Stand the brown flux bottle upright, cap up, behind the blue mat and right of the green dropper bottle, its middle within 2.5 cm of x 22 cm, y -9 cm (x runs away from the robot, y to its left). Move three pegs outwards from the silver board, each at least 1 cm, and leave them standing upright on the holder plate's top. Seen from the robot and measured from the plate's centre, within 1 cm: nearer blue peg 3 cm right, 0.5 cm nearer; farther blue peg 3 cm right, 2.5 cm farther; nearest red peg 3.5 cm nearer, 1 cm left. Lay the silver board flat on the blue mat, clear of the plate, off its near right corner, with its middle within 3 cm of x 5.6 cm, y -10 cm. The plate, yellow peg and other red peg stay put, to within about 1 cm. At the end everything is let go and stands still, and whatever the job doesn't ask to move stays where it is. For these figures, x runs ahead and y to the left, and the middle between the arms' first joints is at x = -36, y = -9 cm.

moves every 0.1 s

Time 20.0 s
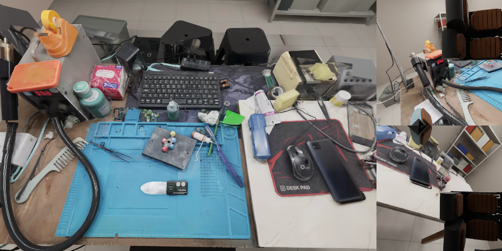C561 R602581244500563578400499500145e596576167 L391576267500534594600500500147e362565202

R481488508500492500489
R461474517500483500488
R456469519501480500488
R458470519501481500490e497500497
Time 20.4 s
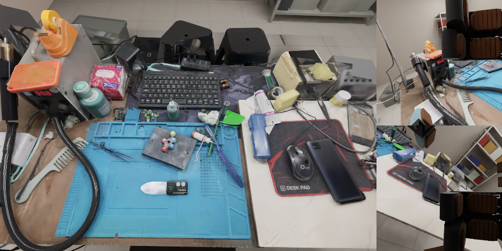C561 R590573248485563576402499481125e597576168 L391576267500534594600500500147e362565202

R456470519502481501488e495500499
R458471517501482501491
R456469519501481500487
R456469518501481500491
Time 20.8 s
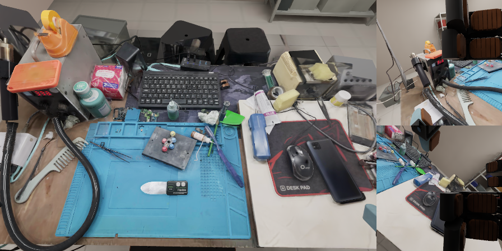C561 R569559257461563567413498451101e596576169 L391576267500534594600500500147e362565202

R475481511501489500500
R495493503
R498498501
R498499501
R498499501
R498498501
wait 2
R498502502499499499500e500500502
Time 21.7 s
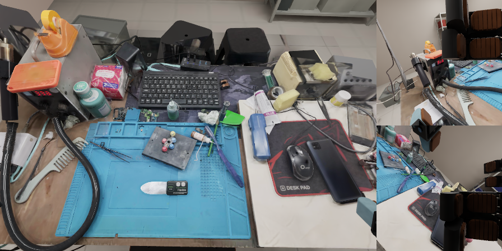C561 R565556259457562565416498446099e596576172 L391576267500534594600500500147e362565202

R492508507496498498500e498500505
R483514512492496495500e494500510
R474521517489493492500e493500514
R467526520486490490500e491500518
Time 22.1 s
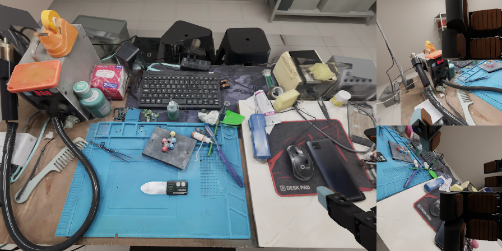C561 R557564265459575551421498439099e594576177 L391576267500534594600500500147e362565202

R461530521484488488500e489499522
R456532521484486486500e486498525
R455532519483485484500e485496527
R452532518483483482500e483494529
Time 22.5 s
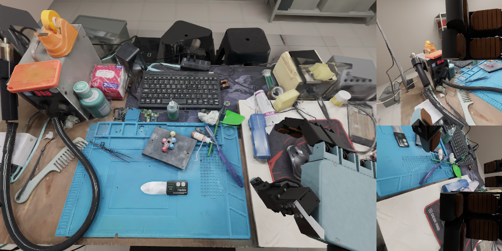C561 R538580274472594520435497424099e588575187 L391576267500534594600500500147e362565202

R452530515484482482500e483492529
R454526512485481481500e483490530
R456522510487480481500e483488529
R459520508489480481500e483486528
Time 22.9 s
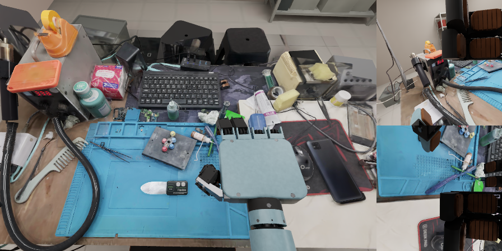C561 R519592278500600492460493409099e581571200 L391576267500534594600500500147e362565202

R463516507490480482500e484485527
R467511506492481484500e485484524
R470508505494481484500e485484522
R474505504495483486500e486484520
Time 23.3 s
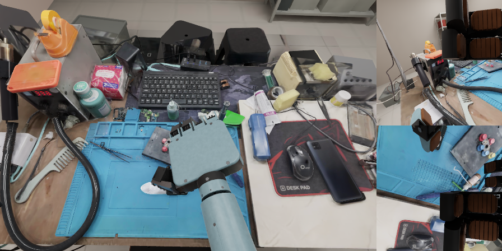C561 R505598281530594484486488402099e575564210 L391576267500534594600500500147e362565202

R478502504496485489500e487485517
R482500504498487491500e489487514
R486500503499491493500e491489510
R490499503499493495500e492491507
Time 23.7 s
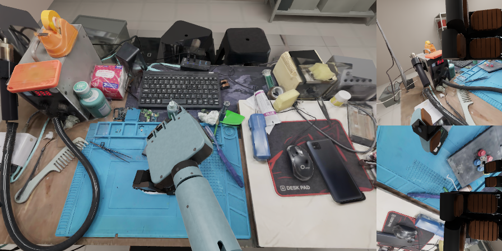C561 R498599282544589488501485401099e571559215 L391576267500534594600500500147e362565202

R493498502499496497500e496495504
R497499501e498498502
hold
hold
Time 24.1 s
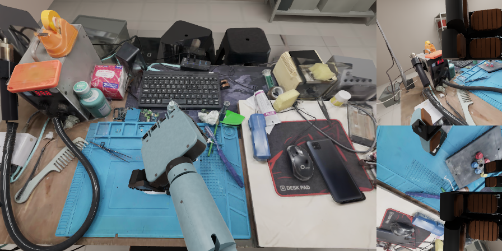C561 R497599282546588488503485401099e569558216 L391576267500534594600500500147e362565202

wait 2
R499505501e500501499
R498515503e499501498
R498518503e498501498
R500509501e499501499
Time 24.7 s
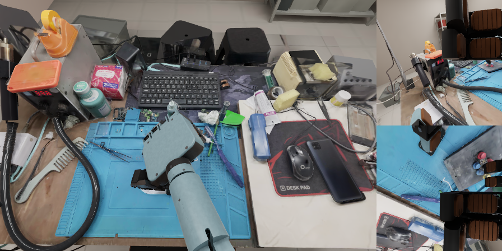C561 R496603284546588488503485401099e569558216 L391576267500534594600500500147e362565202

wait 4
R500501500
hold
R500502500
R500502500
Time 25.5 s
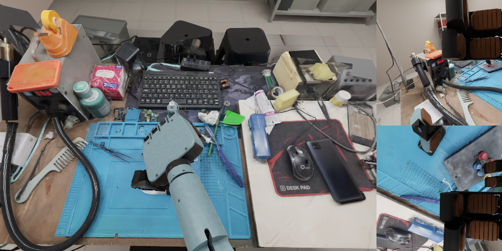C561 R496604284547588488503485401099e569558216 L391576267500534594600500500147e362565202

R500502500
R500502500
R500503500
R500503500e502497505
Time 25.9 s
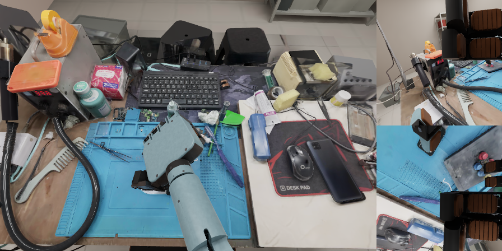C561 R496605283546588488504485401099e569558216 L391576267500534594600500500147e362565202

R500500500
R500500500
hold
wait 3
R503499500
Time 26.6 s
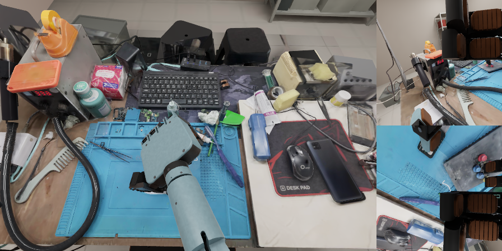C561 R495605283546588489504485401099e569558217 L391576267500534594600500500147e362565202

R505498499
R505498499
R505499499
R505500498
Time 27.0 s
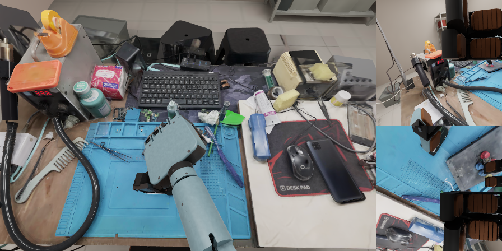C561 R497604282546588489504485401099e571558217 L391576267500534594600500500147e362565202

R504501498
R503501498
R503501498
R503501498
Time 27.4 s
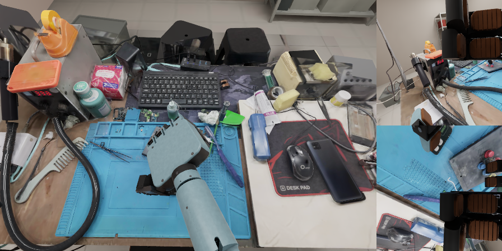C561 R499604281546588488504485401100e572559217 L391576267500534594600500500147e362565202

R503501499
R503500499
R503500498
R502501499
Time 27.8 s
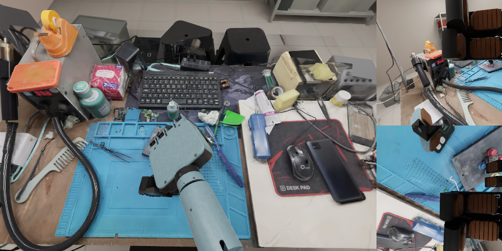C561 R500604281546588489504485401100e574560216 L391576267500534594600500500147e362565202

R502501499e503498504
R502501499e504498504
R503501500
R502500499
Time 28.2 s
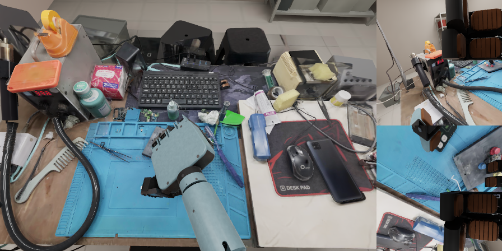C561 R501605281546588489504485401100e575560217 L391576267500534594600500500147e362565202

R502500499
R502501499
R502501499
R502501499
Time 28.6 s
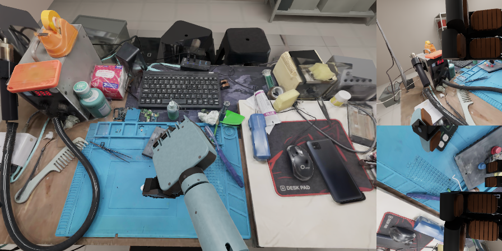C561 R501605280546588489504485401100e576560217 L391576267500534594600500500147e362565202

R502500499
hold
hold
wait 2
R504500498
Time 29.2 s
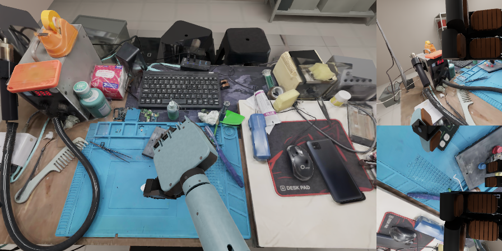C561 R502605280546588489504485401100e576560217 L391576267500534594600500500147e362565202

R507500496
R504499497
R500498500
R498493503500498501500
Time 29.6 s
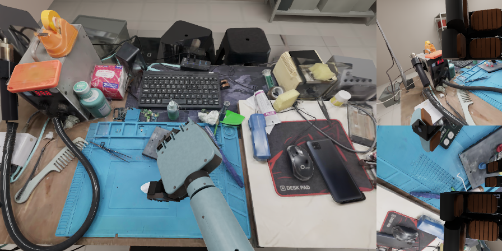C561 R503604279546588489505485401100e579561217 L391576267500534594600500500147e362565202

R497488505500497501500
R499487511500490500500
R501488515500484500500
R504489518500483500500
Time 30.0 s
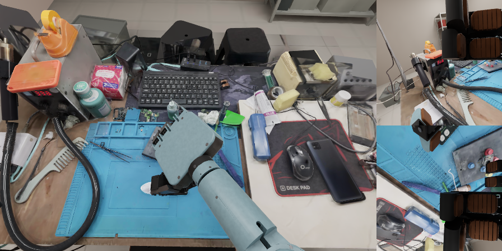C561 R503599283547588497522484404100e585558223 L391576267500534594600500500147e362565202

R503489518500482500500
R504489519500482500500
R504489519501483500500
R503493511501491500500
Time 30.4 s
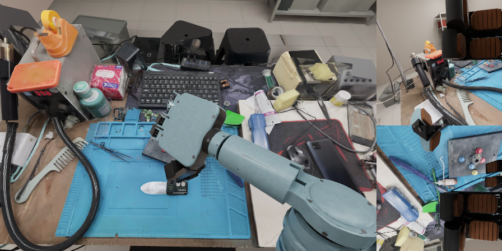C561 R503595290546588509545485412100e594550231 L391576267500534594600500500147e362565202

R502498504
hold
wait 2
R500506500
R500511500
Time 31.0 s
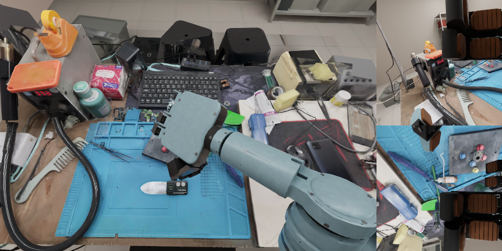C561 R504596291547588510547485413100e595550231 L391576267500534594600500500147e362565202

R500512500
R500512500
R499511500
R499509500
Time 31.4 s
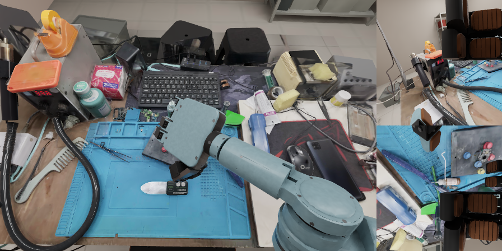C561 R504601292547588510547485413100e594553229 L391576267500534594600500500147e362565202

R500508500
R500505499
R500505499
R500506500
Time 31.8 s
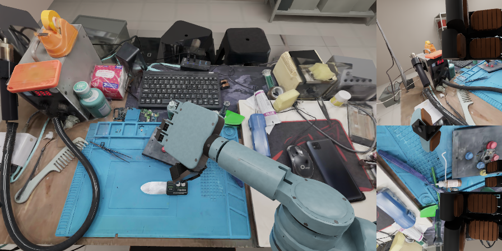C561 R504603291547588510547485413100e593554227 L391576267500534594600500500147e362565202

R500504500
R502501500
R504500500
R504500500
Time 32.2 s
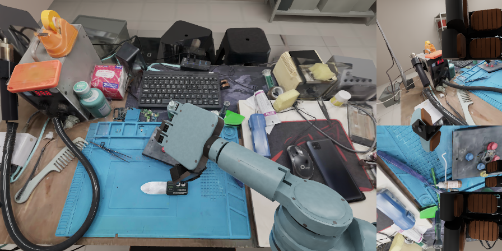C561 R505604291547588510547485413100e593555227 L391576267500534594600500500147e362565202

R504500500
R504500500
R504501500
R503500500
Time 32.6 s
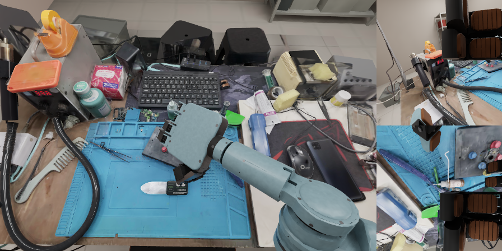C561 R506604291546588510547485413101e595555227 L391576267500534594600500500147e362565202

R503500500
R503501500
R502500500
R502500500
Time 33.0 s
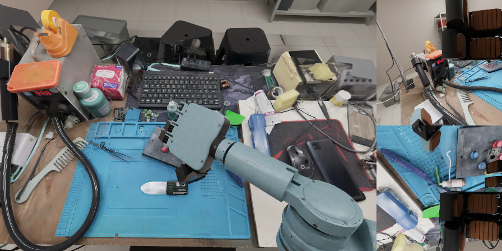C561 R507604291546588510547485413101e596555227 L391576267500534594600500500147e362565202

R503500500
R503501500
R502501500
R502500500
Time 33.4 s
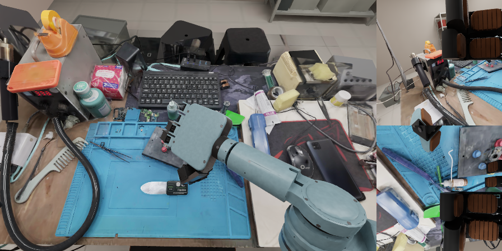C561 R508604291546588510547485413101e597555226 L391576267500534594600500500147e362565202

R502500500
R502501500
R503500500
R503500500
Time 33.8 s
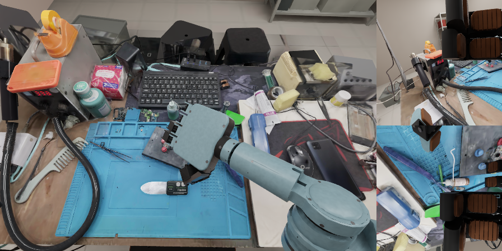C561 R509604291546588510547485413101e597555226 L391576267500534594600500500147e362565202

hold
hold
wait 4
R502500500
R504500501
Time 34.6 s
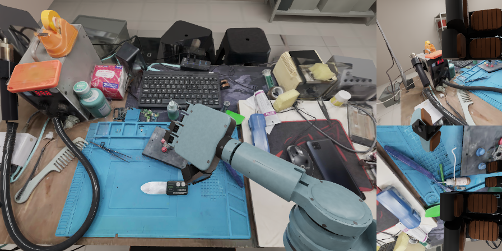C561 R509604291546588510547485413100e598555226 L391576267500534594600500500147e362565202

R502499501
R500497500
R497493500500499500500
R495490501501497500500
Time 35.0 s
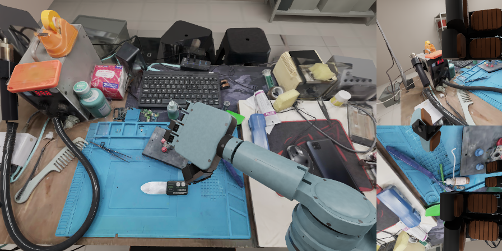C561 R509603291546588510548485413100e599553228 L391576267500534594600500500147e362565202

R493491502503490500500
R491493502504484499500
R493494504505483498500e506478516
R493495504505483498500
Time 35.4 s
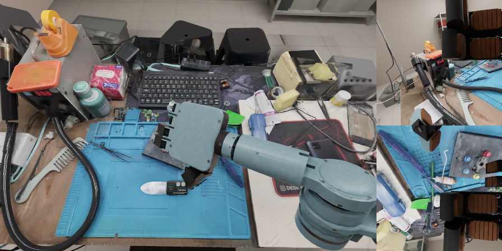C561 R505600291543587526567490426100e601546233 L391576267500534594600500500147e362565202

R494495505506482498500
R493494504505482499500
R496496502502491500500
R500498502
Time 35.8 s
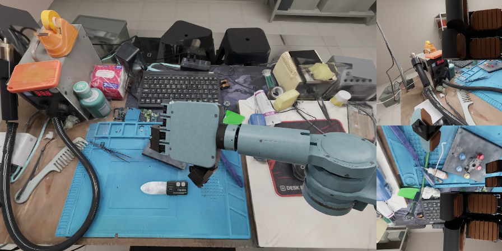C561 R503598293538584539579493440100e600541237 L391576267500534594600500500147e362565202

hold
hold
hold
R500505500
R499509500
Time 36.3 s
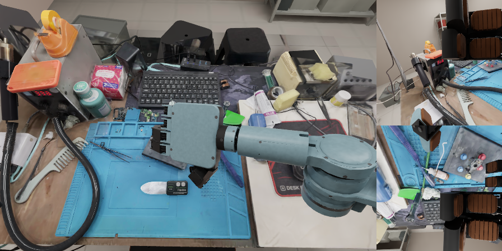C561 R504599293538584539579492439100e600542236 L391576267500534594600500500147e362565202

R499510499
R499508499
R499507500
R499506500
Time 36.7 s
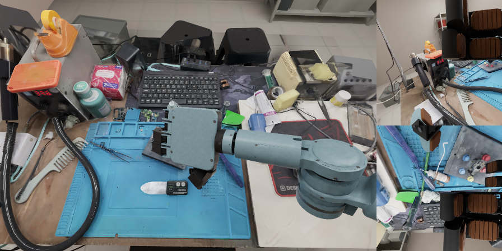C561 R504603293538584538579492439100e599544235 L391576267500534594600500500147e362565202

R499506499
R499505499
R499504499
R500502498e498507495
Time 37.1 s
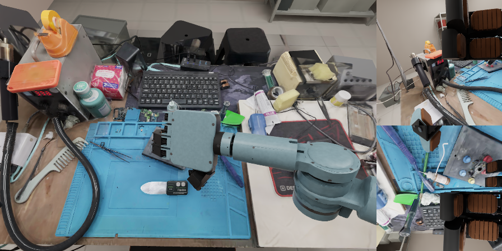C561 R503605293538584538579492439100e598546234 L391576267500534594600500500147e362565202

R500500496e500506496
R500500497
R500500497
R500500497
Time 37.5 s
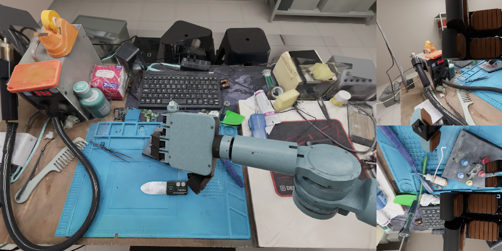C561 R502604291538584539579493440100e598547233 L391576267500534594600500500147e362565202

R500500497
hold
R500501498
R500501498
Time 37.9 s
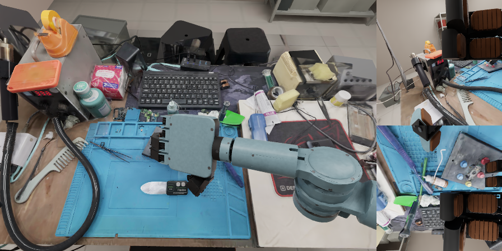C561 R502604290537584539579493440100e598548232 L391576267500534594600500500147e362565202

R500500497
R500500498
R500501498
R500501497
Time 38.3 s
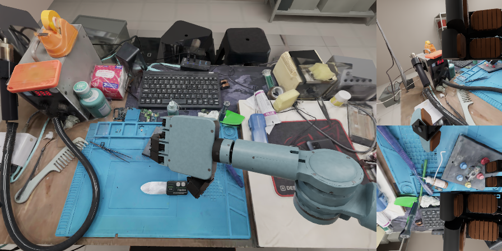C561 R502604290537584539579493439100e599548232 L391576267500534594600500500147e362565202

R500500497
R500500498
R500500498
R500500498
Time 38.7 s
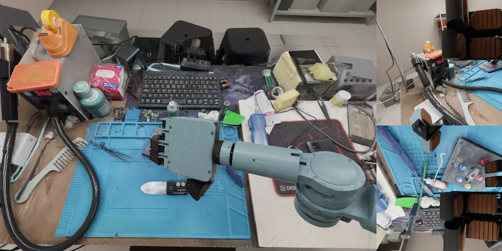C561 R502604289537584539579493439100e599548232 L391576267500534594600500500147e362565202

hold
hold
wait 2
R500500496
R500500492
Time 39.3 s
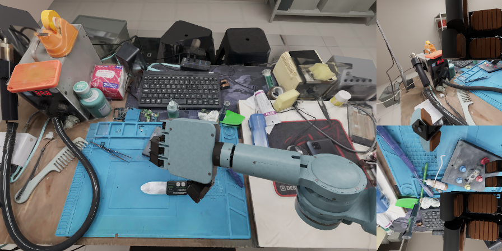C561 R502604287537584539579493439100e600548232 L391576267500534594600500500147e362565202

R500500494
R500499498
R500495502
R499491504500501500500
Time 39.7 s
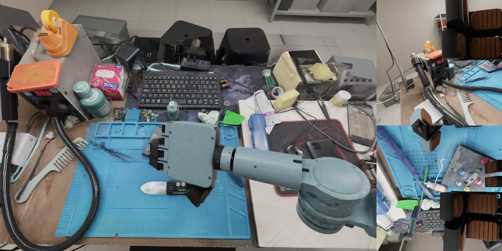C561 R502603286538584539579492439100e601548232 L391576267500534594600500500147e362565202

R497492501501508499500
R496495498501515499500
R494496495501516500500
R493496493501516500500
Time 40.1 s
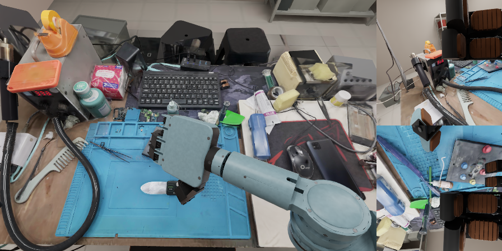C561 R502601287547583530563492423100e598550231 L391576267500534594600500500147e362565202

R493496493500517500500
R493495494500517500500
R493496494500516500500
R493496494501516500500
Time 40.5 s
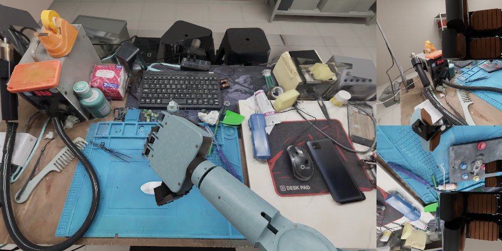C561 R500599285554582517541493409099e588554227 L391576267500534594600500500147e362565202

R492496494501516500500
R493496494500516501500
R493495494500517500500
R493496494501517500500
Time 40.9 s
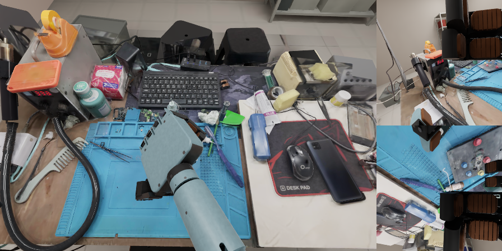C561 R498598283557582503515493401099e574555222 L391576267500534594600500500147e362565202

R492496495501516500500
R493496495500517499500
R495497497500509500500
R497498498
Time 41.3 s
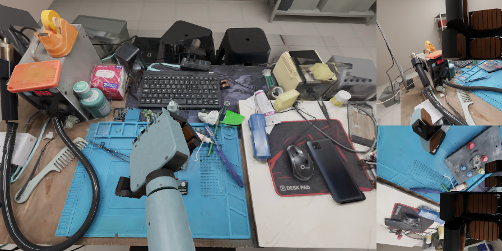C561 R495596281556583493497494400099e562553218 L391576267500534594600500500147e362565202

hold
hold
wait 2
R499506500
R498512499
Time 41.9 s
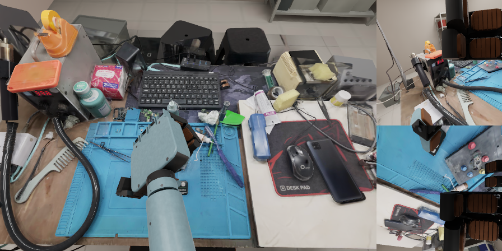C561 R495597281556583493497494400099e562553218 L391576267500534594600500500147e362565202

R499514499
R499514499
R499513499
R499510499
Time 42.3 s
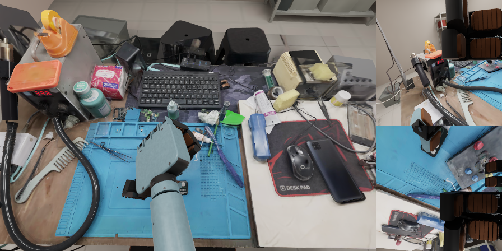C561 R495604281556582493497494400099e561554216 L391576267500534594600500500147e362565202

R500508500
R501509500e500497503
R502507498500499500500e504499505
R503502498501498499500
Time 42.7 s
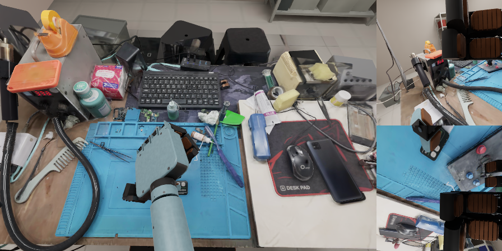C561 R494606280556583494498494400099e561554216 L391576267500534594600500500147e362565202

R507501495500495499500
R510501492500492500500
R512502494500491501500
R511501497500490500500
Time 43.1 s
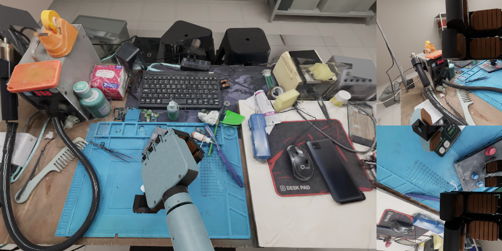C561 R498607277556583502511495401100e573557219 L391576267500534594600500500147e362565202

R511501498500489500500
R511501498500489500500
R511500498500490500500
R510500498499490500500
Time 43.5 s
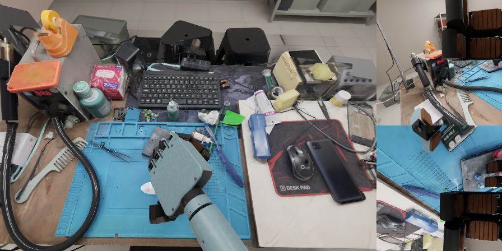C561 R502607276555583511527495404101e585558222 L391576267500534594600500500147e362565202

R510501499500490500500
R511501499500490500500
R511501499500489499500
R511500500500490499500
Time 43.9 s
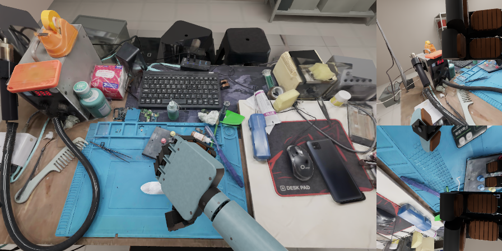C561 R505606276553583519541495409101e595557225 L391576267500534594600500500147e362565202

R511500501500490500500
R511500501500489500500
R511500502500490500500
R511501502500490500500
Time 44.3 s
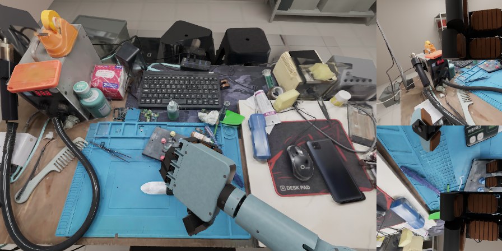C561 R510606275548583528557494418101e606554226 L391576267500534594600500500147e362565202

R511500503501490500500
R510500504500490500500
R511501504500490499500
R510500504500490499500
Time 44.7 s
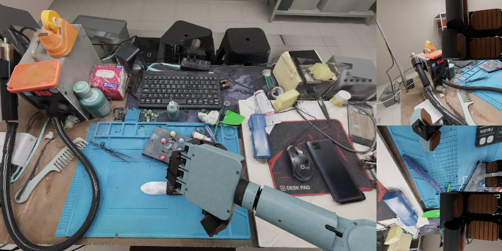C561 R513607276543583536570494429100e613553224 L391576267500534594600500500147e362565202

R510500505500490500500
R510500505500490500500
R507500503500493500500
R504499503500496500500
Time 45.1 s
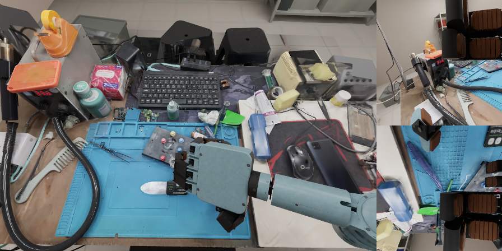C561 R516606277538582542579494439100e615554223 L391576267500534594600500500147e362565202

R499496502
R496492503
R496493505
R497496505
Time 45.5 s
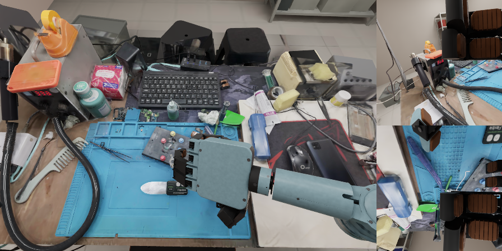C561 R516604279538582542579494439100e615552224 L391576267500534594600500500147e362565202

R497497504
R498498504
R498498503
R498498503
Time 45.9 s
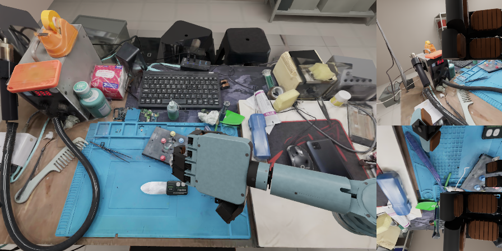C561 R516604281539582542579494439100e614551226 L391576267500534594600500500147e362565202

R498498503
R498499502
R498499502
R499498502
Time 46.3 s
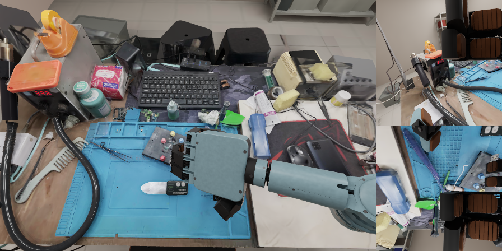C561 R515603282539582542579494439100e613551226 L391576267500534594600500500147e362565202

R499498502
R499499502
R498499501
R499499501
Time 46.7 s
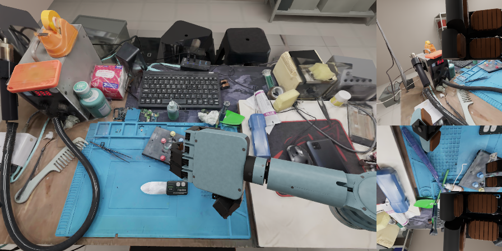C561 R514603282539582542579494439100e613550227 L391576267500534594600500500147e362565202

R499499502
R499499502
R498499502
R498499502
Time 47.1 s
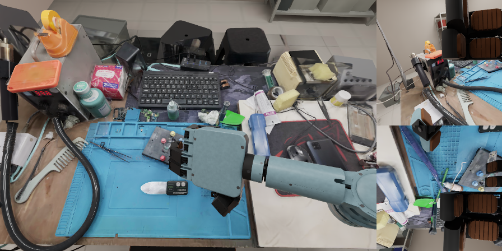C561 R514602283539582542579494439100e612550227 L391576267500534594600500500147e362565202

R499499502
hold
hold
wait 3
R494502500
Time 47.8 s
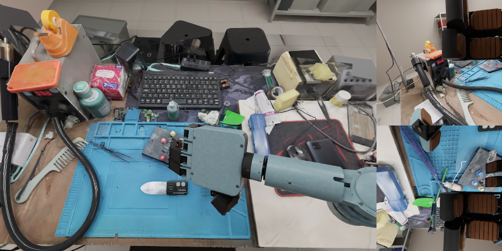C561 R513602284539582542579494439100e611550228 L391576267500534594600500500147e362565202

R489504501
R487505501
R488505501
R493506500
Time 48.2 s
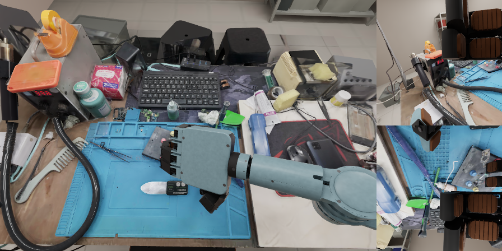C561 R508604284539582542579494439100e607552228 L391576267500534594600500500147e362565202

R498508499
R502507498
R504505497
R507503497
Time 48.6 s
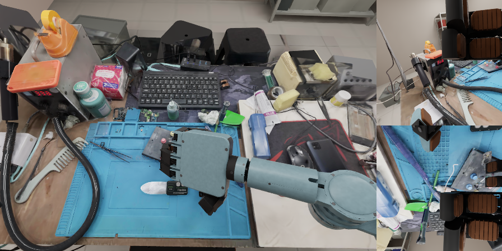C561 R509606283538582542579494439100e606554226 L391576267500534594600500500147e362565202

R510501495
R511501495
R511501495
R511501495
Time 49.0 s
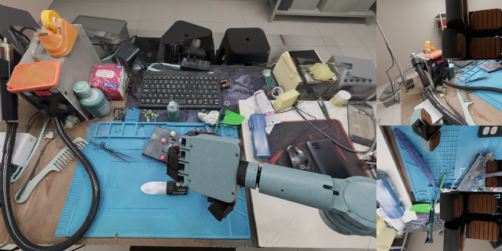C561 R512606281538582542579494440101e610554225 L391576267500534594600500500147e362565202

R511501495
R510501494
R510500494
R510500495
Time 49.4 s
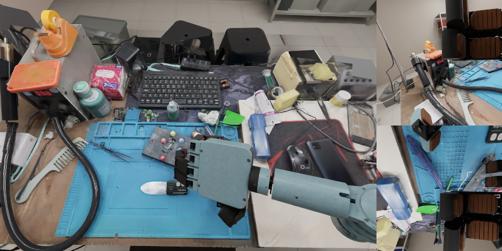C561 R517606279538582542579495439100e615554223 L391576267500534594600500500147e362565202

R511502495
R510503496
R508503496
R508504496
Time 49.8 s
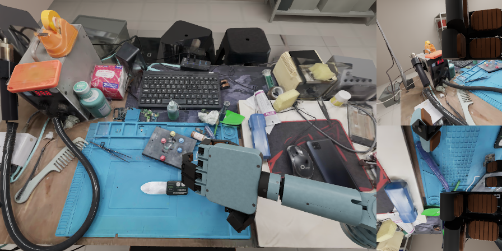C561 R521608277538582542579494439100e619555220 L391576267500534594600500500147e362565202

R508506497
R507507497
R507507497
R505504499
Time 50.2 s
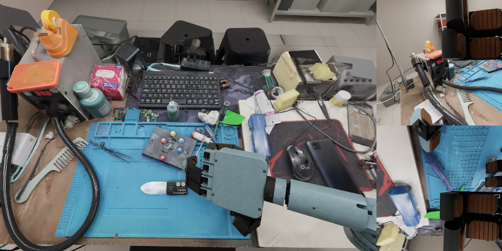C561 R523610276538583542579495439101e620557217 L391576267500534594600500500147e362565202

R503502500
R499494502
R496487504
R491481514
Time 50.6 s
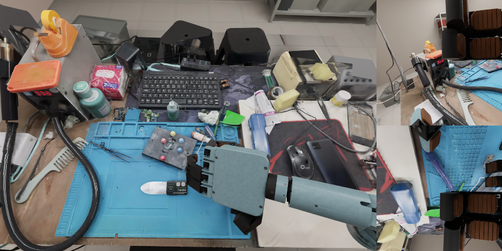C561 R523608276538583542579494439100e621555219 L391576267500534594600500500147e362565202

R488478524
R493486516
R498496505
hold
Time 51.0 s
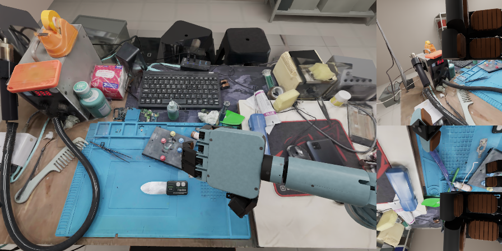C561 R521602283538582542579494439100e618550225 L391576267500534594600500500147e362565202

hold
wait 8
R498497504501507501491
R496494509503514503492
R495493509504515503492
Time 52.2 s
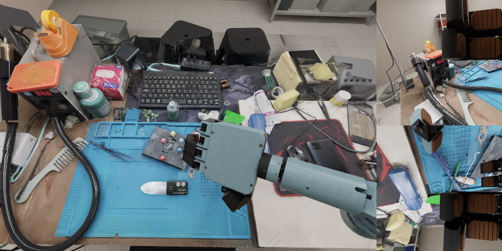C561 R521601286542582538569498428088e617551224 L391576267500534594600500500147e362565202

R495494508503516503492
R496494509503516503490
R495493508503515503493
R494494508503515503491
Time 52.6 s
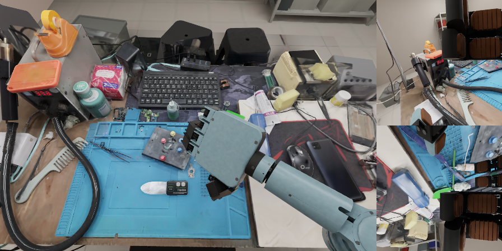C561 R520598290547582532552504415073e613553224 L391576267500534594600500500147e362565202

R494494508503516503493
R493493507503515503491
R494493508503516504493
R494494509503516504491
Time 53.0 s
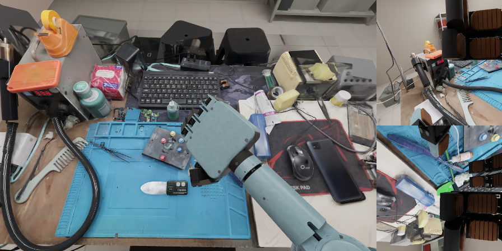C561 R517595294550583523526511404053e600558223 L391576267500534594600500500147e362565202

R493493508503515503493
R494493508503515503490
R494493509503516503493
R494493509503516503491
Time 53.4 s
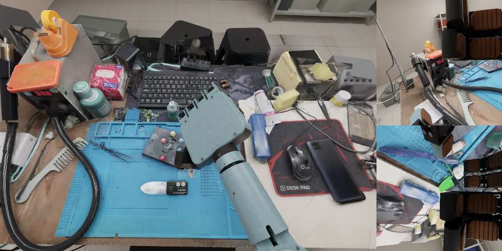C561 R516593298551585514502516401036e587559221 L391576267500534594600500500147e362565202

R493493508503516503492
R495496505502509502500
R497498500
hold
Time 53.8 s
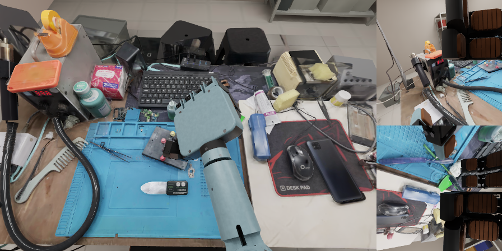C561 R513591300550586511490518402030e578558220 L391576267500534594600500500147e362565202

hold
R499503501e499500500
R496511503e495499499
R494520505e491499498
R494526506e488498497
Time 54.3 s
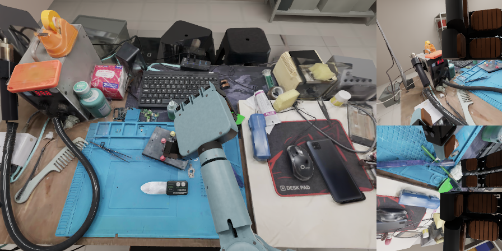C561 R513596301550586510490518402030e576558220 L391576267500534594600500500147e362565202

R496527508e487498496
R498525509e486498496
R500521508e488498496
R502515507e491499497
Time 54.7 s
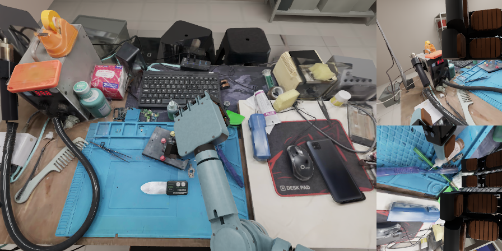C561 R512608305550586510490518402030e570557218 L391576267500534594600500500147e362565202

R502508504e496500498
R501503502e499500499
hold
hold
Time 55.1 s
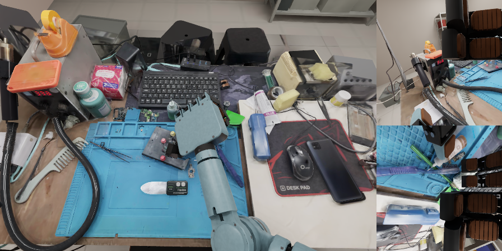C561 R512609306550586511490518402030e568557218 L391576267500534594600500500147e362565202

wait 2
R500504499500499500500
R501508498500498500500
R501510499
R501511500
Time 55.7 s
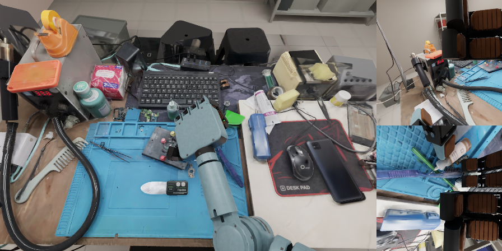C561 R512613306550586511491518402030e568557217 L391576267500534594600500500147e362565202

R500507500
R501504500
R500502500
hold
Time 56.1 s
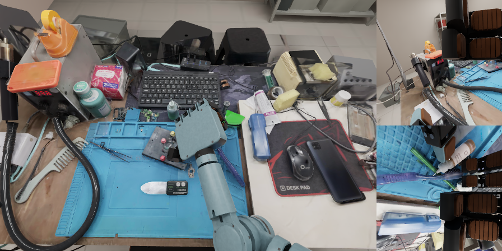C561 R512614306550586512492519402028e567557216 L391576267500534594600500500147e362565202

R500500500500500500484
R500501500500500500484
hold
hold
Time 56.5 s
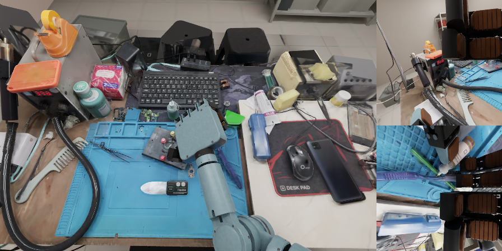C561 R512614306550586512492519402014e566557216 L391576267500534594600500500147e362565202

hold
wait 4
R500495500
R500491500
R500485500
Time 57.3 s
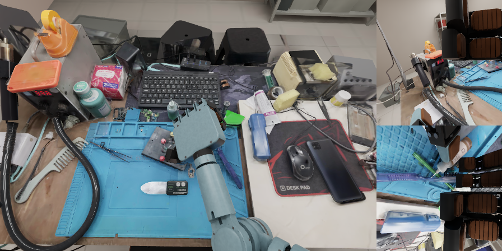C561 R511612305550586512493518402013e568557217 L391576267500534594600500500147e362565202

R500480500
R499478486
R499476473
R500487483
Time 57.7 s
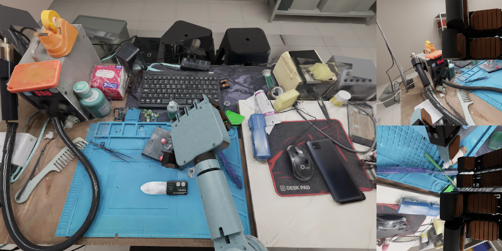C561 R511602299550586513493519402013e575559218 L391576267500534594600500500147e362565202

R499499496
hold
hold
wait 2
R500503504500499500509
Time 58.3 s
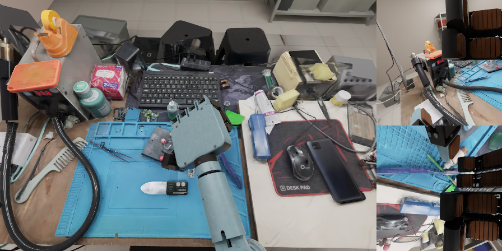C561 R511602298550586512492518402014e575559218 L391576267500534594600500500147e362565202

R501506507500499501509
R501507508
R501506508
R500505507
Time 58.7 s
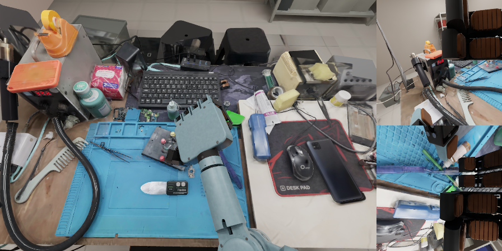C561 R512606302549586511492517402019e575559218 L391576267500534594600500500147e362565202

R500504505501499500500
R500503504
R501503504501500500509
R500504504500500501509
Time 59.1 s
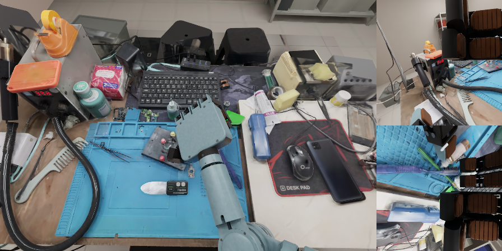C561 R512607303548587513493519402024e574558219 L391576267500534594600500500147e362565202

R501504504500500500505
R501502504
R500502504
R500502503
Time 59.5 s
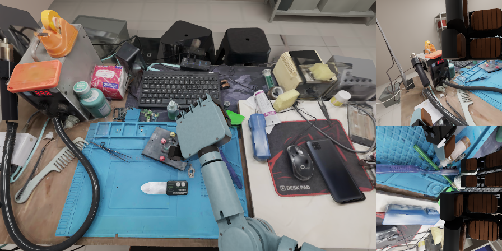C561 R513609305548587513493518402028e573558219 L391576267500534594600500500147e362565202

R500502502501499500500
R500502502
R500502503
R500501502
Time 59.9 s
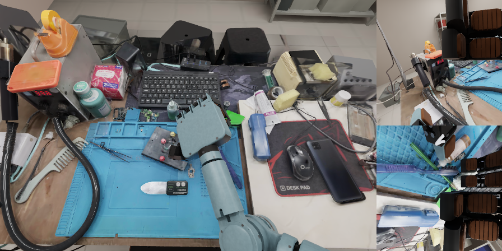C561 R513610306548587514493519402028e572557219 L391576267500534594600500500147e362565202

R500501502
R500502502
R500501502
R500501502500500501500
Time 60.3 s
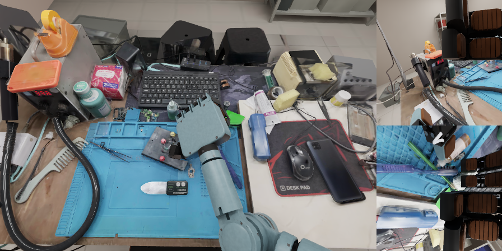C561 R513610307548587514493519402028e571557219 L391576267500534594600500500147e362565202

R500501502
R500501502
R500502501
R500502501
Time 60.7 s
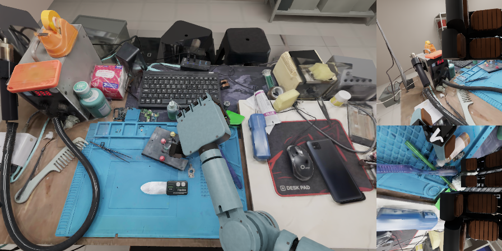C561 R513611308547587514493519402028e571557219 L391576267500534594600500500147e362565202

R500501502
hold
hold
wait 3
R500501500
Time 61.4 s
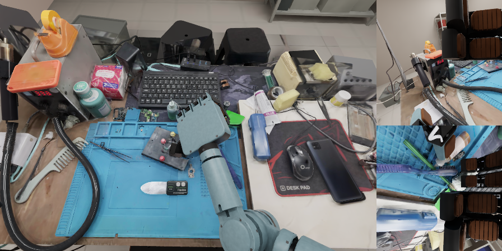C561 R513611308547587514493519402028e570557219 L391576267500534594600500500147e362565202

R500502501
R500502501
R500502501
R500503501
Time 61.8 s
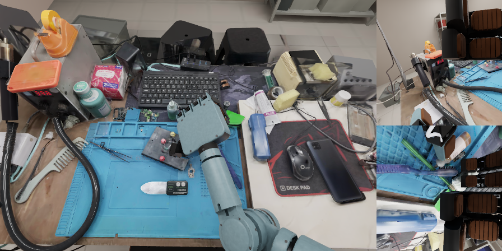C561 R513612309547587514493519402028e569556218 L391576267500534594600500500147e362565202

R500502501
R500502500
R500502500
R499502501
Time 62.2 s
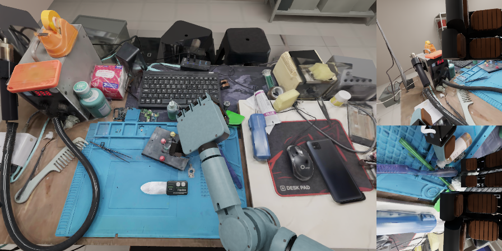C561 R513612309547587514493520402028e568556218 L391576267500534594600500500147e362565202

R499502501
R500500500
hold
hold
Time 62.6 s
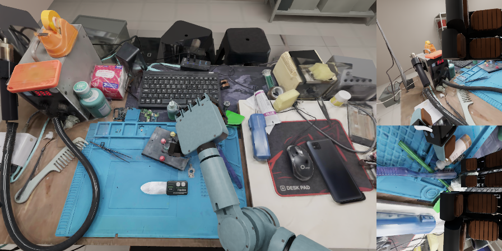C561 R512613309547587514494519402028e567556218 L391576267500534594600500500147e362565202

hold
hold
R501501501500498500500
R501502501500497500500
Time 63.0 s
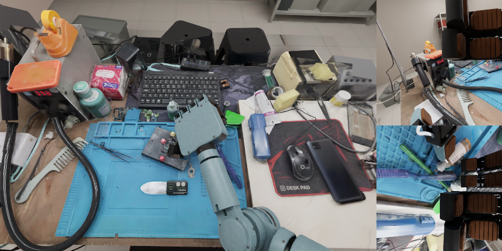C561 R511613309546587515495519402028e568556218 L391576267500534594600500500147e362565202

R503502501500497500500
R503501501500497500500
R500500500500500500500
R500500500500500500500
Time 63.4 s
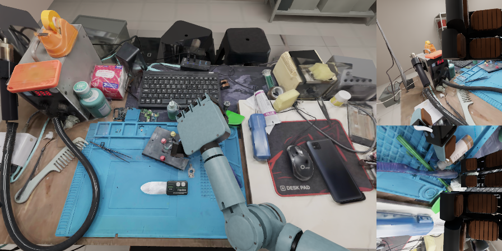C561 R512613309546587516498519402028e571556220 L391576267500534594600500500147e362565202

R499499499
hold
hold
hold
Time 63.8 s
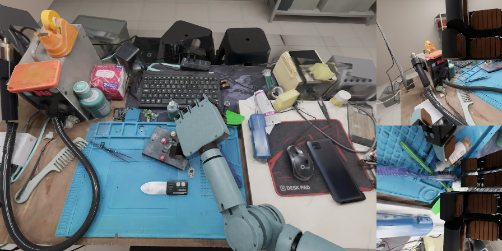C561 R511613309546587517499519402028e571556220 L391576267500534594600500500147e362565202

hold
R500497500500500500506
R499494499500500500506
R498496499499497500506
R498499500499495500500
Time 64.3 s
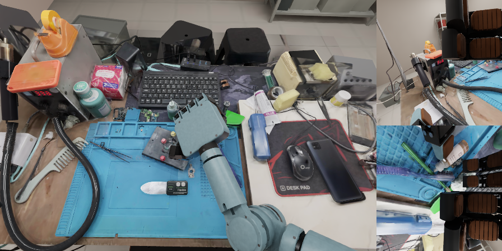C561 R511612308545588517501518402035e574556221 L391576267500534594600500500147e362565202

R499500501499495499500
R498500500499495499500
R499499500499495499500
R499500500499492499500
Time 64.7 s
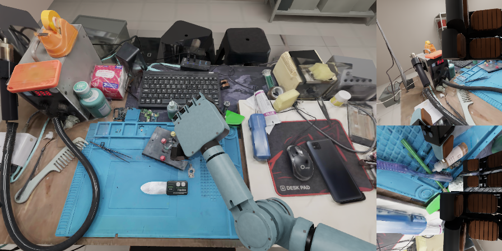C561 R510612308545587519510517402035e578555224 L391576267500534594600500500147e362565202

R498500501498490499500
R501500502498490498500
R500500502498488498500
R501501502498487498500
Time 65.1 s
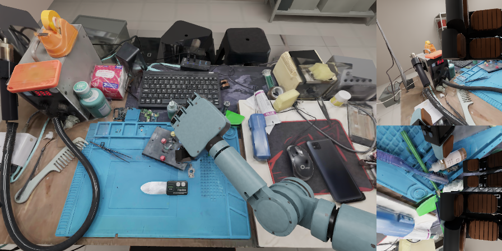C561 R508612308542588524528512405035e585552229 L391576267500534594600500500147e362565202

R502500503499491498500
R503499503501497498500
hold
hold
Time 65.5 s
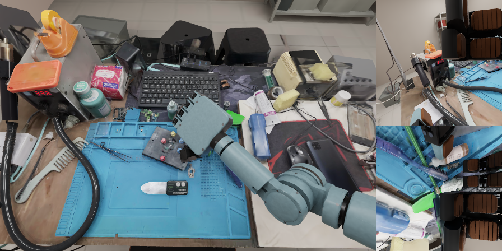C561 R510612309542587526533512406035e588549231 L391576267500534594600500500147e362565202

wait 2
R500501500
R501501500500499499500
R502501500500499498500
R502502499500500498500
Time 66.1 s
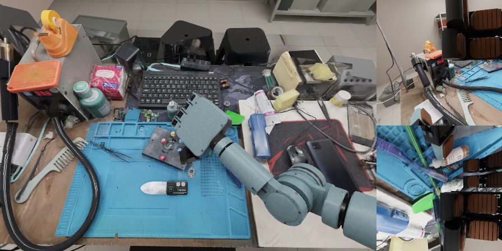C561 R509612309543586527534512407035e588549231 L391576267500534594600500500147e362565202

R502502499500499498500
R502501499500499498500
R502501500501500497500
R501503500
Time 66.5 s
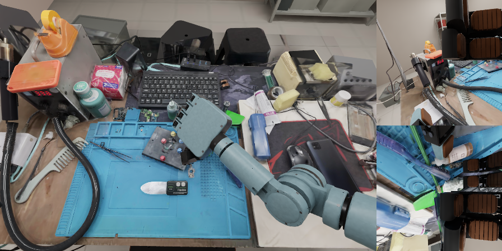C561 R511613309546584527535511407035e588549231 L391576267500534594600500500147e362565202

R500503500
R500502500
R500502500
R500503500
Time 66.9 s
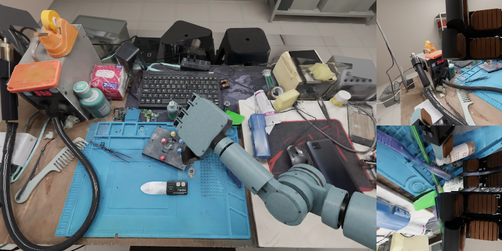C561 R511613309546584528534512407035e588549231 L391576267500534594600500500147e362565202

R500503500500499500494
R500503499499499500494
R500500500500500500500
R500500500
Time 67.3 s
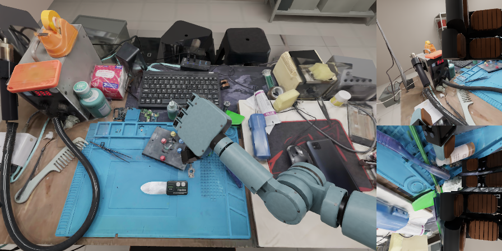C561 R511613309546584528535512407030e587549231 L391576267500534594600500500147e362565202

hold
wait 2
R500501498499500499500
R500500498
R500500498498499500500
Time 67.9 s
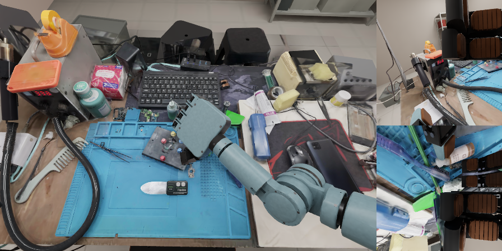C561 R510613309546584528535512407030e587549231 L391576267500534594600500500147e362565202

R501500497
R501500499
R500502498
R501502499500500499492
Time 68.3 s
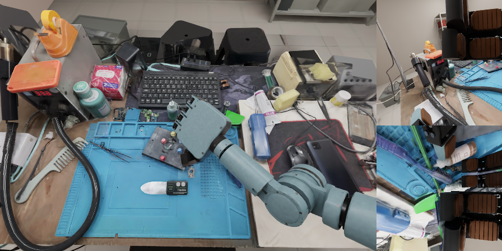C561 R510614307546585527536510407027e588549231 L391576267500534594600500500147e362565202

R500502500500500500493
R500501500
R501501500
R500503500
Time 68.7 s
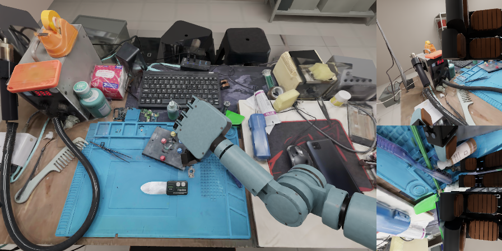C561 R510614308545585527535510407022e588549231 L391576267500534594600500500147e362565202

R500503500
R500502500e499504496
Re500504496
hold
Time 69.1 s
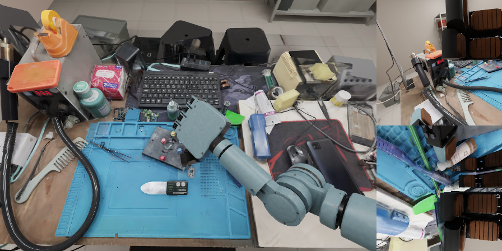C561 R510615308545585527536511407022e587550230 L391576267500534594600500500147e362565202

hold
hold
R500501499500500499491
R500501499500500499491
hold
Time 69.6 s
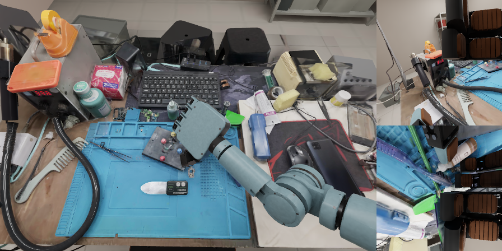C561 R510615308546585528536511407014e587550230 L391576267500534594600500500147e362565202

hold
hold
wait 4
R500497500
R499493501
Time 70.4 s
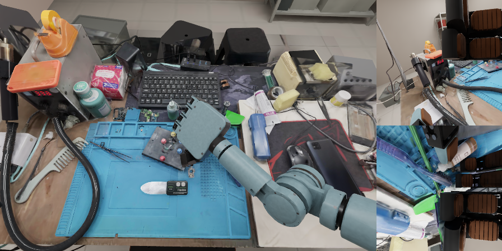C561 R510615308546584527536510407014e587550230 L391576267500534594600500500147e362565202

R494492503
R491492504
R494487502
R496481499
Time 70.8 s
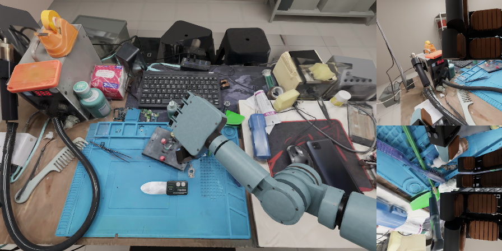C561 R508610308547584527536510407013e587550231 L391576267500534594600500500147e362565202

R499479484
R501477471
R500500500500500500500
R500500500
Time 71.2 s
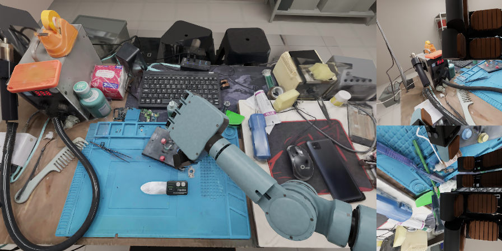C561 R508604305547584528535511407013e591552229 L391576267500534594600500500147e362565202

R505491495502500497500
R498498493497501503500
hold
hold
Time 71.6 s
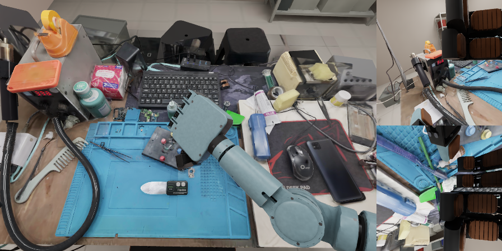C561 R509603303548584527535511407013e593553228 L391576267500534594600500500147e362565202

hold
hold
R499503502499496502510
R499506504498494503510
R501506505499494502505
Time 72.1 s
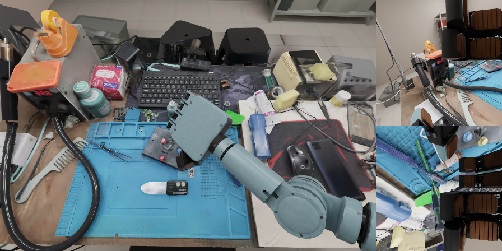C561 R507605303542587527540510409021e594551230 L391576267500534594600500500147e362565202

R501505505499495502500
R502505505500495501511
R501504505500495501511
R501503505500496501500
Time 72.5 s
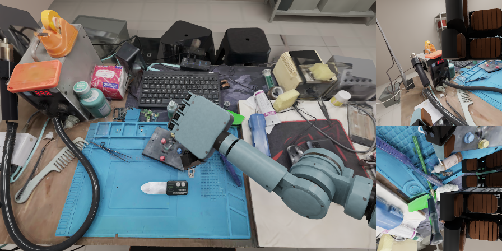C561 R507607304536589528546509412030e594546234 L391576267500534594600500500147e362565202

R501502504500497501500
R501503503500497501500
R501503503500497501500
R500502503500497500500
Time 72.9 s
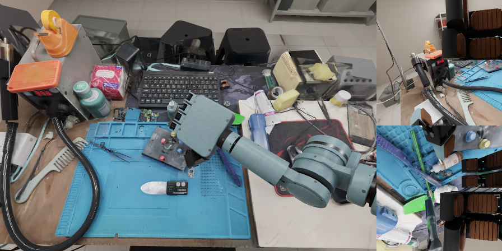C561 R507609305533590528550509414031e593543236 L391576267500534594600500500147e362565202

R500502503500498500510
R500502502500498501510e499501499
R500502502500498501505e499501499
R500501502499498501500
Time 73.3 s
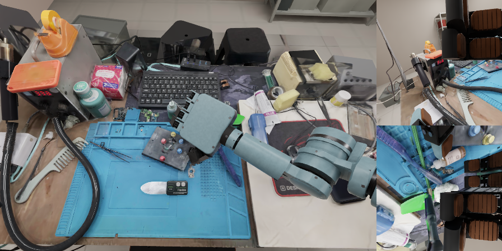C561 R508610306530591528552509415039e592542237 L391576267500534594600500500147e362565202

R500502501
R500500503500498500500
R500501501
R501502502501498500500e498503498
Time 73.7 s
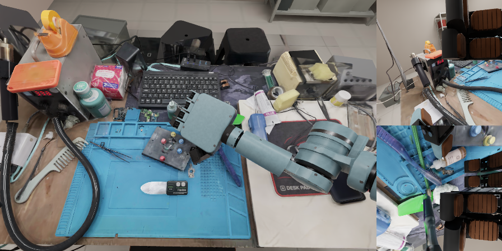C561 R508611307529591528554509416039e591540238 L391576267500534594600500500147e362565202

R500502501500498501500
R499502502500498501500
R499502502499498501500
R500502502
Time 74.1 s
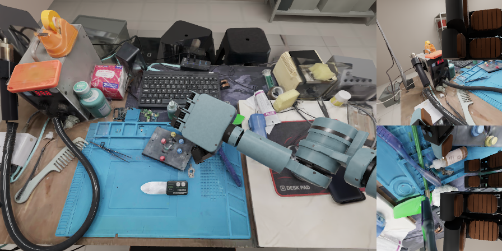C561 R507612307526592528556509418040e589541237 L391576267500534594600500500147e362565202

R500501501500499500500
hold
hold
hold
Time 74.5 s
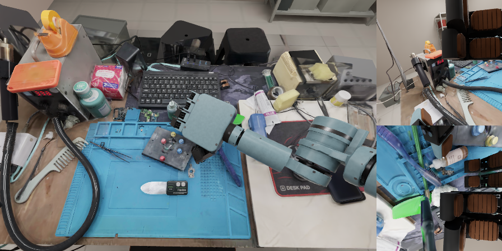C561 R507612308526593528557508418040e589540237 L391576267500534594600500500147e362565202

hold
R500501500
R500501501
R500502500
R500503500
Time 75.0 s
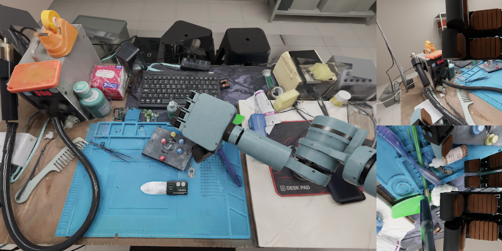C561 R507612308526592528557509418040e588540237 L391576267500534594600500500147e362565202

R500503501
R500503500
R500502500
hold
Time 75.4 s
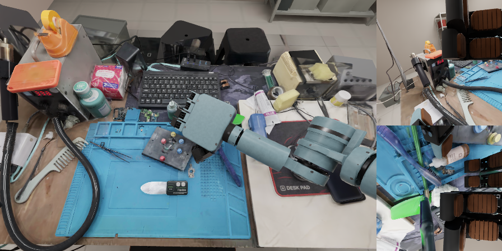C561 R507613308526592528557509418040e587541237 L391576267500534594600500500147e362565202

R500501501e499506496
R500502502e497506496
R500502502
R500502503
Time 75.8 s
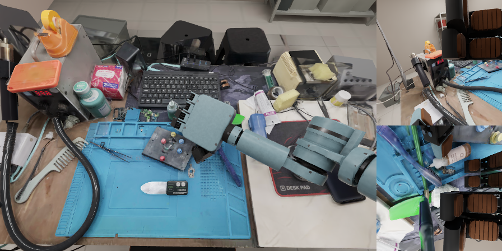C561 R507614309526592529557509419040e586542236 L391576267500534594600500500147e362565202

R500501502
R500501502
R500502502500500501495
R501502502500500501495
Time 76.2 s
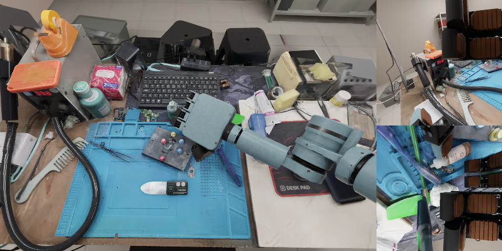C561 R507614310526592529557510419039e585543236 L391576267500534594600500500147e362565202

R501502502
R501502502
R500501502
R500502502499501500493
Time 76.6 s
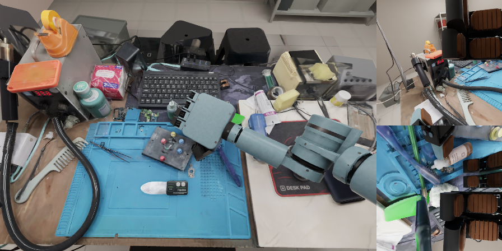C561 R507614310525592529557510419033e583543235 L391576267500534594600500500147e362565202

R501503502500501500493
R500502501
R500502500
R501503500
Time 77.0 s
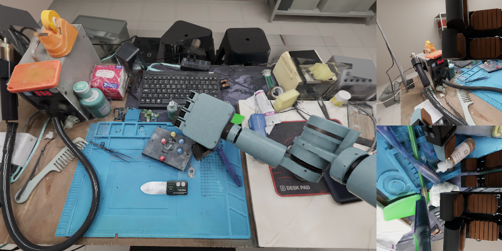C561 R507615311525592530557510419028e581544234 L391576267500534594600500500147e362565202

R501503500
R501503500
R501502500
R500502500
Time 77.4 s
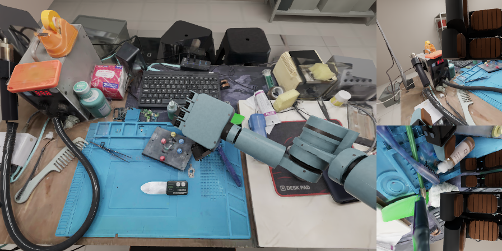C561 R507615311525592530557511419027e580544234 L391576267500534594600500500147e362565202

hold
R501502500
R501502499
hold
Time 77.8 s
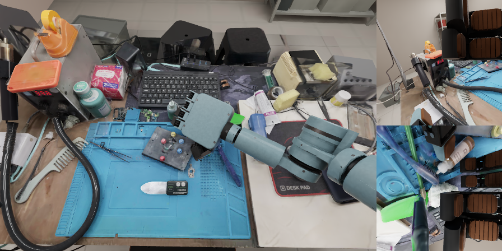C561 R507615311525592530557511419027e580544234 L391576267500534594600500500147e362565202

R501501500
hold
hold
hold
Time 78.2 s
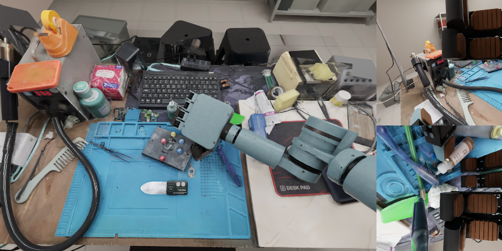C561 R506615311525592530557511419027e580544234 L391576267500534594600500500147e362565202

hold
R501501500499500500493
R501502500499500500493
R501502500500500500491
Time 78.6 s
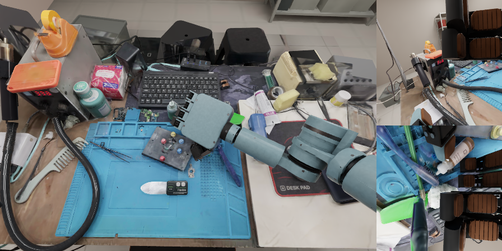C561 R506615311525592529558510419021e579544234 L391576267500534594600500500147e362565202

R500501500500500500494
hold
hold
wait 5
R501497500
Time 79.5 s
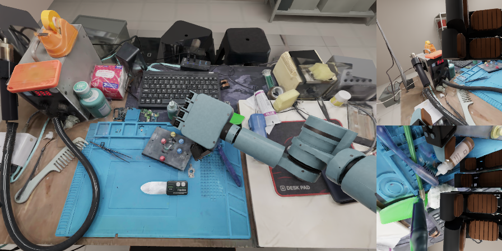C561 R506615311525592529558510419017e580544234 L391576267500534594600500500147e362565202

R501494500
R499491500
R498488500
R499492500
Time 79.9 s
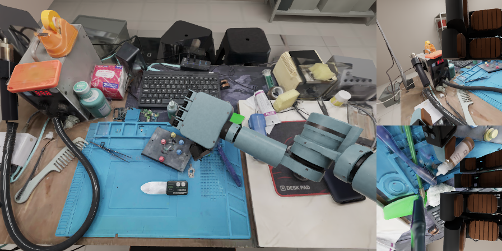C561 R506613310525592529558509419017e584542236 L391576267500534594600500500147e362565202

R500497500
hold
hold
hold
R500493500
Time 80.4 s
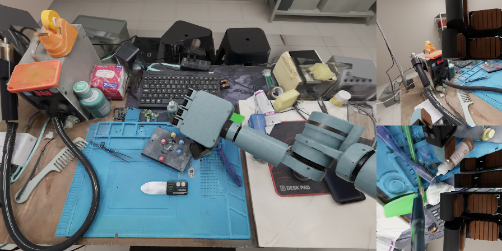C561 R506612310525592529558510419017e585542236 L391576267500534594600500500147e362565202

R499485499
R501480493
R503479486
R500488489
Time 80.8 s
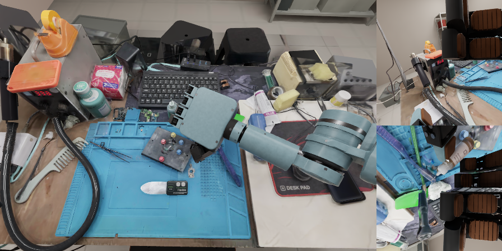C561 R506604306525592529558510419017e595539238 L391576267500534594600500500147e362565202

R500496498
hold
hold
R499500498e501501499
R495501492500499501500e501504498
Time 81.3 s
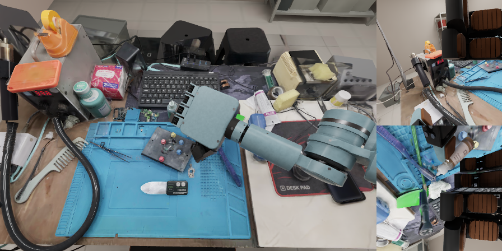C561 R506604306525592529558510419017e596539238 L391576267500534594600500500147e362565202

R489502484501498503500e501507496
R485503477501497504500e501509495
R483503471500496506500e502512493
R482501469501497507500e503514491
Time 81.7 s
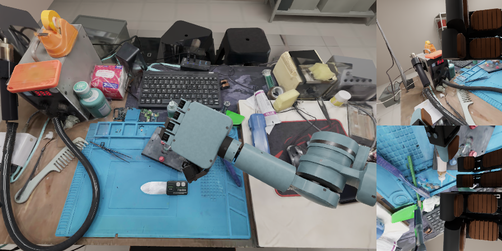C561 R500604297518593532561515422013e596542236 L391576267500534594600500500147e362565202

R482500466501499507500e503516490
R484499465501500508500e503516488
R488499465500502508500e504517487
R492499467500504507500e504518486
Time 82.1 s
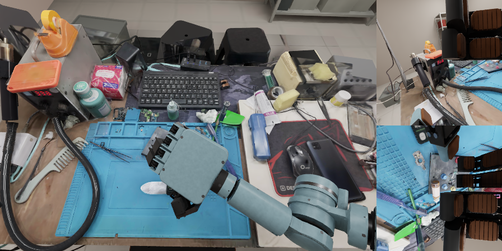C561 R493603281507593535557525422013e598550230 L391576267500534594600500500147e362565202

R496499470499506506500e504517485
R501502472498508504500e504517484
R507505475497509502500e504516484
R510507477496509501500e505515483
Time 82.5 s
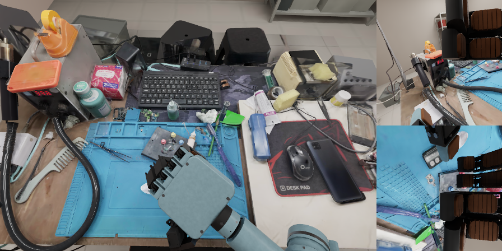C561 R495603270508594533545526415013e599557224 L391576267500534594600500500147e362565202

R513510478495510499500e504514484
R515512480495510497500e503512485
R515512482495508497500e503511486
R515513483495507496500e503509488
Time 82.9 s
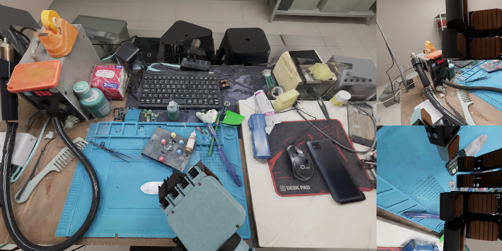C561 R502608263517595525534518408013e601562218 L391576267500534594600500500147e362565202

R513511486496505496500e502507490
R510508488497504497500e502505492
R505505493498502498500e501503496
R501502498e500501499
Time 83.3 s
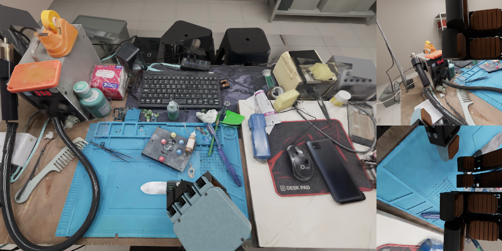C561 R505612259522595521530514406013e601564215 L391576267500534594600500500147e362565202

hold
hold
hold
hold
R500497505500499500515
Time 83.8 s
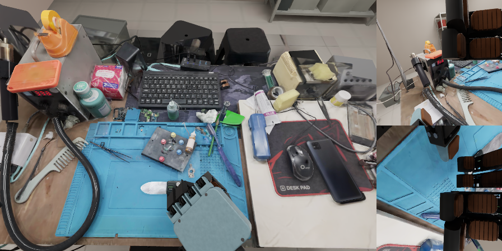C561 R505612259522595520531513406017e602564215 L391576267500534594600500500147e362565202

R499494510500498501515
R500493513501497501506
R501493514
R501493514501498500500
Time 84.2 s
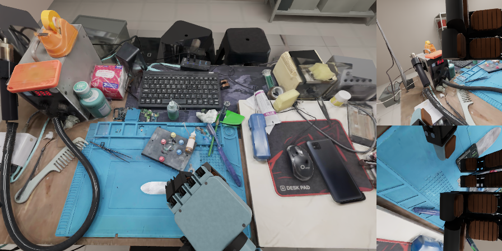C561 R505609263520596521534514407026e603561218 L391576267500534594600500500147e362565202

R500493513501497500500
R500493513501497500500
R500494511500497501500
R501495513501497500509
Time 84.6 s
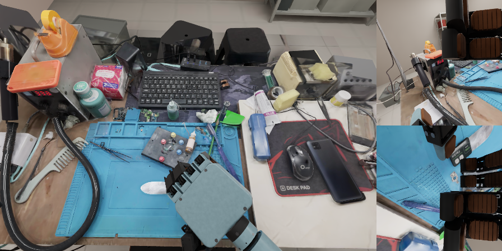C561 R505607268518596522538514409028e605558222 L391576267500534594600500500147e362565202

R501497514501497500509
R500497514501497500500
R500497515501497500500
R500496515501497500500
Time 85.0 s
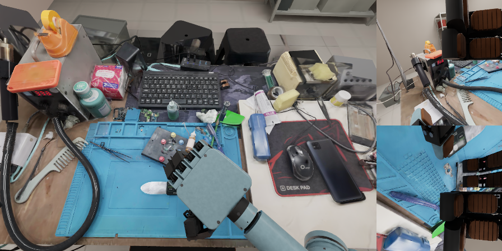C561 R504605274516596524542515411034e606554226 L391576267500534594600500500147e362565202

R501496515502497500500
R500497514501497501500
R501498511
R501499511501498499500
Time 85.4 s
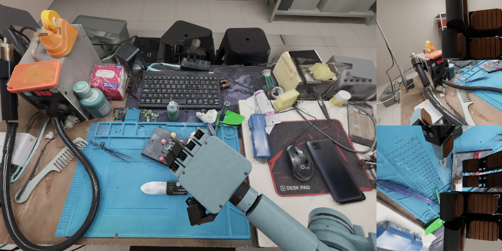C561 R505604279514596525546516412034e606550230 L391576267500534594600500500147e362565202

R500501513501497500500
R500500516502497500500
R500501515502496500500
R500501515501496500500
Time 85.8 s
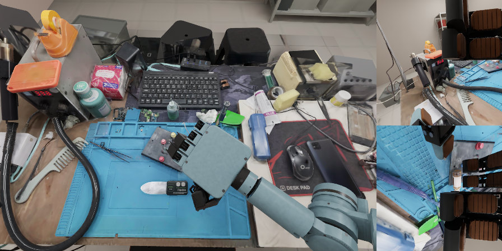C561 R505605286512596527550517415034e604546233 L391576267500534594600500500147e362565202

R500500515501497500500e496496503
R500500514501497500500e495498502
R500501513501498500500
R500501511502498500500
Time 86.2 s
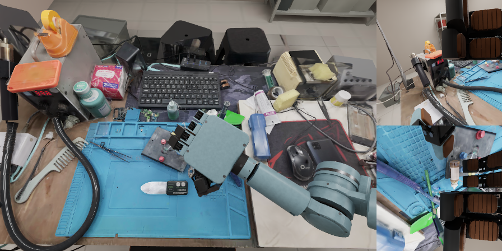C561 R505606291511595528553518417034e602544235 L391576267500534594600500500147e362565202

R500501511502497500500
R500501510
R500500509501498500500
R500500508
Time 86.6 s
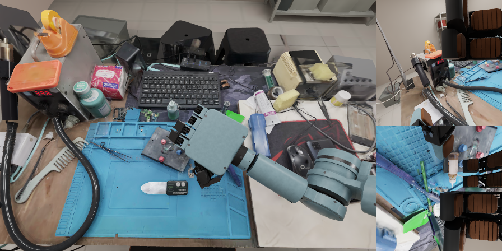C561 R505606295509595529556519419034e599542236 L391576267500534594600500500147e362565202

R500500508501498500500e497502498
R499500506e497504498
R500501506
R500501505500499500500
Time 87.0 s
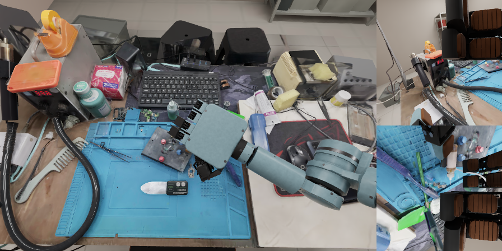C561 R505607298509595530557520420034e597543236 L391576267500534594600500500147e362565202

R500500504
R500500505501499500500
R500500504
R500500503500499499500
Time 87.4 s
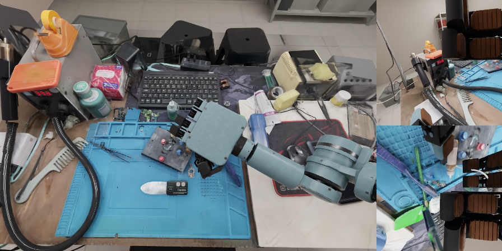C561 R505607299508595530558520421034e596542236 L391576267500534594600500500147e362565202

R499500503
R500500504501499500500e499506496
R500500502e500507495
R500500502
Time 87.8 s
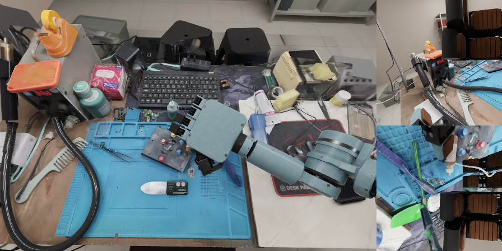C561 R505607301508595531559521422034e595543236 L391576267500534594600500500147e362565202

R500501502
R500500503500499500500
R500500502
R500501502
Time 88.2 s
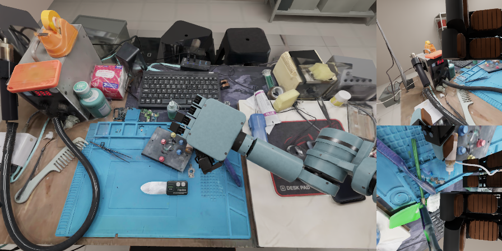C561 R505607302507595531560520422034e594543236 L391576267500534594600500500147e362565202

R500500503
R500500502500499500500
R500500502
R500500503
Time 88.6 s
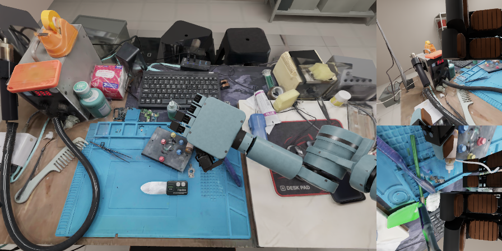C561 R505607302507595530560520423034e592543236 L391576267500534594600500500147e362565202

Re499505497
Re501505497
hold
hold
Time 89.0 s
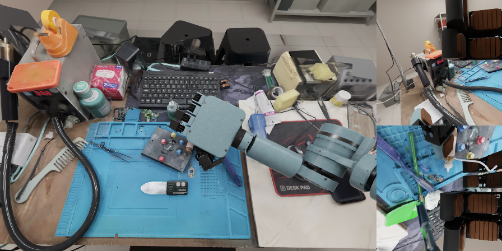C561 R505607303507595531561521423034e592544235 L391576267500534594600500500147e362565202

hold
hold
hold
R500501499
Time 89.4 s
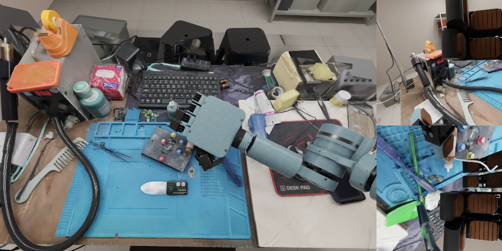C561 R505607303507595531561521423034e592544235 L391576267500534594600500500147e362565202

R500502499
R500503499
R500503500
R500502500
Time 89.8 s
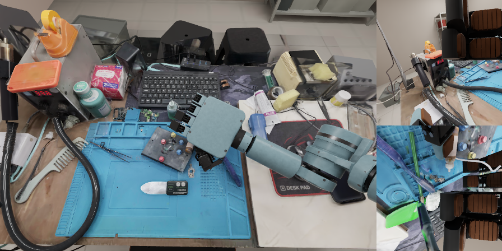C561 R505608303507595531560521423034e592545235 L391576267500534594600500500147e362565202

R500502499
R501502499
R501503499
R500503500
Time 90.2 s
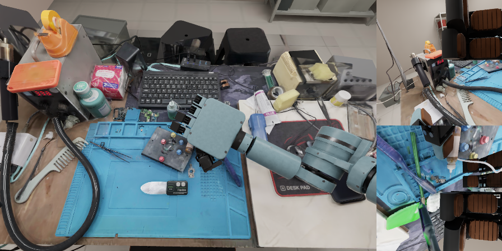C561 R505609303507595531560521423034e591545235 L391576267500534594600500500147e362565202

hold
R500501500
R500502499
R500503499
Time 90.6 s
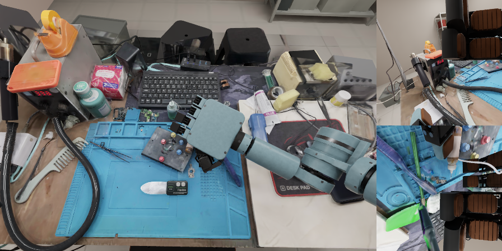C561 R505609303507595531560521423034e591546234 L391576267500534594600500500147e362565202

R500503500
R500502500
R501503500e498506495
R501503500e497506495
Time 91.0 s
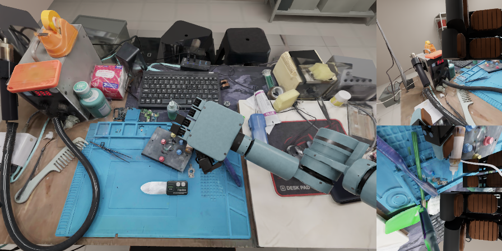C561 R505611302507595531561521423034e590547233 L391576267500534594600500500147e362565202

R499501501
R499502500
R500502499
R500503499
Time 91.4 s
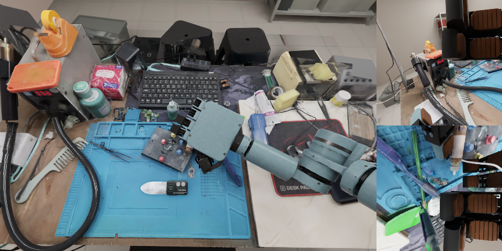C561 R505611303507595531561521423034e589548232 L391576267500534594600500500147e362565202

R500502500
hold
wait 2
R501501499
R501501498
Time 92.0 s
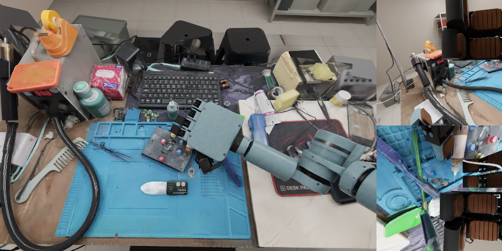C561 R505612302507595531561521423034e588548232 L391576267500534594600500500147e362565202

R501501498
hold
R501500499500500500493
R502501499500500500493
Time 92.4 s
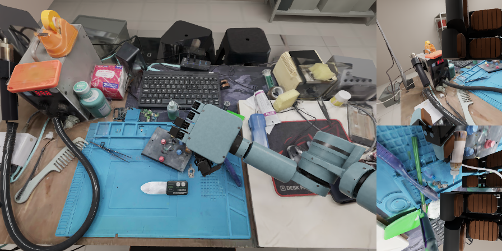C561 R505612301507595531561521424029e589548232 L391576267500534594600500500147e362565202

hold
hold
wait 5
R501501500
R502502501
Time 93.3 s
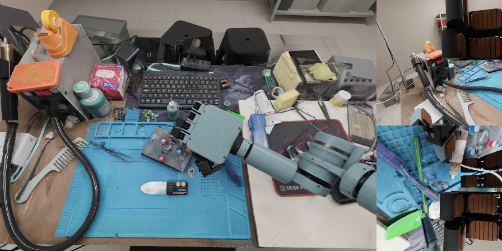C561 R505612301507595531561521423027e589548232 L391576267500534594600500500147e362565202

R502502501
hold
R501500500500500500493
R501500500500499500493
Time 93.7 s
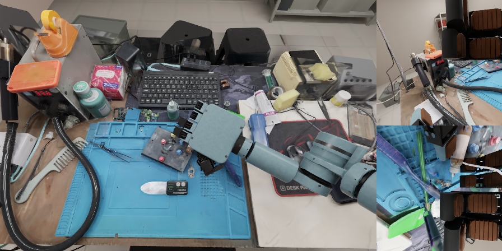C561 R506613302507595531561521423023e589549232 L391576267500534594600500500147e362565202

hold
hold
hold
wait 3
R500502500
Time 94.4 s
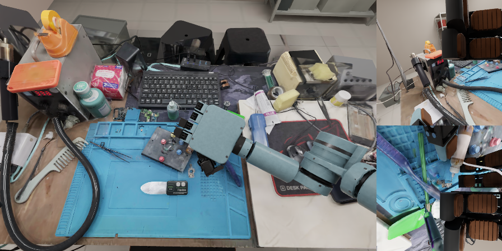C561 R506613301507595531561521424021e589549232 L391576267500534594600500500147e362565202

R500502500
hold
hold
R500501500500500500493
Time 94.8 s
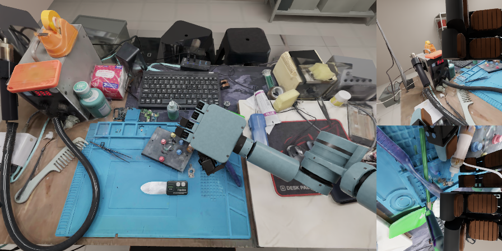C561 R507613302507595531561521424020e588549232 L391576267500534594600500500147e362565202

R500500500500500500493
hold
hold
hold
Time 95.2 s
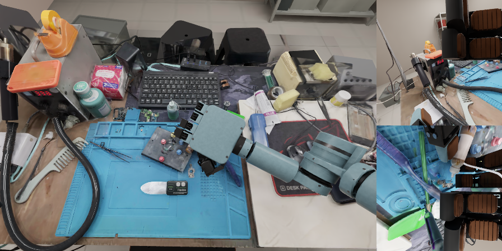C561 R507613302507595531561521424015e588549232 L391576267500534594600500500147e362565202

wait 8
R500499500
R500497500
R500495499
R500493499
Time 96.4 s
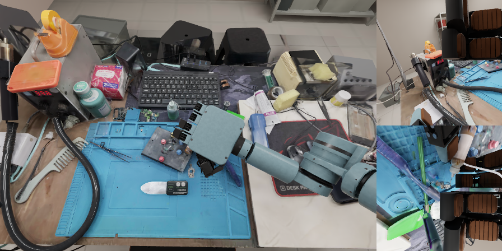C561 R506612301507595531562520424015e590548232 L391576267500534594600500500147e362565202

R500496499
hold
hold
hold
R504497496500502500500
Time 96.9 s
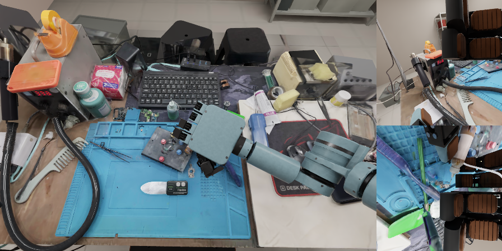C561 R506611300507595531561521424015e592548232 L391576267500534594600500500147e362565202

R507495492500504500500
R506495490500503501500
R504498489500504501500
R502500487499506500500
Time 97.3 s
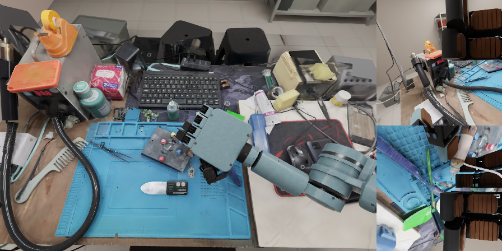C561 R508609297509594532556522420015e601550230 L391576267500534594600500500147e362565202

R501500485498507501500
R501499485499507501500
R501500486500506501500
R500500485499507501500
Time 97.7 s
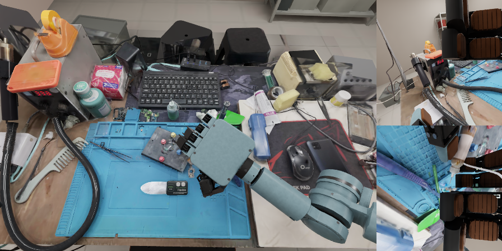C561 R509609291513594531547522415015e605557223 L391576267500534594600500500147e362565202

R500501485499508500500
R498501484498507501500
R498502484498507502500
R499501485500507501500
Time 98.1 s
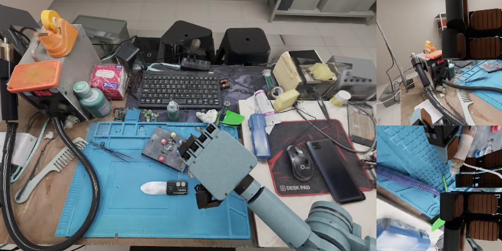C561 R510610287516594529538521410015e605565213 L391576267500534594600500500147e362565202

R498502484499508501500
R498501484499508501500
R498501484499508501500
R498502484499508501500
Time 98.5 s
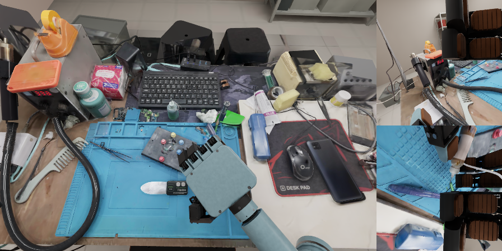C561 R510610280520594527525521406015e600572200 L391576267500534594600500500147e362565202

R498502485499507501500
R498501486499506501500
R498502485499506501500
R498502485499506501500
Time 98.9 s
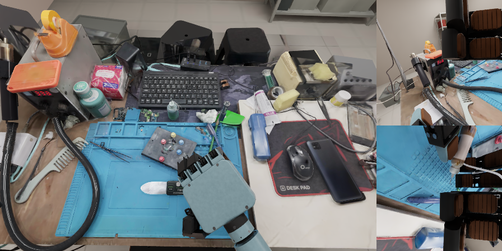C561 R510611274522594524516521404015e595575191 L391576267500534594600500500147e362565202

R498502485500507501500
R499502486500507500500
R499502487499505500500
R498500493
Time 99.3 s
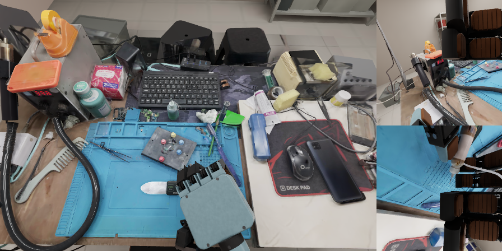C561 R509611269523595522508521402015e590576185 L391576267500534594600500500147e362565202

R499501493500502500500
R500501491500503500500
R500502491500504500500
R499501492500503500500
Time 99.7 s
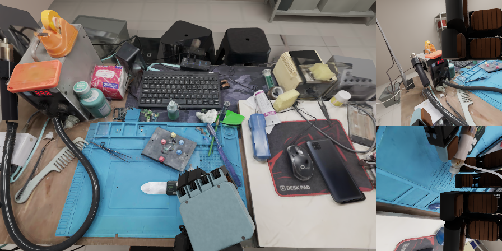C561 R510612266524595521503521402015e588576181 L391576267500534594600500500147e362565202

R499501493500502500500
R500501493500502500500
R500501494500502500500
R499501495500502500500
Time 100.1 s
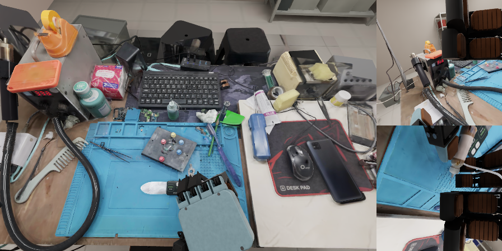C561 R510612263525595520499521402015e586576179 L391576267500534594600500500147e362565202

R499501495500502500500
R500501496
R500500496500501500500
R500500496500502500500
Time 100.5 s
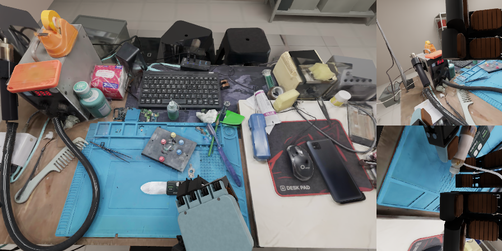C561 R510612261526595519497521402015e585576177 L391576267500534594600500500147e362565202

R499501497
R499500497
R500500497500501500500
R500500498
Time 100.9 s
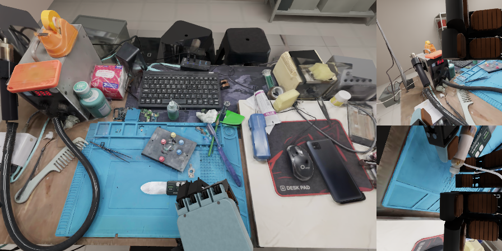C561 R509613260526595519495521402015e584576176 L391576267500534594600500500147e362565202

R499500498
R500500498500501500500
R500500498
R500500497
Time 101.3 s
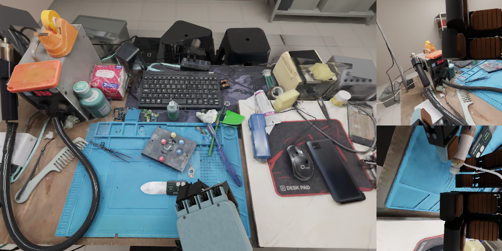C561 R509613259526595518494521402015e583576175 L391576267500534594600500500147e362565202

R500501498500501500500
R500501498
R500500498500501500500
R500500498
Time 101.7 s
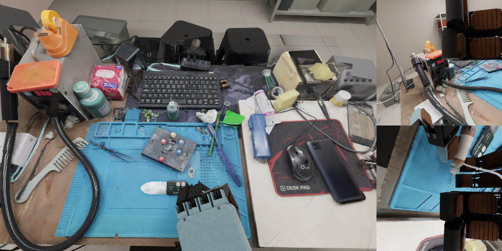C561 R509613258527595518493521402015e582576175 L391576267500534594600500500147e362565202

hold
hold
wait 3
R500503499
R500506499
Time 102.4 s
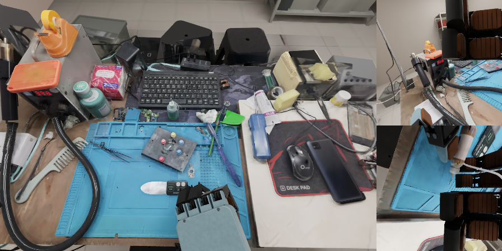C561 R510614257527595518493521402015e582576174 L391576267500534594600500500147e362565202

R500506500
R500505500
R500505500
R500502500
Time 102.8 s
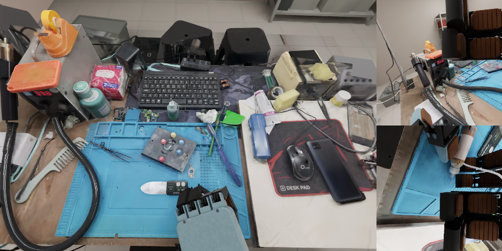C561 R510616257527595518493521402015e582575175 L391576267500534594600500500147e362565202

hold
R500500500500501500521
R500500501500501500521
R500500501500500500509
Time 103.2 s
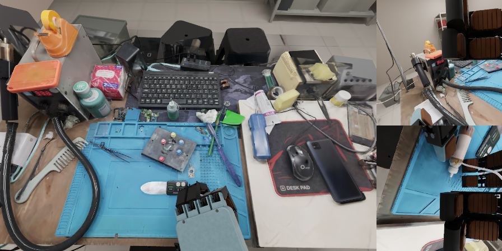C561 R509616257527594518492521403029e581575175 L391576267500534594600500500147e362565202

hold
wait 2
R500490500
R501481501
R501488501
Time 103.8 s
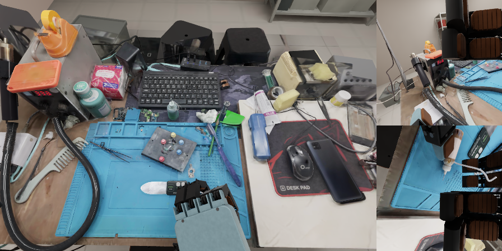C561 R509611258527595519492521403032e582575174 L391576267500534594600500500147e362565202

R500497500
hold
hold
R499498502500499503500e506501506
R497493507501495510500e520502521
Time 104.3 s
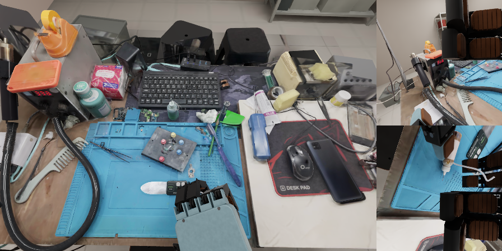C561 R509611257525595518492520402032e582576174 L391576267500534594600500500147e362565202

R497490510500491515500e536501537
R502495507497488516500e545496547
R510504503494489514500e547490547
R517511500492492510500e539487538
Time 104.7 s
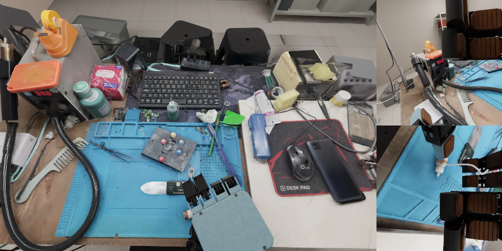C561 R509610259494599512504512401032e600574193 L391576267500534594600500500147e362565202

R515510500494496505500e525490522
R508504501e510495509
hold
hold
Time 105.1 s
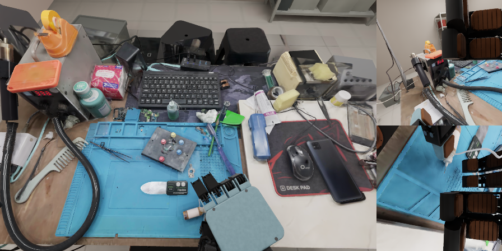C561 R513612260492599508506508400032e606572198 L391576267500534594600500500147e362565202

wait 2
R499502500500499500493
R499505500500499500493
R499505501
R499504500
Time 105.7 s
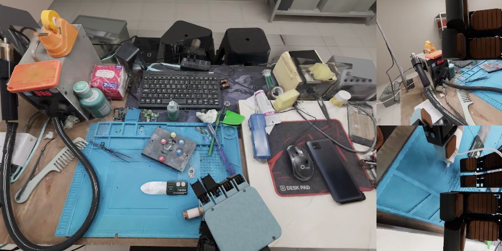C561 R512613259492599507506508401025e606572198 L391576267500534594600500500147e362565202

R498503500500499500500
R499502500
R500502500
R500503500
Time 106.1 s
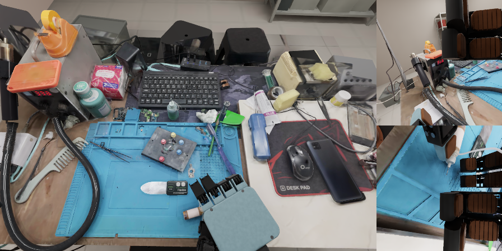C561 R512615259492599507507508401025e606571199 L391576267500534594600500500147e362565202

R500503500
R500502500
R500502500
R500502500
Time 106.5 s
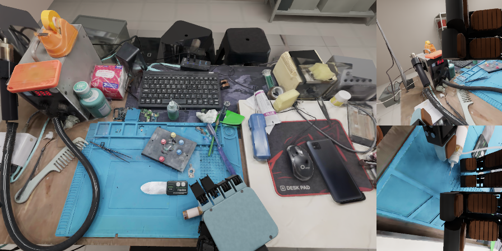C561 R512616259492599507507508401025e605572199 L391576267500534594600500500147e362565202

R500502500
R500503500
R500503500
R500502500
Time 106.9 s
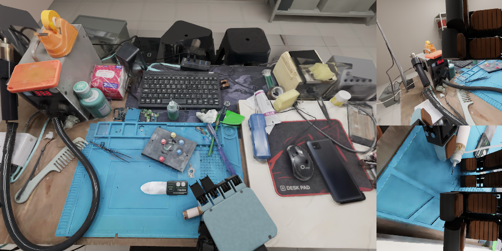C561 R512617259492599507507508401025e605572199 L391576267500534594600500500147e362565202

R500502500
hold
R500501500
R500502500
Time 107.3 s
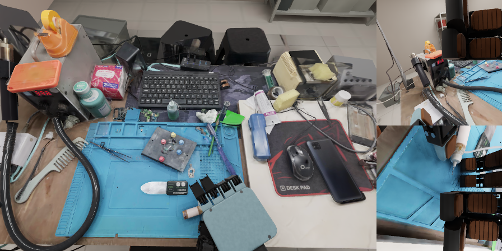C561 R512617260491599508507509401025e605572199 L391576267500534594600500500147e362565202

hold
hold
R500500500500500500485
R500500500500500500485
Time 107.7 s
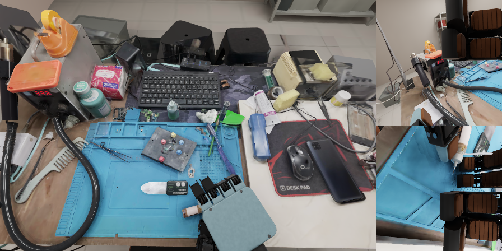C561 R512617260491599508507509401013e605572199 L391576267500534594600500500147e362565202

hold
hold
hold
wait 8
R500497500
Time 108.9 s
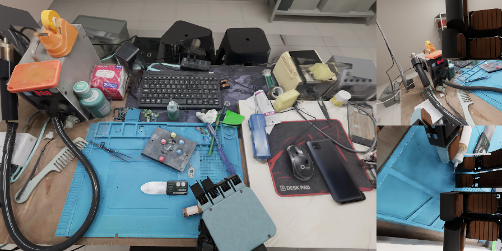C561 R512617260491599508507509401011e605572199 L391576267500534594600500500147e362565202

R500494500
R500493500
R500492500
R500496500
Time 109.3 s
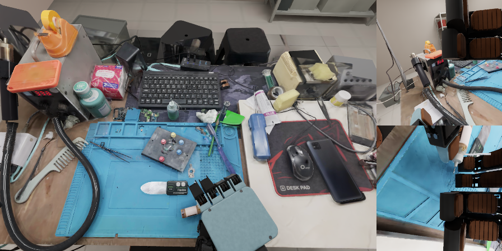C561 R511614259491599508508509401011e605571199 L391576267500534594600500500147e362565202

hold
hold
hold
R500496500503499492500
R501493501507497485500
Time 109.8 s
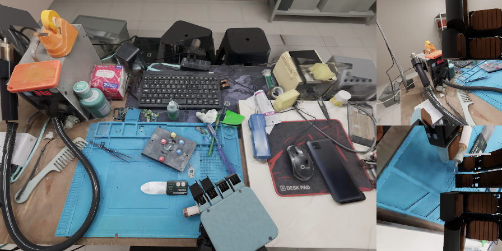C561 R512614260501599512510512401011e605571199 L391576267500534594600500500147e362565202

R499492500507497485500
R499493499507498484500
R498492499507497485500
R499493500507497485500
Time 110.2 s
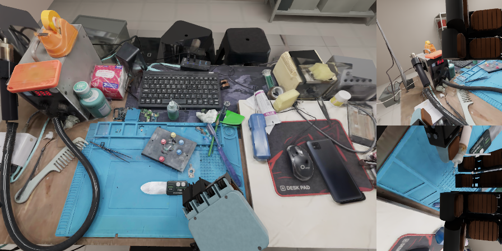C561 R513610260526594524518519404011e603572199 L391576267500534594600500500147e362565202

R499493500507498484500
R499493500507498484500
R498494499506497485500
R499494499506497484500
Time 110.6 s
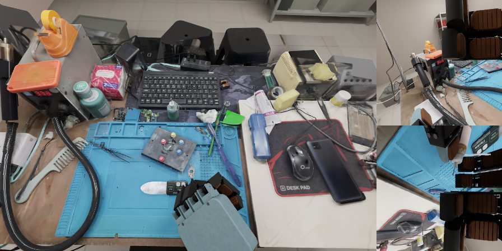C561 R513608261548581535527524407011e599572199 L391576267500534594600500500147e362565202

R499495499507497485500
R498496499507497485500
R499496500507498484500
R498496500507498484500
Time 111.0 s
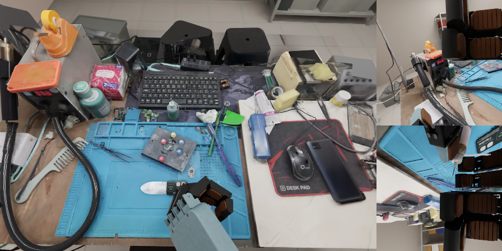C561 R513605260564562545538526411011e595572199 L391576267500534594600500500147e362565202

R498496499507497484500
R498496499507497485500
R499496500507498485500
R499497500507498484500
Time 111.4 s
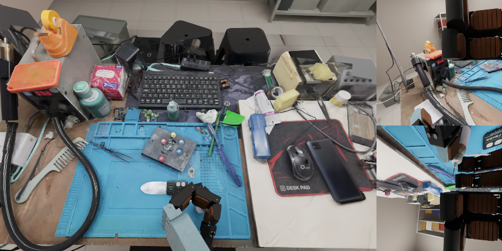C561 R513604260575538554548525416011e590572199 L391576267500534594600500500147e362565202

R498498499507497484500
R498498499507497484500
R499499499507498484500e488494514
R499500499507498484500e484487528
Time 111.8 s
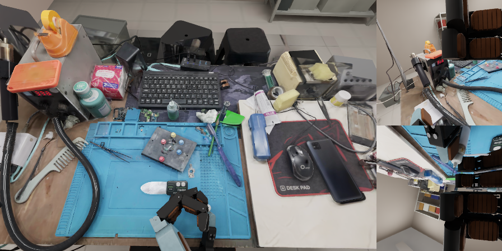C561 R512604259580513559556520420011e586571202 L391576267500534594600500500147e362565202

R498498502505498491500
R498498502
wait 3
R500501500
R500502500
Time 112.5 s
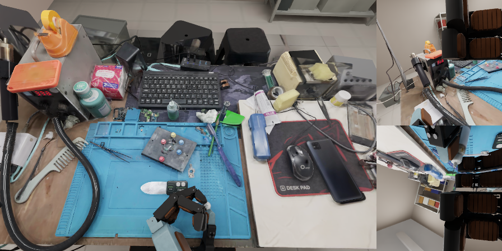C561 R512603260579506560558519421011e584569206 L391576267500534594600500500147e362565202

hold
R500502500e494492515
R500503500e493489518
R500500500500500500500
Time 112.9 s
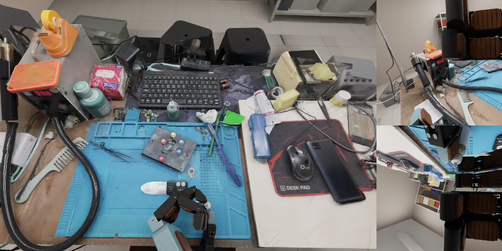C561 R512604260580506560558519421011e582567210 L391576267500534594600500500147e362565202

R500500500
hold
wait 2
R500501500
R500502500
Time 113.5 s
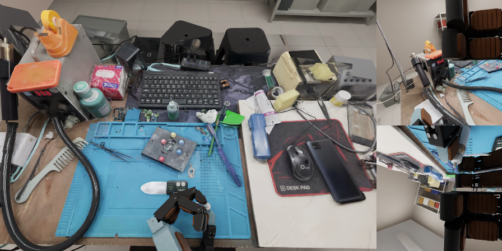C561 R512604260580507560558519421011e582566211 L391576267500534594600500500147e362565202

hold
Re497496506
R500500500501500500510e497496506
R499499501501499500510
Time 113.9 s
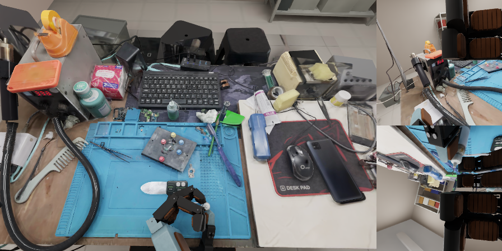C561 R512604260579507561558520421016e581565212 L391576267500534594600500500147e362565202

R500501500500500500505
hold
hold
hold
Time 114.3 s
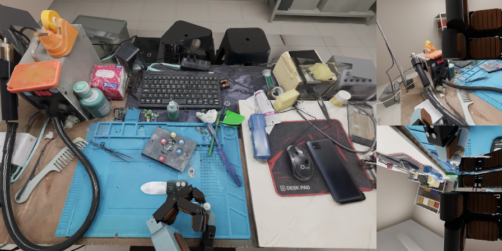C561 R512605260579507560558520421019e581566212 L391576267500534594600500500147e362565202

hold
R500500500500500500518
R500500500500500500518
R500500500500500500508
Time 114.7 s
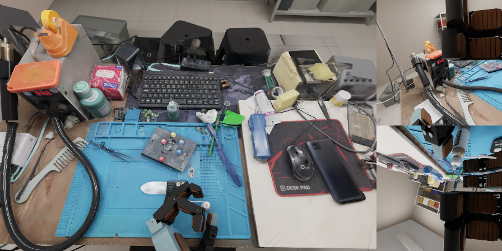C561 R512605260579507560558520421035e581565212 L391576267500534594600500500147e362565202

hold
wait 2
R500498499495497505500
R500497498489494510500
R502497500488493511500
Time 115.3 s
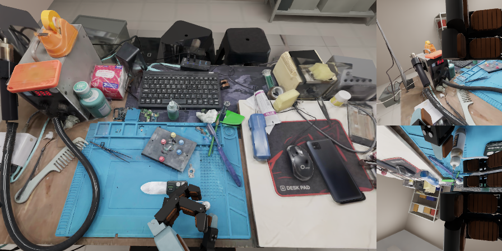C561 R511604259574522564561517423036e587564216 L391576267500534594600500500147e362565202

R501498500488493511500e525484525
R502498501489494511500e523482525
R501497503490493510500
R501497503489493511500
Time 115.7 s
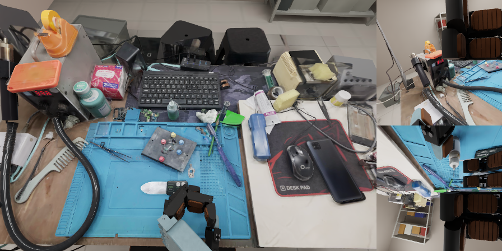C561 R511604258561546564566514427036e598558223 L391576267500534594600500500147e362565202

R502498502489493511500
R502498502489493511500
R502498503489494511500
R502498503489494510500
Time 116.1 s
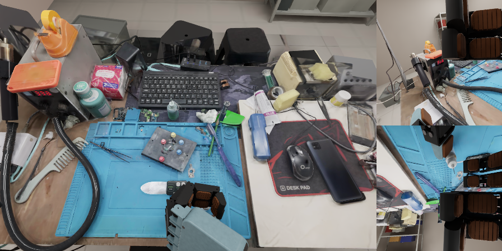C561 R510603258543568559571514431036e610553226 L391576267500534594600500500147e362565202

R502498503490493510500
R502499503490494511500
R502499504490494510500
R502498505490493510500
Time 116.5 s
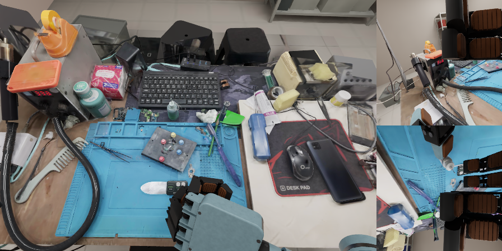C561 R510603257524585548576515436036e618547228 L391576267500534594600500500147e362565202

R502498505491493510500
R502498505491493510500
R501498504491493510500e498485510
R501499504496496505500e500496502
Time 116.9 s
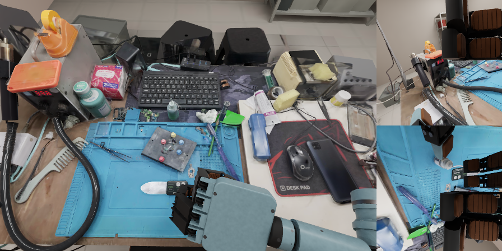C561 R510602258506593536579518441037e619539233 L391576267500534594600500500147e362565202

R501500503
hold
hold
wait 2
R501501501500500500491
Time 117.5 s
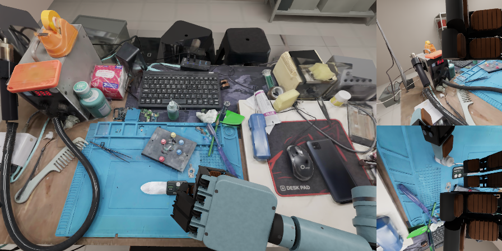C561 R510602259506593536579518441034e619539233 L391576267500534594600500500147e362565202

R502502502500500500491
R502501503
R502501503
R501501503e504507494
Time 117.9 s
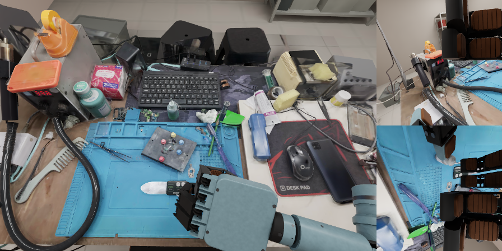C561 R511602260505593536579518442027e619539233 L391576267500534594600500500147e362565202

R501501502e505509492
R502502502
R502501502
R501501502
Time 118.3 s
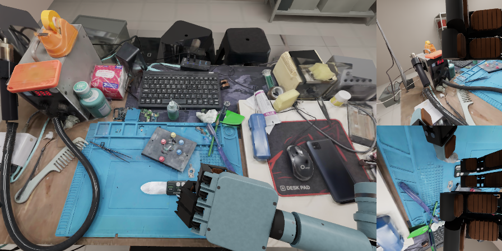C561 R511603260506593536579518441027e620541231 L391576267500534594600500500147e362565202

R500501501
R500502500e502507495
R500503500e502508494
R500502500
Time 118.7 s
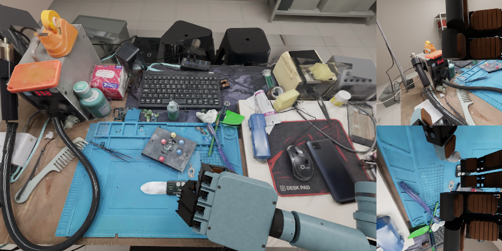C561 R511604261506593536579518442027e620542230 L391576267500534594600500500147e362565202

R500502500
R500502501
R500502501
R500501500
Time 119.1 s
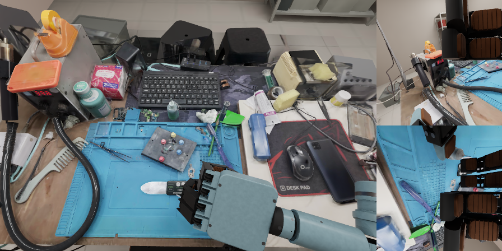C561 R512605262506593536579518441027e620543230 L391576267500534594600500500147e362565202

Re502504496
R500500500500500501482e502504496
R500500500500500501482
hold
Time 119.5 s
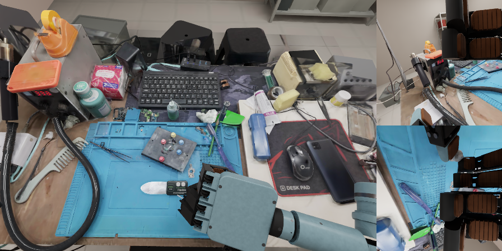C561 R512605261505593536579518441010e621543229 L391576267500534594600500500147e362565202

hold
hold
hold
hold
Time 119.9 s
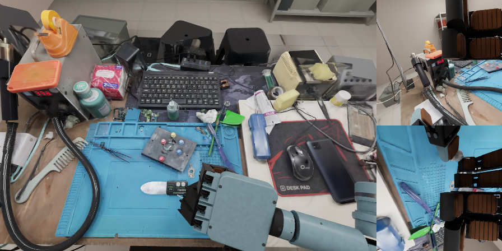C561 R512605261505593536579518441011e621543229 L391576267500534594600500500147e362565202

hold
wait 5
R501497501
R501495501
R500493501
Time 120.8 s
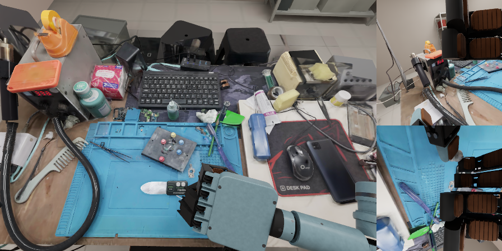C561 R512604261505593536579518442011e621543229 L391576267500534594600500500147e362565202

R500490502
R500493501
hold
hold
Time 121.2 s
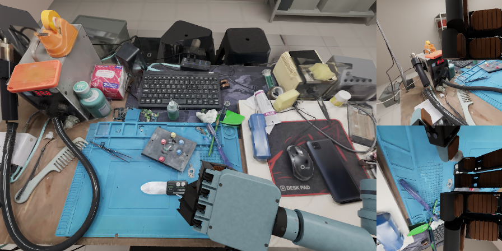C561 R512602261505593536579518442011e621542230 L391576267500534594600500500147e362565202

hold
R499500502e499500501
R497499505500502500500e496500502
R495498511500504500500e494500503
R493497516499505501500e491500504
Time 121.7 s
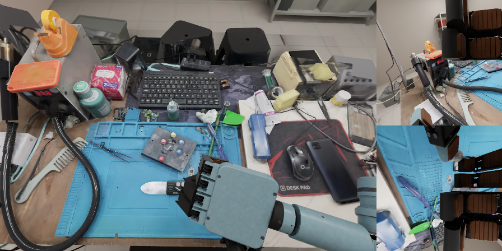C561 R511601265506593535576518438011e620542231 L391576267500534594600500500147e362565202

R491496520499506502500e488501505
R489496525500508502500e485500506
R489495529500510501500e482500507
R490495532499511501500e481500507
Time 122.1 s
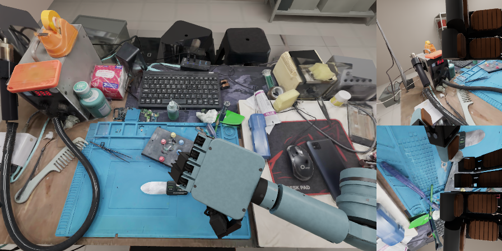C561 R507599277509594534567519428011e613542233 L391576267500534594600500500147e362565202

R490494535500512501500e480500506
R491494536500512501500e478499506
R493494535499513501500e478498506
R495494536500513500500e478498505
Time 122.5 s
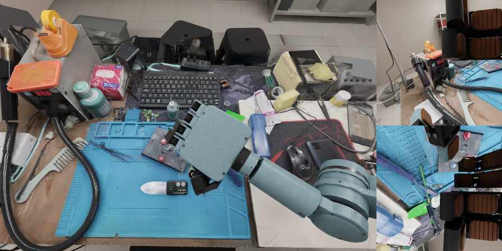C561 R504597291514594532553520418011e605542236 L391576267500534594600500500147e362565202

R497494534500513500500e478498504
R499494532500513499500e479498503
R500495528499512499500e480498503
R501494526500511500500e481497502
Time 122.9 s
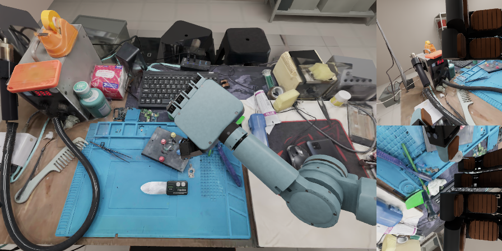C561 R505595307522594527534519408011e596541237 L391576267500534594600500500147e362565202

R502495522500510500500e483497501
R502496517499508499500e485498501
R501497513499507499500e488498500
R501497510500505500500e491499500
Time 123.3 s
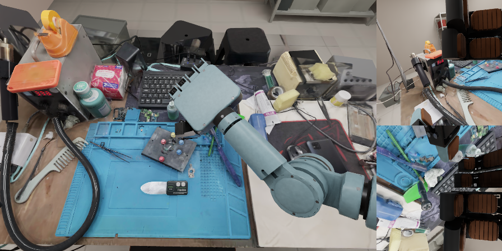C561 R506593314527593524523518404011e590540238 L391576267500534594600500500147e362565202

R500498505e495499500
Re498500500
hold
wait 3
R500503501500501499500e497501499
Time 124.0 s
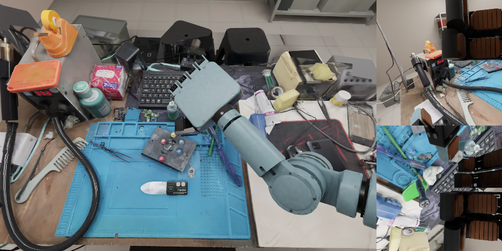C561 R506593316527593524522518404011e588540238 L391576267500534594600500500147e362565202

R499510503e492502498
R498517505498500500500e486502497
R498520508e482503496
R498517511e479503495
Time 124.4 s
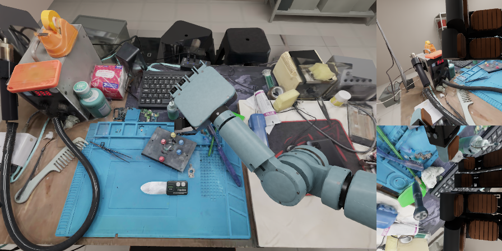C561 R506599318527594522521516404011e584541237 L391576267500534594600500500147e362565202

R499513512e479503494
R499508512e481503494
R498503509e485502495
R498501505e490501496
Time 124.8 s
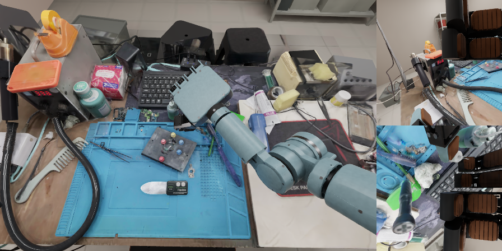C561 R505603323527594522521516404011e576542234 L391576267500534594600500500147e362565202

R499500502e496501498
hold
hold
hold
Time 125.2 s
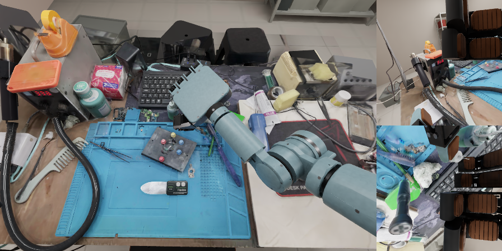C561 R505603323528593522521517404011e575542234 L391576267500534594600500500147e362565202

hold
R500501500
R500502500
R500502500
R500502500
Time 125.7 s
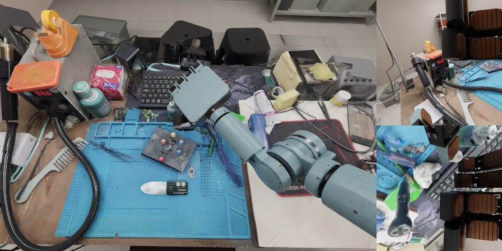C561 R505603323528594522521517404011e574542234 L391576267500534594600500500147e362565202

R500503500
R500502500
R500502500
R500502500
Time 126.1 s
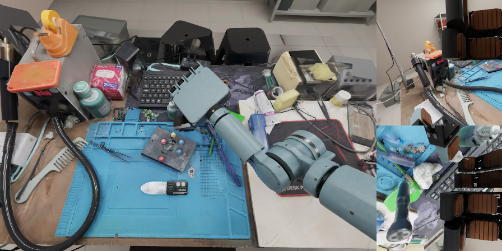C561 R505604323527594522521517404011e573543233 L391576267500534594600500500147e362565202

R501502500
R500502500e498506495
R500503500e497506494
R500503499
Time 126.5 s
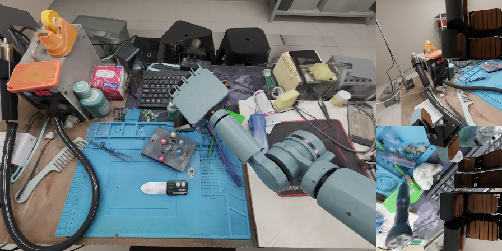C561 R505605323528593522522517404010e572544231 L391576267500534594600500500147e362565202

R500500500
hold
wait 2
R500500500500500500512
R500500500500500500511
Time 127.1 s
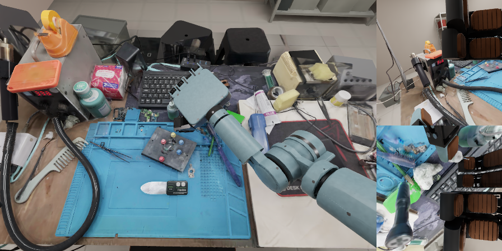C561 R505605323528593522521517404015e572544231 L391576267500534594600500500147e362565202

hold
hold
hold
hold
R500500500500500500515
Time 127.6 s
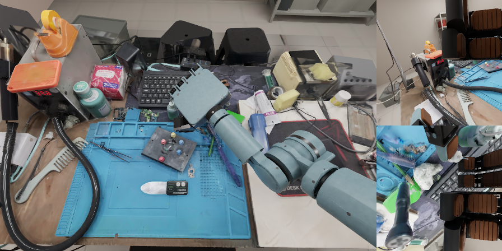C561 R505605323528593522521517404018e572544231 L391576267500534594600500500147e362565202

R500500500500500500514
R500500500500500500506
hold
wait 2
R500495500
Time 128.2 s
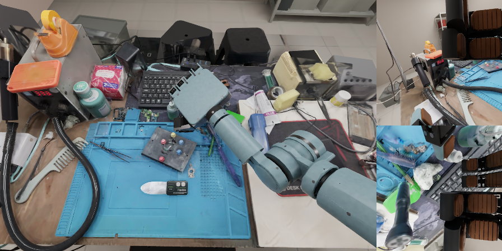C561 R504605323528593522522517404031e573544232 L391576267500534594600500500147e362565202

R500491500
R500484496
R501478494
R502473480
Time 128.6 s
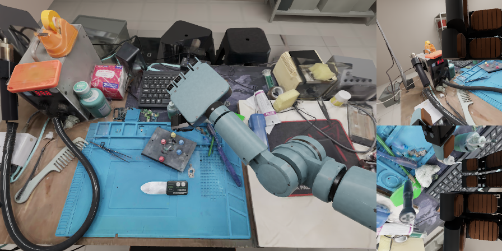C561 R504597320529593524523517404031e582543234 L391576267500534594600500500147e362565202

R505471467
R511471463e541520489
R515472463498500503500e538519486
R523472466498500503500
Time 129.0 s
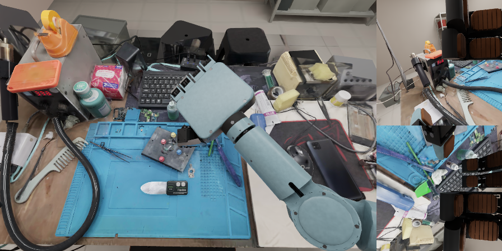C561 R510584305528593523522517404031e600549231 L391576267500534594600500500147e362565202

R531470470
R536471473
R535471474
R521483485
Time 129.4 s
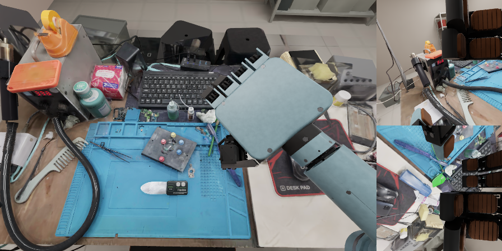C561 R524572294528593523522517404031e615548228 L391576267500534594600500500147e362565202

R505497497
hold
hold
hold
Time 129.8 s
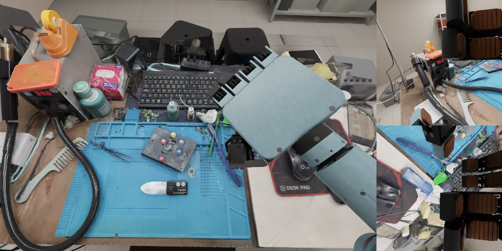C561 R525571294528593522522517404031e617547228 L391576267500534594600500500147e362565202

hold
hold
hold
hold
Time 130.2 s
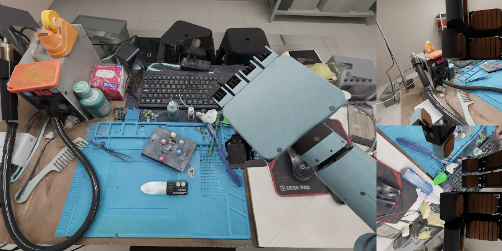C561 R525571294528593522522517404031e617547228 L391576267500534594600500500147e362565202

hold
hold
hold
hold
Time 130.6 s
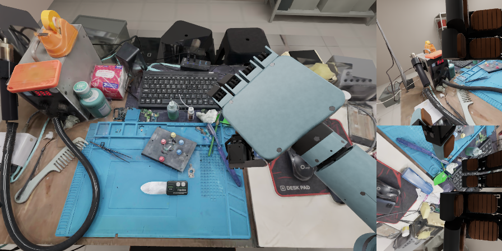C561 R525571294528593522522517404031e617548228 L391576267500534594600500500147e362565202

done
